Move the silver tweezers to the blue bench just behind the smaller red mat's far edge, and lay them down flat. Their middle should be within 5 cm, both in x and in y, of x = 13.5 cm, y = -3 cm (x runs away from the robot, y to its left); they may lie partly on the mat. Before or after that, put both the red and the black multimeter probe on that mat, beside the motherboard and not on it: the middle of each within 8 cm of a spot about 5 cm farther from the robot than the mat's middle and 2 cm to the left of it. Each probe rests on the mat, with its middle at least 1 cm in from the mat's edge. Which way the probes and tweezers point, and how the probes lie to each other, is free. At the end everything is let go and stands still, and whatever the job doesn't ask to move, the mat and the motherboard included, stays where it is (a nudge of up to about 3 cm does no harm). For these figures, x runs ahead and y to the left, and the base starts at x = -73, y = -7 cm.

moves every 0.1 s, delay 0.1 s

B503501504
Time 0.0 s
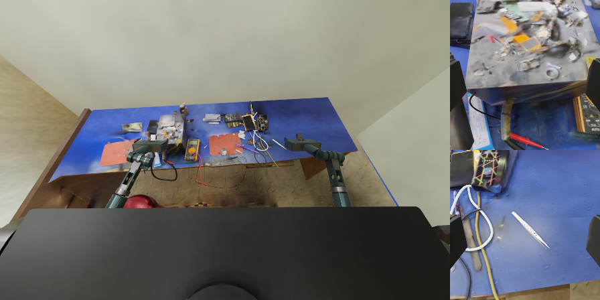C560 R603685377499566575600501500080e608642237 L398685376499567575600501500080e392643236 E500560

R503501500 L499498502 B506503511
R503501500 L499499502 B509504516
R502501500 B512506518
B512506520
B513507521
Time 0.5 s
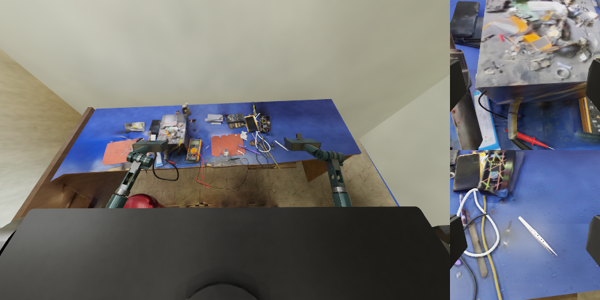C560 R600689378498566575600501502080e607646237 L396689374498567575600501501080e391647234 E500560

B512506521
B512506521
B512506521
B512506521
B513507521
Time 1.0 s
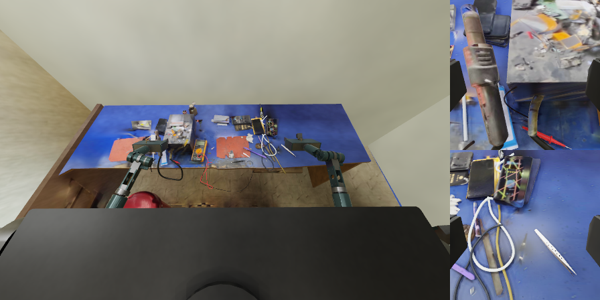C560 R597682379499566575600501501080e603639238 L392682376499567575600501500080e387639237 E500560

B513507521
B513507520
B513506520
B512506521
B512506521
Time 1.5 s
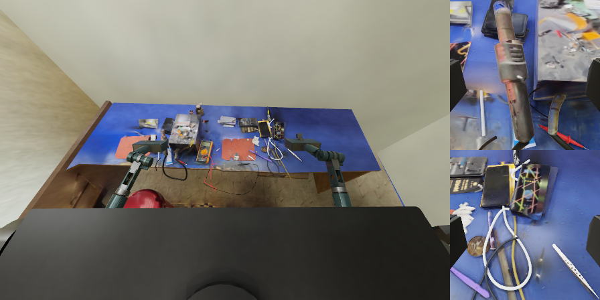C560 R602685378498566575600501502080e609643238 L397686374498567575600501501080e393643234 E500560

B512506521
B512506521
B513506521
B512506521
B513506521
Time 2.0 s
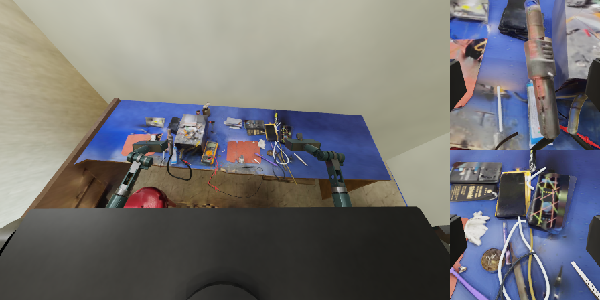C559 R599678379499566575600501501080e605636238 L394679376499567575600501501080e389636236 E500560

B512506521
B513507520
B513507520
B513507521
B513506521
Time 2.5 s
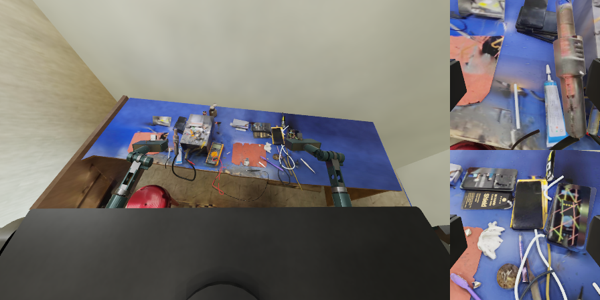C560 R600686380499566575600501501080e606644239 L395687378499567575600501501080e390644238 E500560

B512506521
B512506521
B512506521
B512506521
B513506521
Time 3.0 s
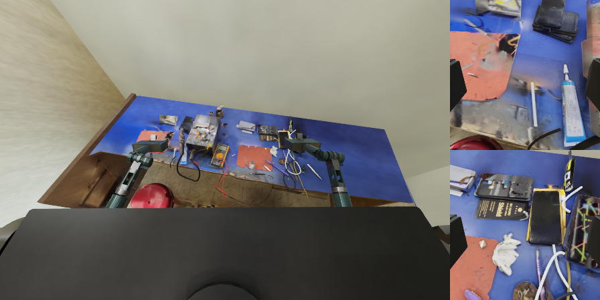C560 R606684381499566575600501501080e612642240 L401685378499567575600501501080e396642239 E500560

B513506521
B513506521
B513506521
B512506521
B512506521
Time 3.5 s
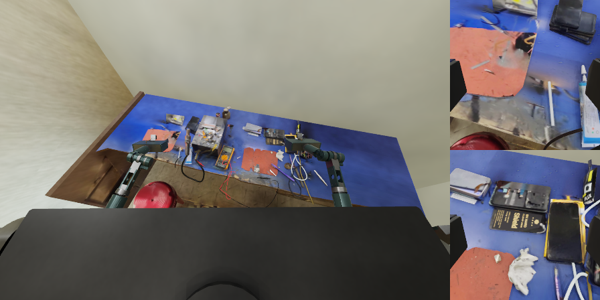C560 R600685378499566575600501501080e607642237 L395685375499567575600501501080e390643235 E500560

B512506520
B512506521
B513506521
B513506521
B513506521
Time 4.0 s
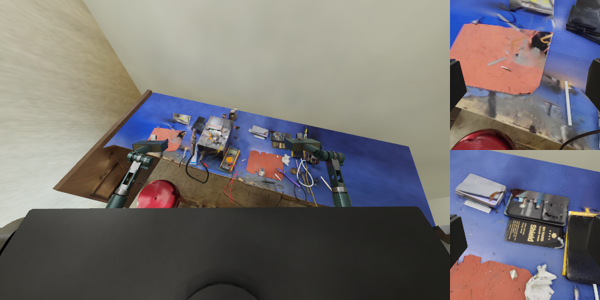C560 R604686377499566575600501501080e610643236 L399686374499567575600501501080e394643234 E500560

B513506521
B512506521
B512506521
B512506520
B513506520
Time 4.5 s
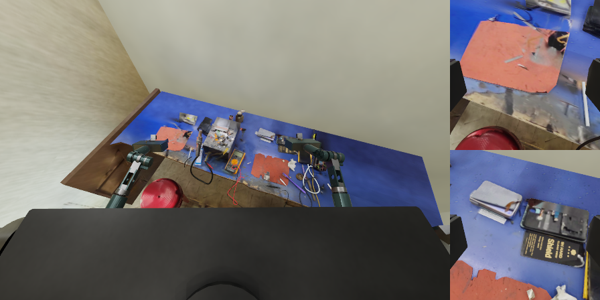C560 R602682377498566575600501502080e609639237 L397682373498567575600501501080e393640233 E500560

B513506520
B513506521
B513506521
B512506521
B512506521
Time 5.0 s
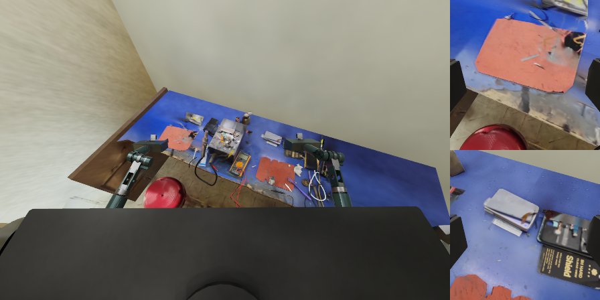C559 R601685380499566575600501500080e606642239 L396685379499567575600501500080e390642239 E500560

B512506521
B513506521
B513506521
B513506521
B513506521
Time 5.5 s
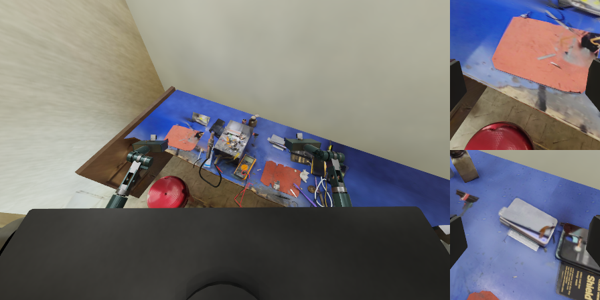C560 R598686378498566575600501502080e605644237 L393687374498567575600501501080e389644234 E500560

B513506521
B513506521
B512506521
B512506521
B512506521
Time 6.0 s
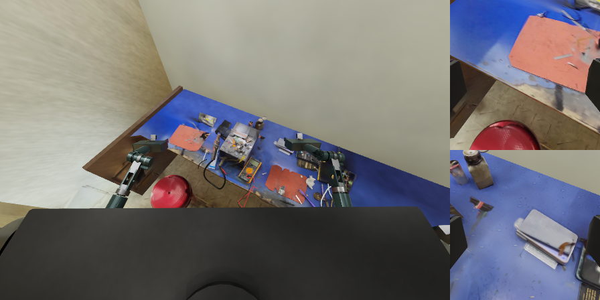C560 R602688379498566575600501501080e609646238 L397689375499567575600501501080e393646236 E500560

B513506521
B513506521
B513506521
B513505520
B512505520
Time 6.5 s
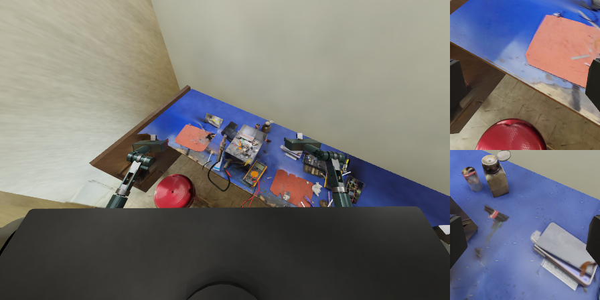C559 R601681382499566575600501500080e606638241 L396681381499567575600501500080e390639241 E500560

B512505520
B512506521
B513506521
B513506521
B513506521
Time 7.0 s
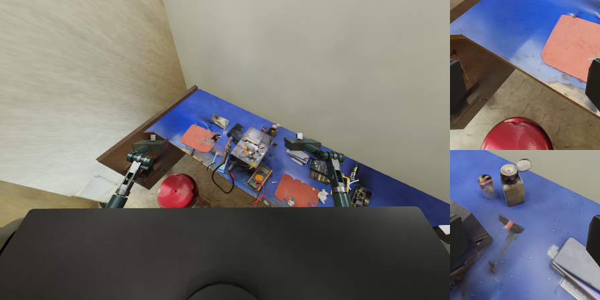C559 R600685379498566575600501502080e607643238 L395686375498567575600501501080e391643235 E500560

B510504515
B506503509
B503501505
hold
hold
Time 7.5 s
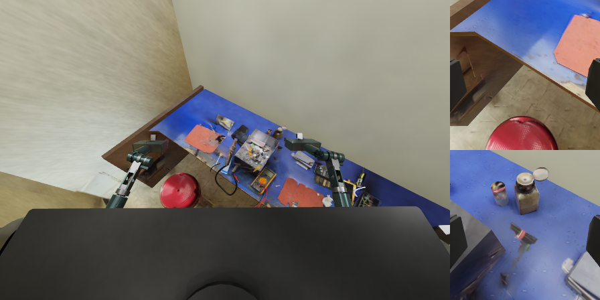C560 R602684378498566575600501501080e609641237 L397684375499567575600501501080e392642235 E500560

hold
hold
R500502493499498499500
R500504485497496498500
R501509468494492496495
R501513454492489495495
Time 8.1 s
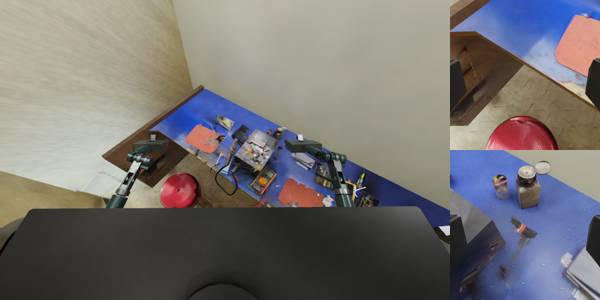C560 R602685371496569572600498507078e614640233 L397684375499567575600501501080e392642235 E500560

R502517445490487494493
R503519441489485493495
R503520439488484492493
R503521439487483492494
R502521440487482492493
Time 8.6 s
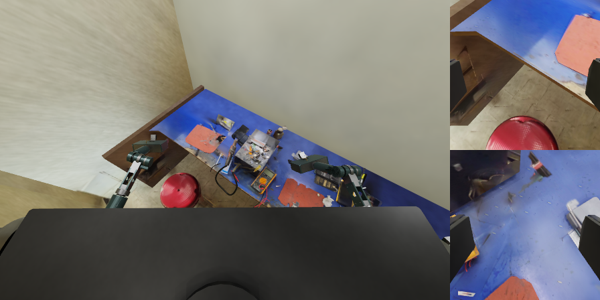C560 R603695341488583554593491536069e632633219 L397684375499567575600501501080e392642235 E500560

R503522441487482491494
R503522441487482491493
R503523441487482492494
R502523440486482492493
R502523441486482492494
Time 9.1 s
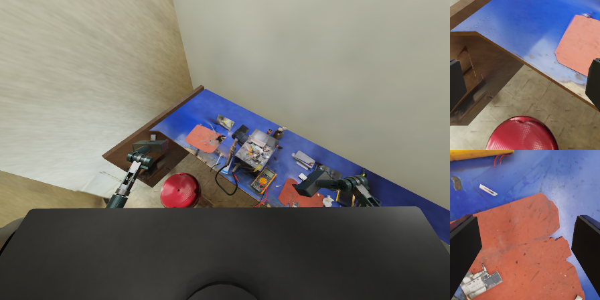C560 R604706312488595530576489564059e646623212 L397684375499567575600501501080e392642235 E500560

R502522442487482492493
R502522441487482492494
R502525443487483492494
R502526446488484493495
R500524457494491497500e503494494
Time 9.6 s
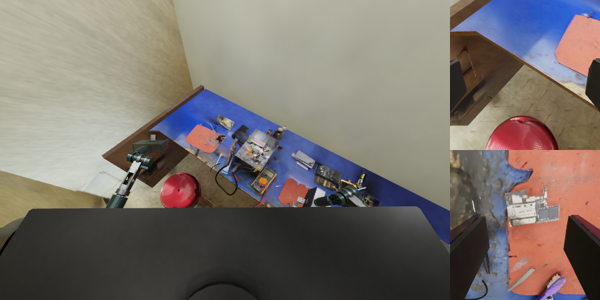C560 R606720279499600502547499588049e652618210 L397684375499567575600501501080e392642235 E500560

R499522467e502493488
R501516476
R500511485
R500505494
hold
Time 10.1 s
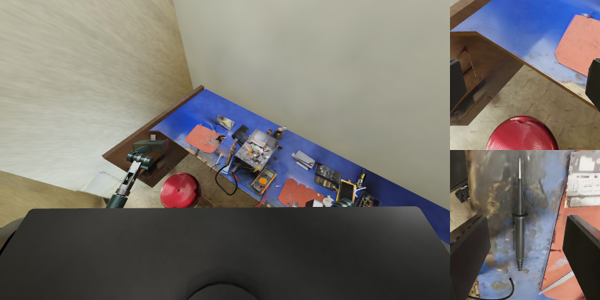C560 R606727269499600501545500589048e652616206 L397684375499567575600501501080e392642235 E500560

hold
hold
R501502499500500500495
R502503498500501500495
R502503498
R502503498
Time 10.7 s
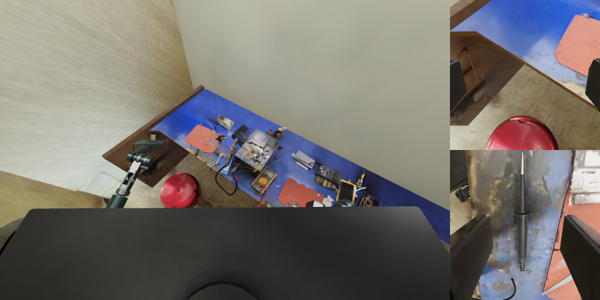C560 R607728268499600501546500589045e652616206 L397684375499567575600501501080e392642235 E500560

R501502499
R502502499499500499494
R502503498499500499494
R502503499
R502503498e505497503
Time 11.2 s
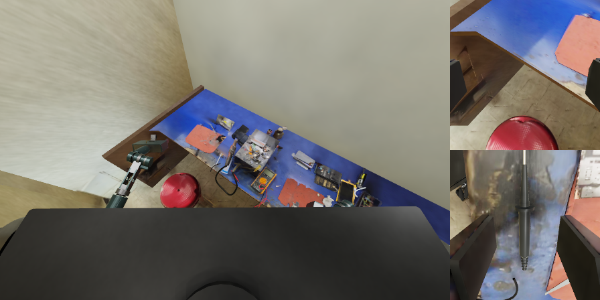C560 R608730267500600500546500589040e652616206 L397684375499567575600501501080e392642235 E500560

R501503498e505497503
R502503498500500500494
R502503498500501500494
R502503498
R502503498
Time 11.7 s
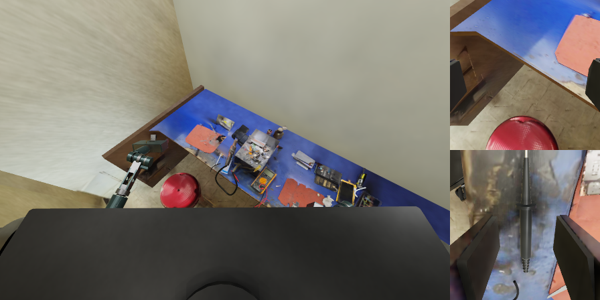C560 R608731266500600500547500588036e653615206 L397684375499567575600501501080e392642235 E500560

R502503499
R502503499
R501503499
R501504498
R502504499
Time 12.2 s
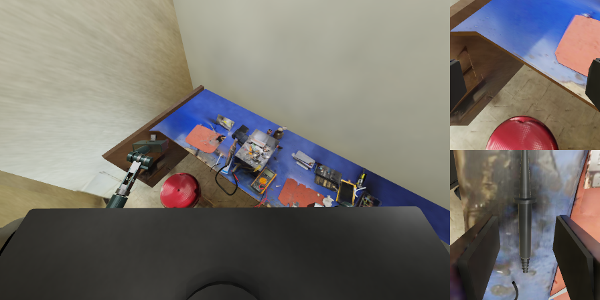C560 R609733266500600500547500588035e653615206 L397684375499567575600501501080e392642235 E500560

R501503499
R500503499
R500504499
R500504500e503500504
R500504500e503500504
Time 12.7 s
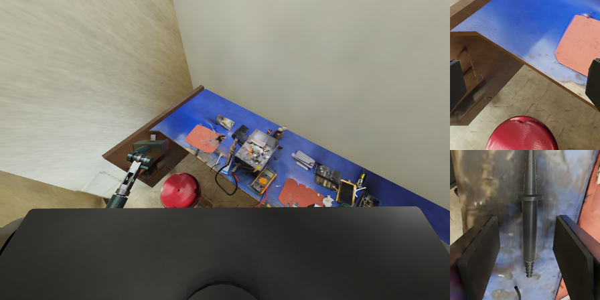C560 R609735265500600500547500588035e652615206 L397684375499567575600501501080e392642235 E500560

R501504501
R500503500
R500503500
R500504500
R500503500
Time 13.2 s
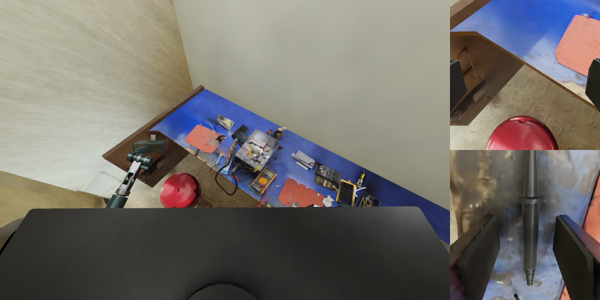C560 R610737265500600500547500588035e652616207 L397684375499567575600501501080e392642235 E500560

R500503501
R500500500
R500500500
R500500499
R501499500
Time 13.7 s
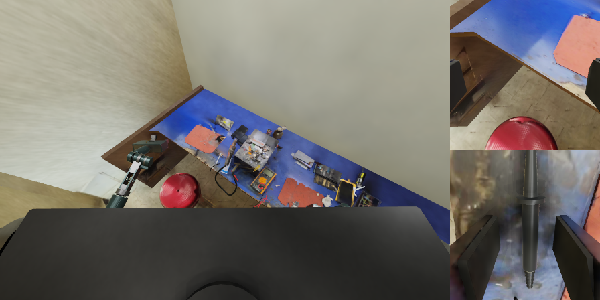C560 R606742263500600500547500588035e648621205 L394690374499567575600501500080e389647234 E500560

R501498500
hold
hold
hold
hold
R500500500500500500466
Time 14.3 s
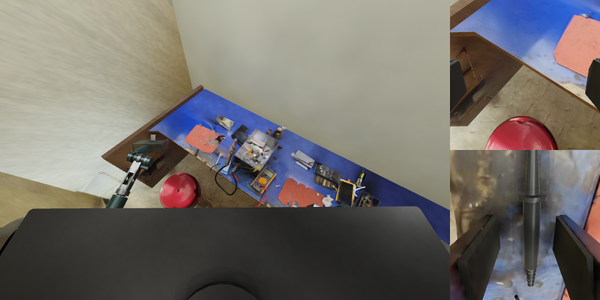C560 R610736265500600500547500588035e652616207 L397684375499567575600501501080e392642235 E500560

R500500500500500500466
R500500500500500500487
R500500500500500500488
R500501500500500500488
R500495500
R500490500
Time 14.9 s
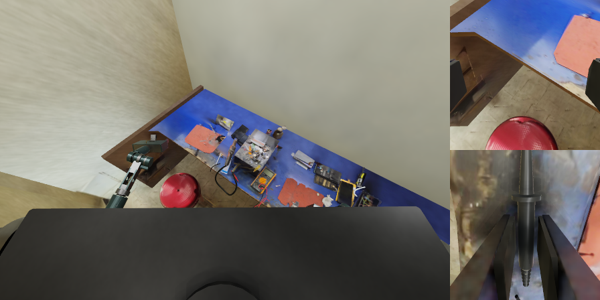C560 R610736265500600500547500588014e652616207 L397684375499567575600501501080e392642235 E500560

R500483500
R500478500
R501483500
R501490500
R500495500
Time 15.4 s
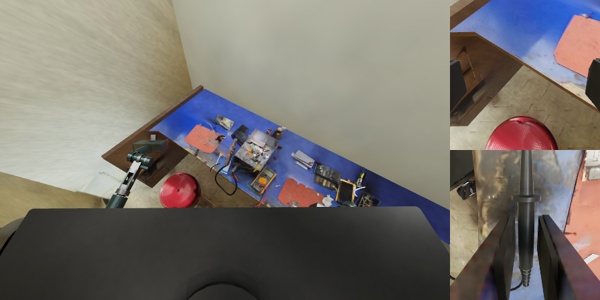C560 R609728265500600500547500588014e656612207 L397684375499567575600501501080e392642235 E500560

hold
hold
hold
R503498506
R506495512
R513492529500501500490
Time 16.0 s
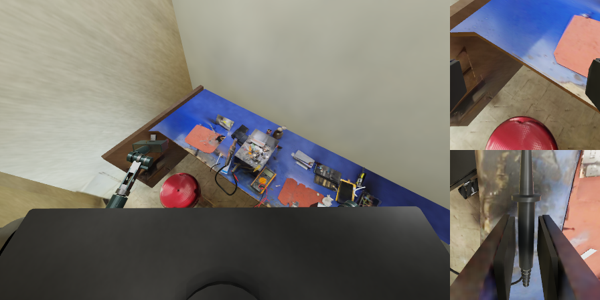C560 R610726265500600499547501588014e657612209 L397684375499567575600501501080e392642235 E500560

R519490542500503500490
R524493553501506500490
R525496557501508500490
R526499559501509500490
R525502558501509500490
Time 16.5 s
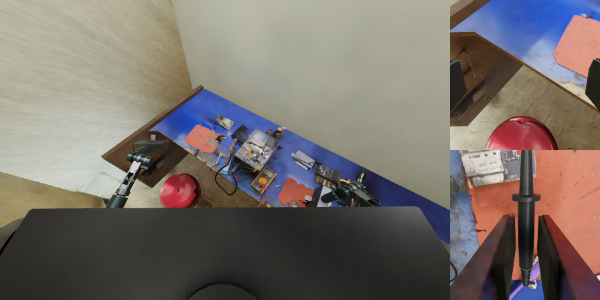C560 R621723289499600499555501583014e658615221 L397684375499567575600501501080e392642235 E500560

R520512549501507500490
R515520540501506500490
R508522522500503500490
R501521510
R499517502
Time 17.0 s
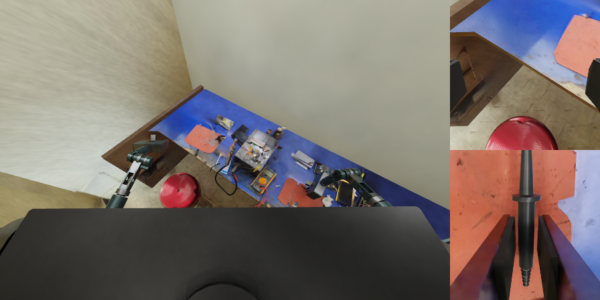C560 R630732309500600500563500577014e651623234 L397684375499567575600501501080e392642235 E500560

R499512500
R499506500
hold
hold
hold
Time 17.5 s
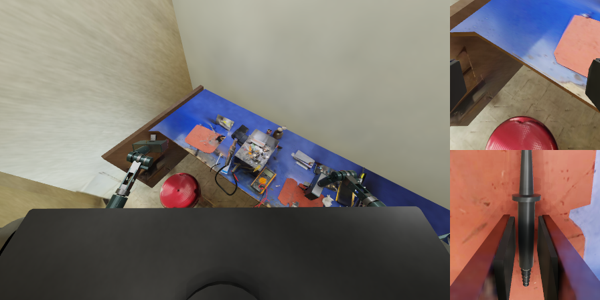C560 R630735309500600500563500577014e649625234 L397684375499567575600501501080e392642235 E500560

R500500501500500500515
R500500501500500500515
R500500500500500500506
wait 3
R500493500
R500486500
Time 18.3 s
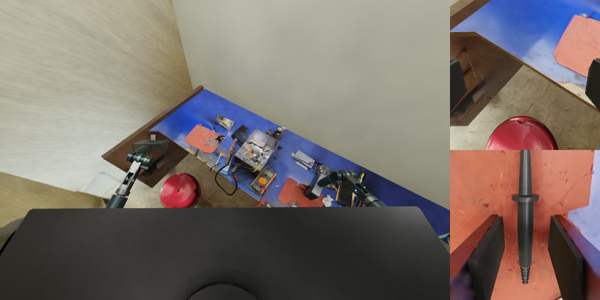C560 R629735309500600500563500577029e649625234 L397684375499567575600501501080e392642235 E500560

R493471501
R486459501
R467466502501503500500
R451477501501506500500
R440487502501507501500
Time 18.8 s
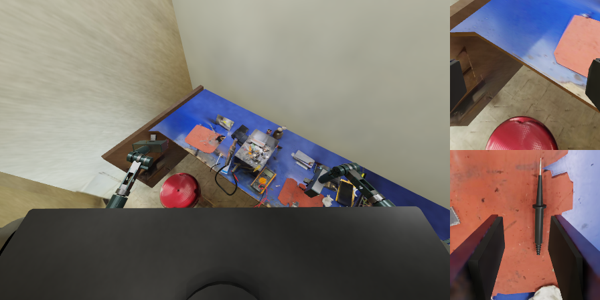C560 R617719309500600500567500574029e649624234 L397684375499567575600501501080e392642235 E500560

R439494503500506501500
R437497502500506501500
R436497503501506501500
R436497502500506501500
R436496503500506501500
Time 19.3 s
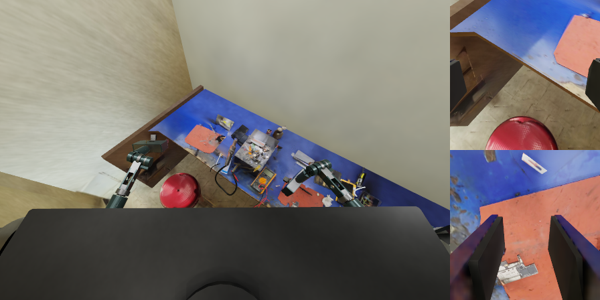C560 R585717309500600500576500565029e630634237 L397684375499567575600501501080e392642235 E500560

R436496504501506501500
R436497502500507501500
R437497504500507501500
R438496507500507501500
R443497510500504501500
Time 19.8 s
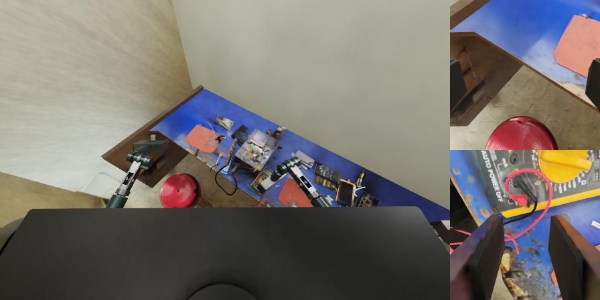C560 R557716311500600501583500556029e608640242 L397684375499567575600501501080e392642235 E500560

R447497513
R451498517
R453498521
R459501522
R463505521
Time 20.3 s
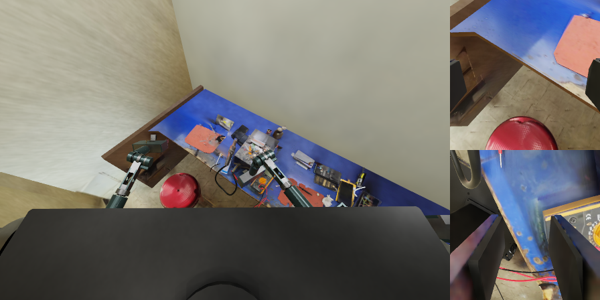C560 R532715319500600500584500554029e587639252 L397684375499567575600501501080e392642235 E500560

R475513514
R485519508
R494518503
R499513500e504499508
R500506500e506500506
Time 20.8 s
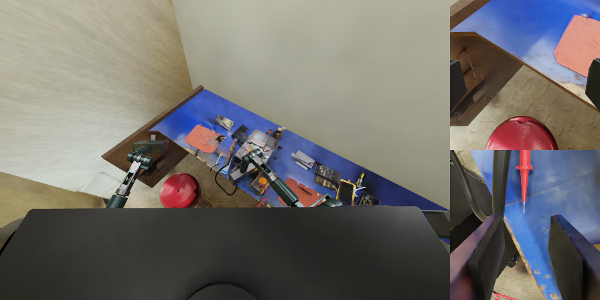C560 R521723324499600500584501554029e578635260 L397684375499567575600501501080e392642235 E500560

R502502501
hold
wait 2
R501501499500501500500
R501503499
R502504499
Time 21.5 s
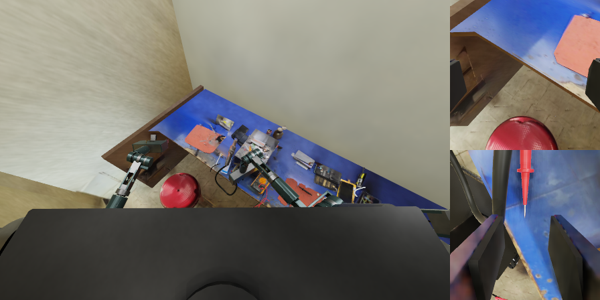C560 R522724324499600501584500554029e579635261 L397684375499567575600501501080e392642235 E500560

R502504499500501500500
R502504499
R501504499e507500505
R502504499e508500506
R503504501500501500500
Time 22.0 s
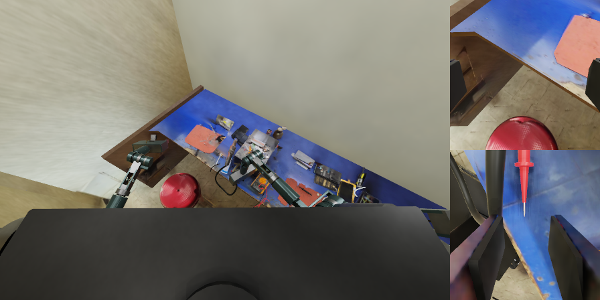C560 R523726324499600501585500553029e580635261 L397684375499567575600501501080e392642235 E500560

R502503500
R501503499
R500504500
R500504500
R500504500
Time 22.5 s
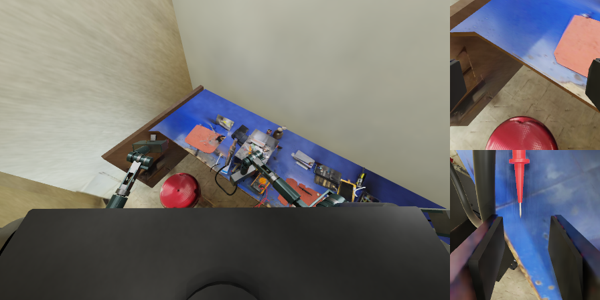C560 R523728323499600500585501552029e581635262 L397684375499567575600501501080e392642235 E500560

R500504500e504499505
R500504500e505499506
R501503501
R501503500
R500504500
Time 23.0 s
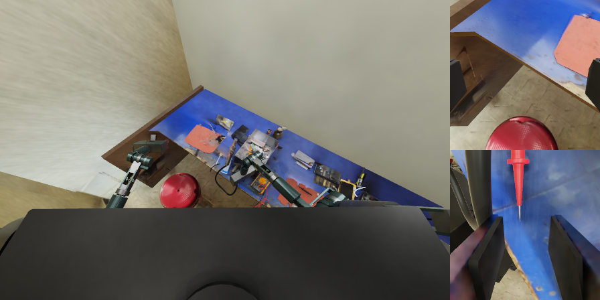C560 R523729324499600500586501552029e582635264 L397684375499567575600501501080e392642235 E500560

R500504500
R500503500
R500504500
R500503500
hold
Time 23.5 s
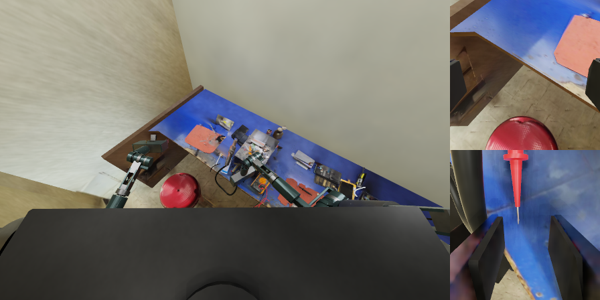C560 R524732323499600500586501552029e581635264 L397684375499567575600501501080e392642235 E500560

Re504499504
Re504500503
hold
hold
hold
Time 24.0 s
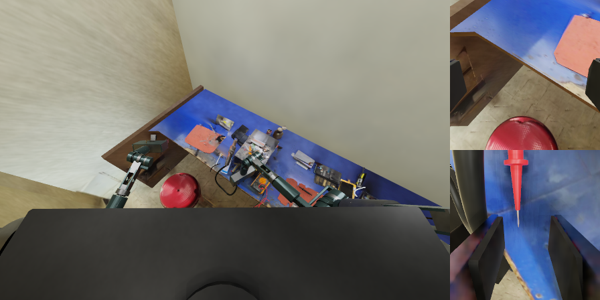C560 R523731324499600501586501552029e582635265 L397684375499567575600501501080e392642235 E500560

hold
R500502499
R500504499
R500504499
R500504500
R500504500
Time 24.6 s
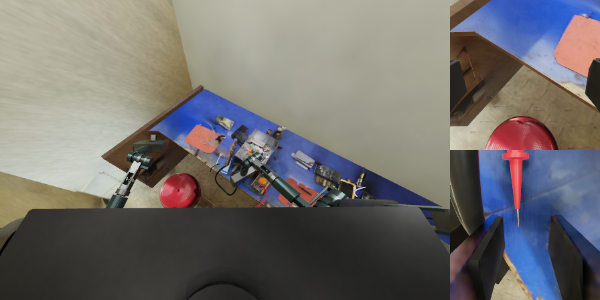C560 R523733323499600500586501552029e582635265 L397684375499567575600501501080e392642235 E500560

R500504500
R499503500
R499503500
R500503501e503498506
R501503500e504498506
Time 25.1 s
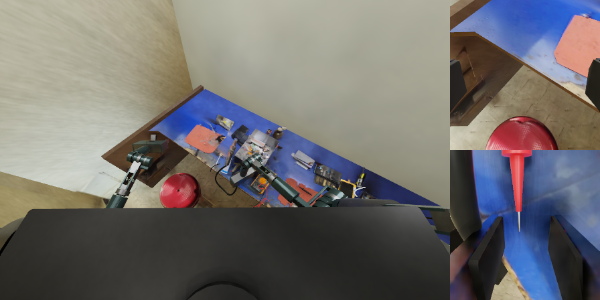C560 R523735323499600500586501552029e581634265 L397684375499567575600501501080e392642235 E500560

R501503501
R500504500
R500504500
R500503500
R500503500
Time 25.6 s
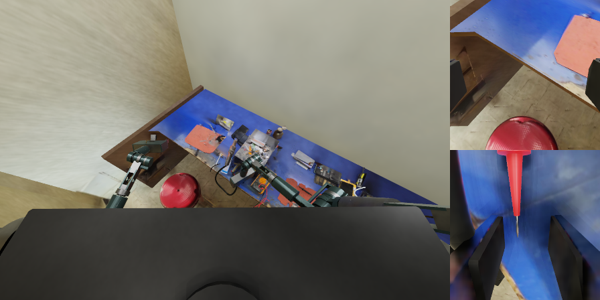C560 R523737323499600500586501551029e581634267 L397684375499567575600501501080e392642235 E500560

R500500500
R500500500
R500500499
hold
hold
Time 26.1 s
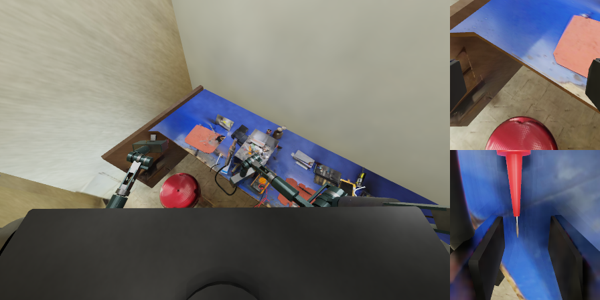C560 R520742322499600500586501551029e578639265 L394690374499567575600501500080e389647234 E500560

hold
hold
R500500500500500500472
R500499500500500500472
R500500500500500500493
hold
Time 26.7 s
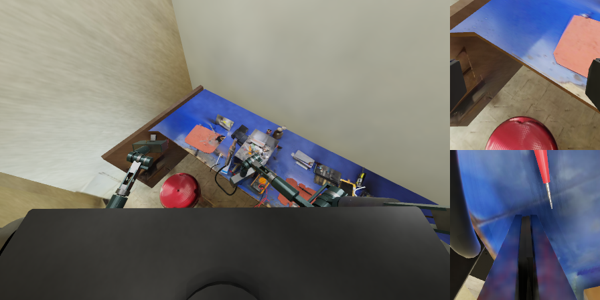C560 R523736323499600500586501552000e582634267 L397684375499567575600501501080e392642235 E500560

hold
hold
R502495498
R505491496
R510493488
R514496481
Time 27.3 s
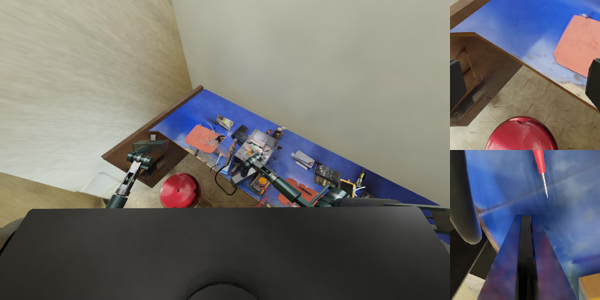C560 R525734321499600501586501552000e585635264 L397684375499567575600501501080e392642235 E500560

R516498477
R516498478
R513499483
R509499488
R504500494
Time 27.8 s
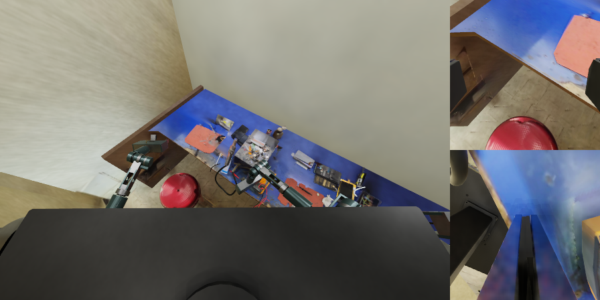C560 R532733312499600500586501552000e594638256 L397684375499567575600501501080e392642235 E500560

R501501498
hold
hold
R499499503503500502514
R497498506507500505507
R496496510513499508500
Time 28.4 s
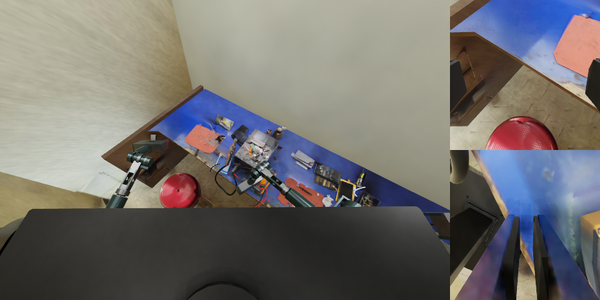C560 R531732313495600506586501552009e598639252 L397684375499567575600501501080e392642235 E500560

R494495513517498510500
R494497512518498511514
R494497512518498512514
R495498512518498511511
R495499512518498511507
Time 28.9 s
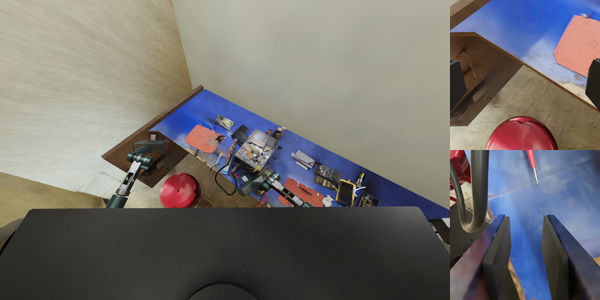C560 R527729320475590535584502555022e609640243 L397684375499567575600501501080e392642235 E500560

R494500512517498511500
R494500513516498510500
R494501513515498509500
R494502513515498509500
R496503508511499507500
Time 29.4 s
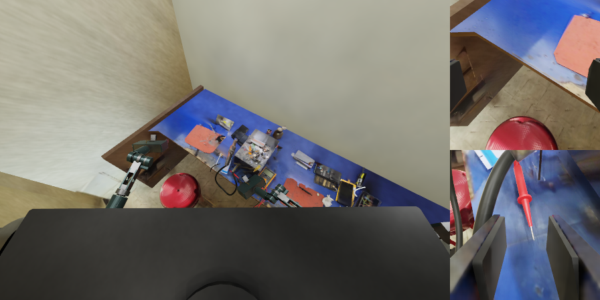C560 R523727328457568560581500559026e613639236 L397684375499567575600501501080e392642235 E500560

R497503504506500504500
R498501503503500502500
hold
hold
hold
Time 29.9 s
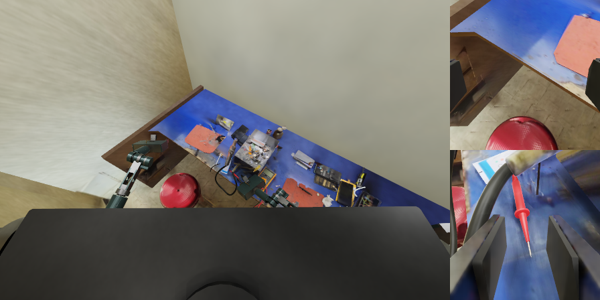C560 R522728330453560565581500559026e611640234 L397684375499567575600501501080e392642235 E500560

hold
R499501501
R498503501
R498503502
R497503502
R498502501
R498502502
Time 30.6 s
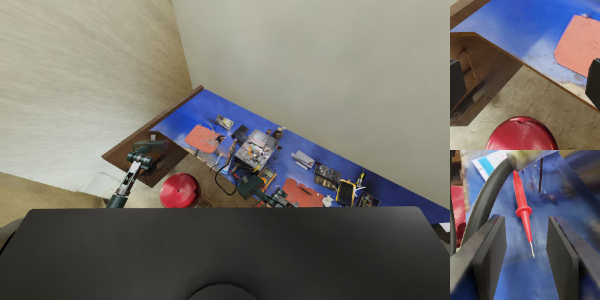C560 R521730330453560565581500559026e609640235 L397684375499567575600501501080e392642235 E500560

R498502503
R497502502
R497503502
R498503502e500500507
R498502503e501500507
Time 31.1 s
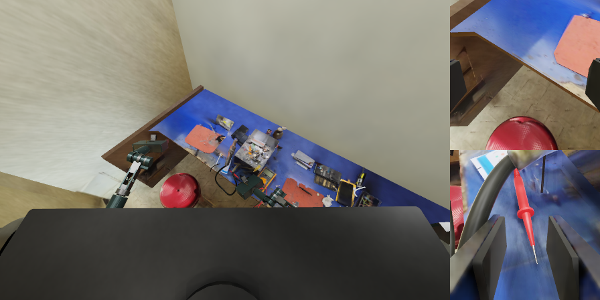C560 R520731332453560565581500559026e608640236 L397684375499567575600501501080e392642235 E500560

R497501503
R497502503
R498503503
R498502503
R498502502
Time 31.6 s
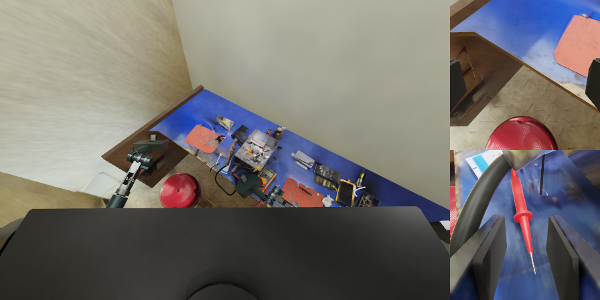C560 R519732333453560565581500559026e607640239 L397684375499567575600501501080e392642235 E500560

R497502503
R497503503
R498502503
R498502502
R498503503
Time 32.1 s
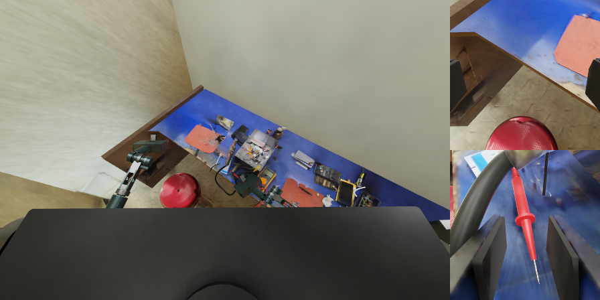C560 R518733334453560565581500559026e605640240 L397684375499567575600501501080e392642235 E500560

R498502503
R498502502
R498503502
R499504502
R499504502
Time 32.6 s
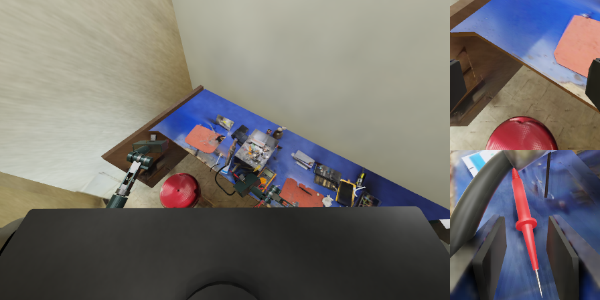C560 R517734335452559565581500559026e604640241 L397684375499567575600501501080e392642235 E500560

R500500500500500500500
R500500500
R504505501
R501502500
R500500500
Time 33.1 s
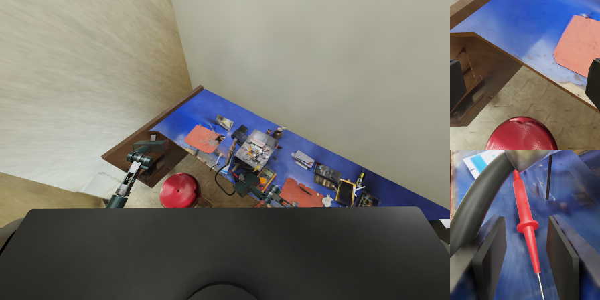C560 R516734335452559565580500559026e603640242 L397684375499567575600501501080e392642235 E500560

hold
R500501500500500500474
R499501500500500500474
R500500501500500500488
R500500500500500500488
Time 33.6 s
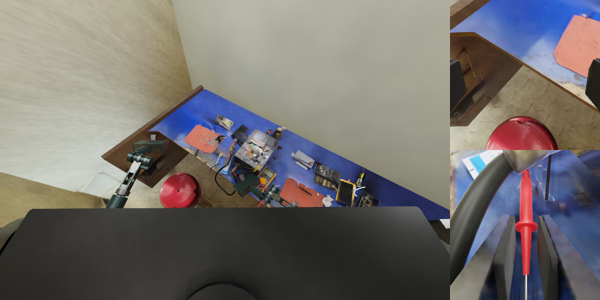C560 R517734335452559565580500559014e604640241 L397684375499567575600501501080e392642235 E500560

R500500500500500500488
R502497497
R505493493
R510491487
R513490483
R516491480
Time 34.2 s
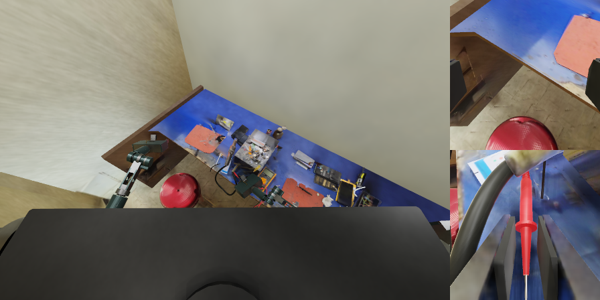C560 R520730331452559565581500559014e609640237 L397684375499567575600501501080e392642235 E500560

R517492479
R513494484
R509496489
R504498495
R502500499
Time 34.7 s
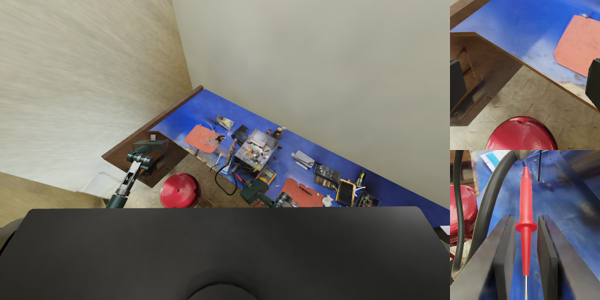C560 R525727324452559565580500559014e616638229 L397684375499567575600501501080e392642235 E500560

hold
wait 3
R505498495
R512496491500498500490
R527492481500496499490
R539487474500495499490
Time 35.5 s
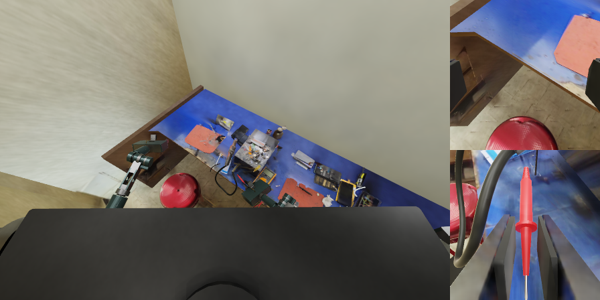C560 R531725321450559564579500561014e625635228 L397684375499567575600501501080e392642235 E500560

R548488471500495499490
R551489471499494499490
R554491475499494499490
R556493479500495499490
R559497484500496499490
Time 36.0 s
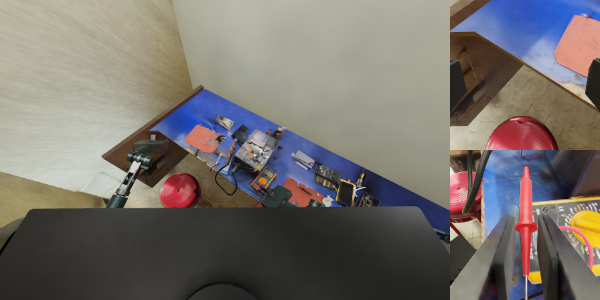C560 R557719307444559558573501569014e651621226 L397684375499567575600501501080e392642235 E500560

R560499488500496499490
R560500492500496499490
R561502494500496499490
R561503496500496499490
R561503495500497499490
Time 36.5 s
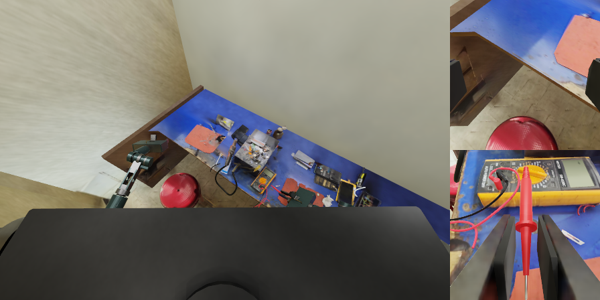C560 R588719303440559554567501574014e666606229 L397684375499567575600501501080e392642235 E500560

R560504496500497499490
R560507496499496499490e511484512
R553516498500497499490
R546524500
R528524500
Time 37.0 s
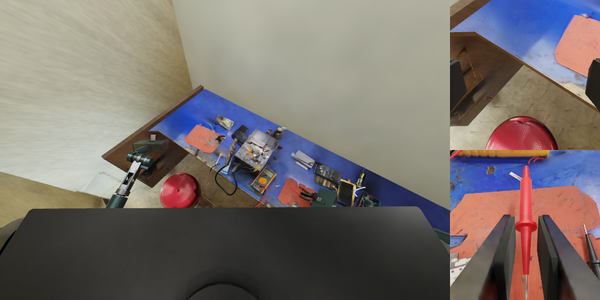C560 R617725301438560551563500577014e670602233 L397684375499567575600501501080e392642235 E500560

R516521501
R505515502
R502512501
R500506501
R499502501
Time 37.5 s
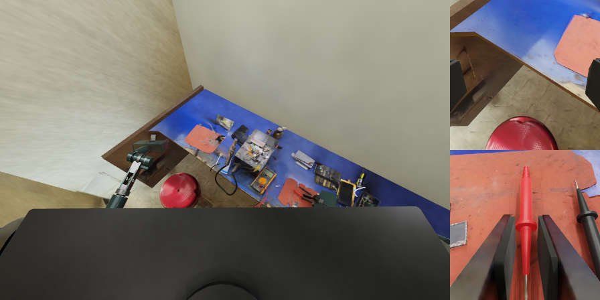C560 R621732301438560551564500577014e665608234 L397684375499567575600501501080e392642235 E500560

hold
hold
hold
R500500500500499500515
R501500500500499500515
R500500500500500500507
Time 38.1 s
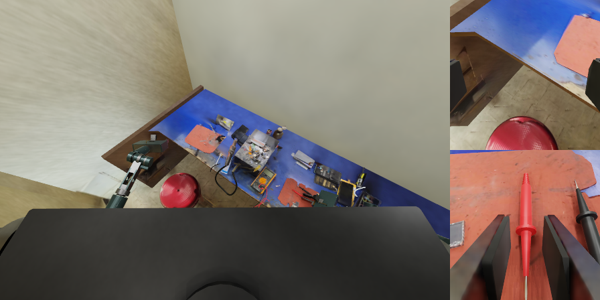C560 R621732302438560551563500577029e666607235 L397684375499567575600501501080e392642235 E500560

hold
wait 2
R503494499497500496500
R505487498494500493500
R512475489487500486500
R517468482482501480500
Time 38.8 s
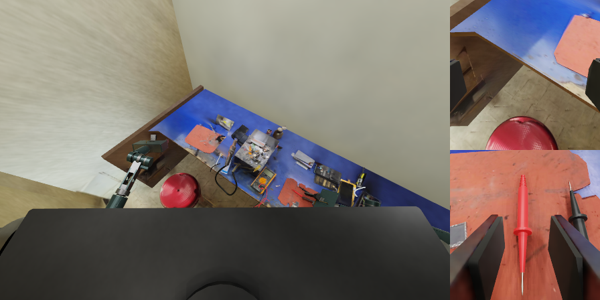C560 R622729300444569546564501577029e670600236 L397684375499567575600501501080e392642235 E500560

R526472466482510483504
R531481454484520487500
R533490443483523487507
R532493444484523487505
R532495446485522488506
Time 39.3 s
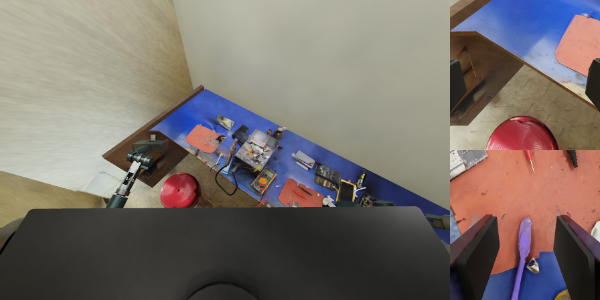C560 R638720278479593529585502553037e681572247 L397684375499567575600501501080e392642235 E500560

R533495445484522488505
R539496448484522488506
R543496452485522489505
R549497459491514496500
R553498464497506502500
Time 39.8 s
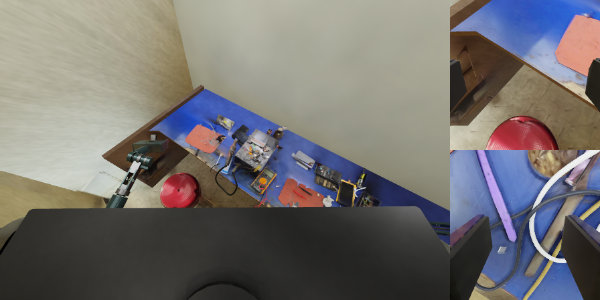C560 R658718252505600505598494516046e683565247 L397684375499567575600501501080e392642235 E500560

R562498468498503502500
R557500471498503502500
R538500487
R536504488498501502500
R549508483498503504500
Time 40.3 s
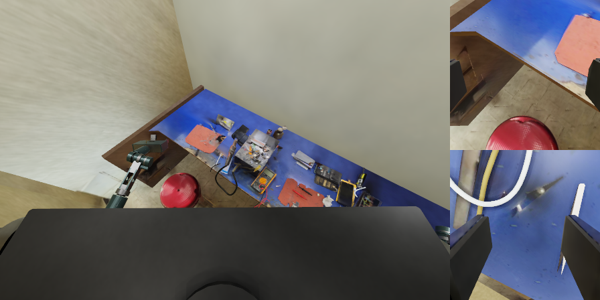C560 R685719236500600501600500509046e683562249 L397684375499567575600501501080e392642235 E500560

R547515483
R535522483
R518519487
R510513491
R504506496
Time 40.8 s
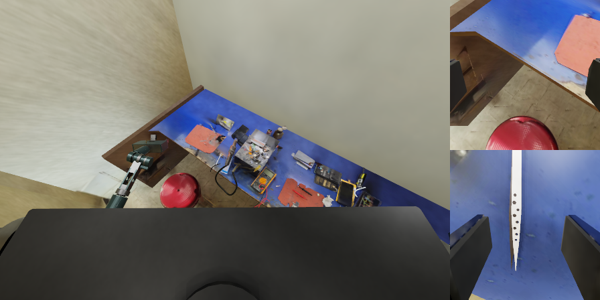C560 R702726230500600499600500508046e680573256 L397684375499567575600501501080e392642235 E500560

R501502498
hold
hold
R500501499
R499503499
R498504499
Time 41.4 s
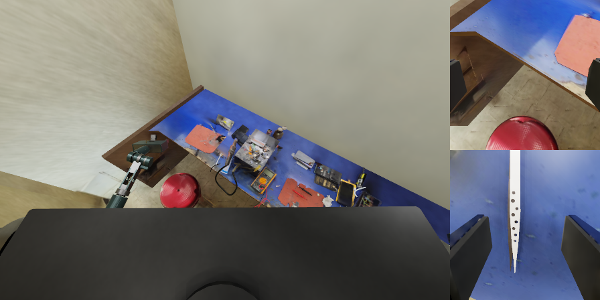C560 R702727230499600499600501508046e679575256 L397684375499567575600501501080e392642235 E500560

R498504499
R499504499500501500492
R499504499500501500492
R498504499
R498504499500501500500
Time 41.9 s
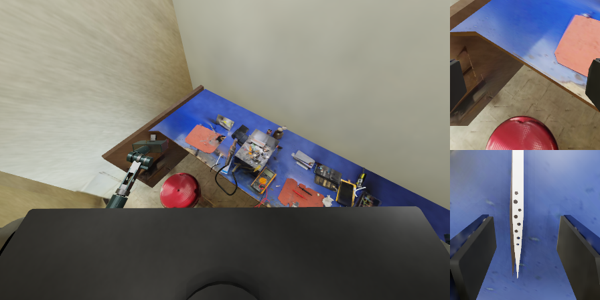C560 R702729229499600499600501507040e679577255 L397684375499567575600501501080e392642235 E500560

R499504499
R499504498500501500494
R499504499500501500494
R498504499
R498504499
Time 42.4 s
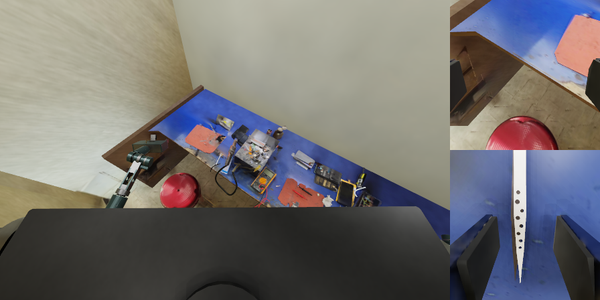C560 R701731229500600499600500505036e678579255 L397684375499567575600501501080e392642235 E500560

R499503499
R499503499
R499504499501501500500
R499505499
R499504499
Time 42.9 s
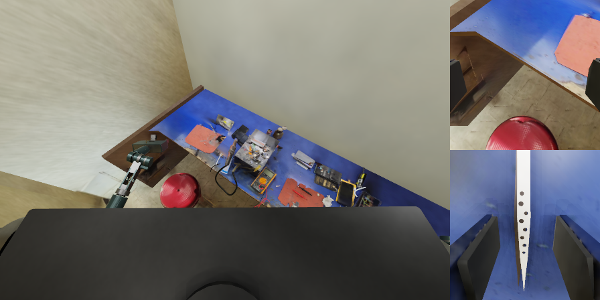C560 R701733229500600500600500504035e678581254 L397684375499567575600501501080e392642235 E500560

R499503499
R500504499
R500505499
R499503500
R500503500
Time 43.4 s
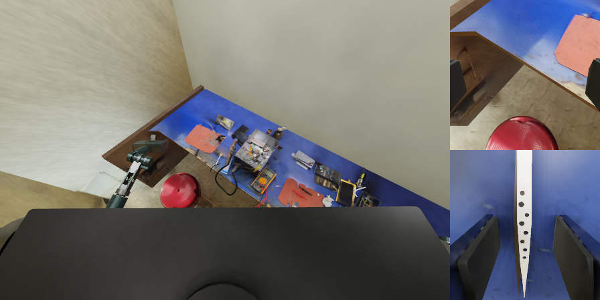C560 R700735228500600500600500505035e677583254 L397684375499567575600501501080e392642235 E500560

R500504500
R500503499
R499504500
R500504500
R500503500
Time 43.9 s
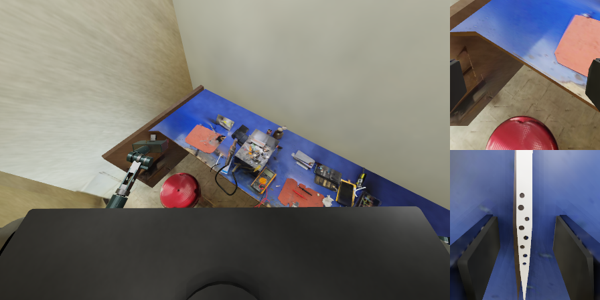C560 R700736229500600500600500505035e677585254 L397684375499567575600501501080e392642235 E500560

R500503500
R500504500
R500500500
R500500500
R502501502
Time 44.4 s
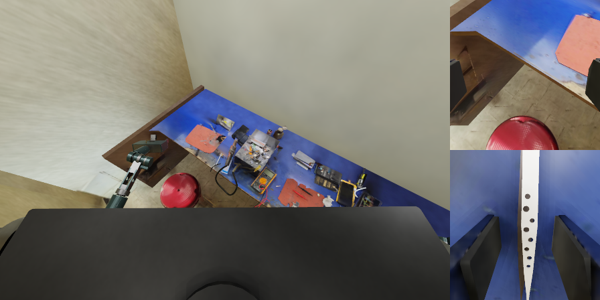C560 R700737228499600500600501505034e676585254 L397684375499567575600501501080e392642235 E500560

R500497501
R506501504
hold
hold
hold
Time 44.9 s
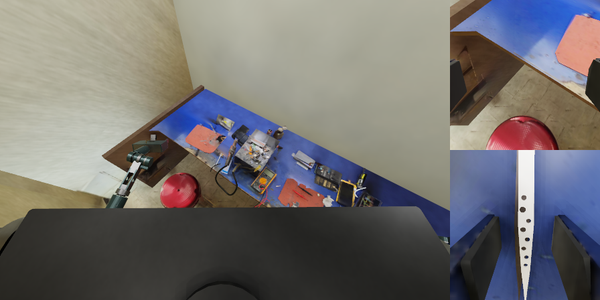C560 R700736228500600500600500505033e677585254 L397684375499567575600501501080e392642235 E500560

hold
R500501500500500500467
R500500500500500500467
R500500500500500500488
R500500500500500500493
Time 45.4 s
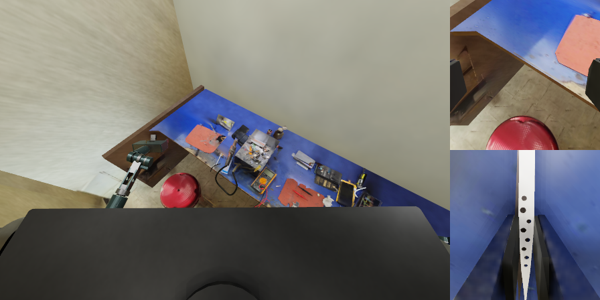C560 R700736228500600500600500505009e677584254 L397684375499567575600501501080e392642235 E500560

R500500500500500500493
R500500500500500500493
R500495500
R500490500
R501483500
R500477500
R501482501
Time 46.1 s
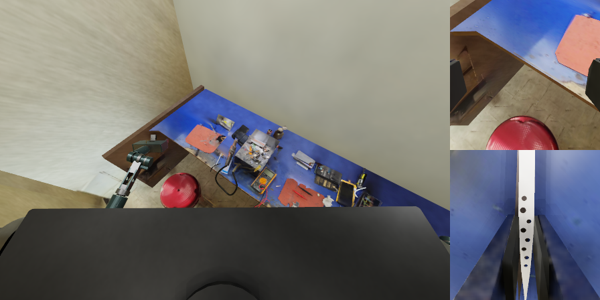C560 R699731229499600500600501504009e678580254 L397684375499567575600501501080e392642235 E500560

R501489501
R502495501
hold
hold
hold
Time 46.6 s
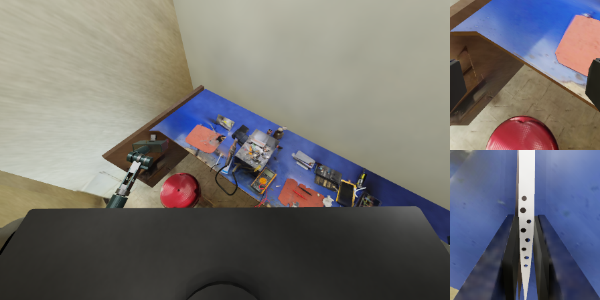C560 R700727229499600500600501504009e680573254 L397684375499567575600501501080e392642235 E500560

R497495505
R494489509
R485483524500499500493
R478478537500498500493
R470485551502494501493
R467492556501491500493
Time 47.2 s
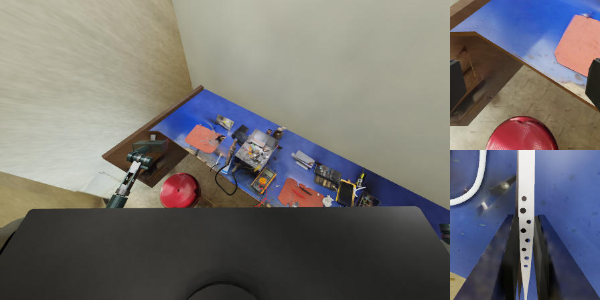C560 R691719241500600499600500509009e680564261 L397684375499567575600501501080e392642235 E500560

R465497558501491500493
R466499558501491501493
R466500555500491501493
R465500556500490500493
R464500556500490500493
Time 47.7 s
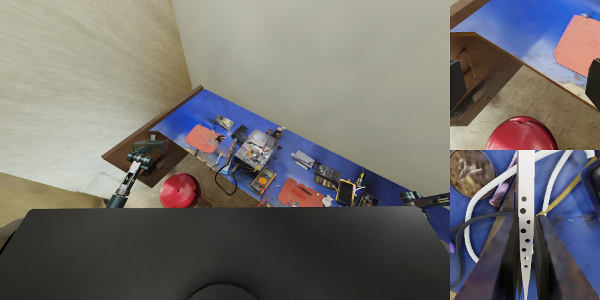C560 R675718267500600500597500523009e672560281 L397684375499567574600501501080e392642235 E500560

R465500556500490500493
R466500556501490500493
R465500555501491500493
R465500555500491500493
R465500555500490500493
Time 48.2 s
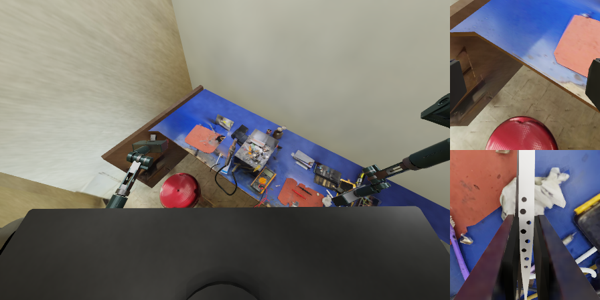C560 R657718295500600500593500538009e650560306 L397685375499567574600501501080e392642235 E500560

R466500555500490500493
R465500554500490500493
R466503554500489500493
R466507553500489500493
R473521540500492499493
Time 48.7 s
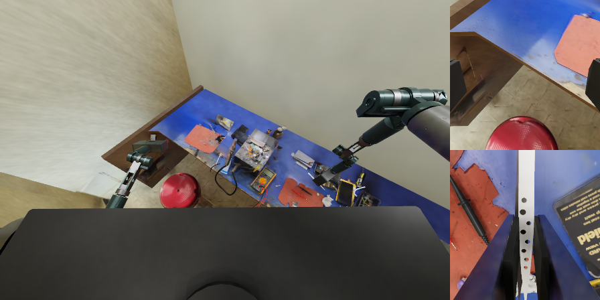C560 R639719324499600500585501553009e619563321 L397685375499567574600501501080e392642235 E500560

R481534528500495499493
R490533513
R497527504
R499519500
R500513499
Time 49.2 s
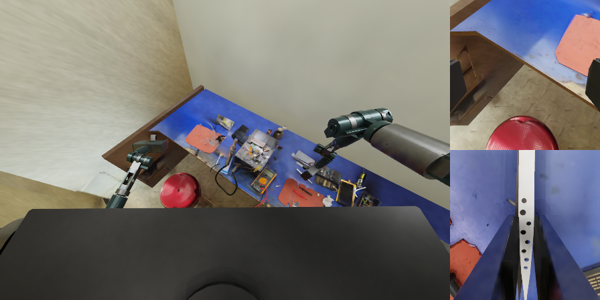C560 R632733334500600499582500557009e605579321 L397685375499567574600501501080e392642235 E500560

R500506500
hold
hold
hold
R500500500500500500520
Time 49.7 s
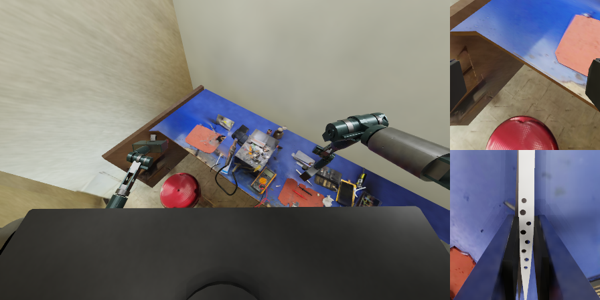C560 R632735334500600500582500558009e605581320 L397685375499567574600501501080e392642235 E500560

R500500499500500500520
R499500500500500501508
hold
hold
hold
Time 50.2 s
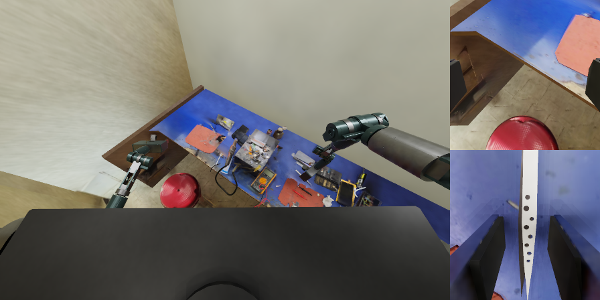C560 R632735334500600499582501558028e606578321 L397685375499567574600501501080e392642235 E500560

R500492500
R500483500
R503464498
R505449494
R511444486501500500518
R518446476501500500518
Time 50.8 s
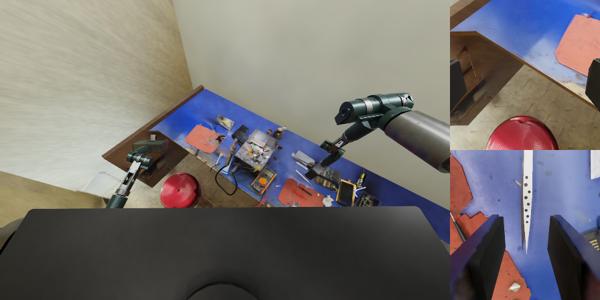C560 R635715330500600500581500559041e611562323 L397685375498567574600501501080e392642235 E500560

R518457474500501500516
R516467477500501500511
R511479484500501501507
R507487491
R503494496
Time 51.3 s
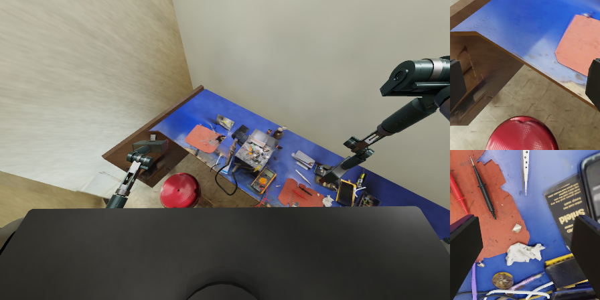C560 R643700319500600499582500557059e621544321 L397685375499567574600501501080e392642235 E500560

hold
hold
hold
hold
hold
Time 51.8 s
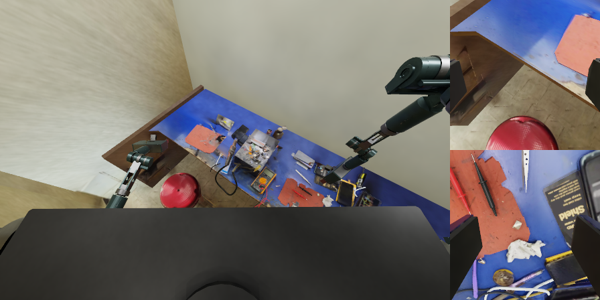C560 R643699319500600499582501557060e623543320 L397685375499567574600501501080e392642235 E500560

hold
hold
hold
hold
hold
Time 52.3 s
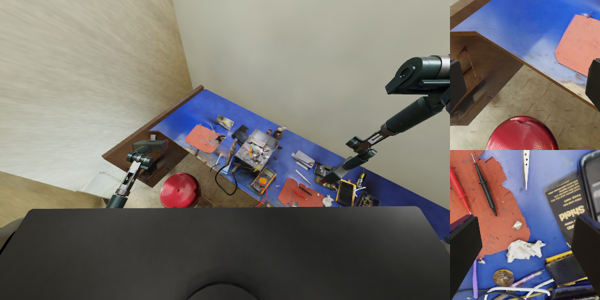C560 R643699319500600499582501557060e623543320 L397685375499567574600501501080e392642235 E500560

hold
hold
hold
hold
hold
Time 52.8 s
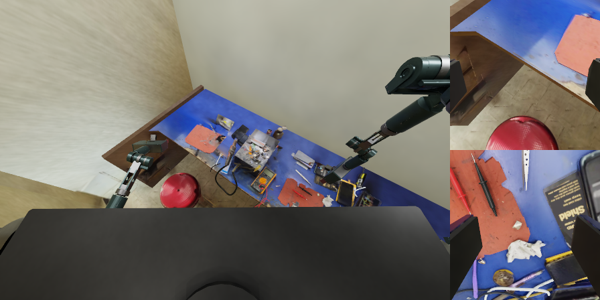C560 R643699319500600499582501557060e623543320 L397685375499567574600501501080e392642235 E500560

done
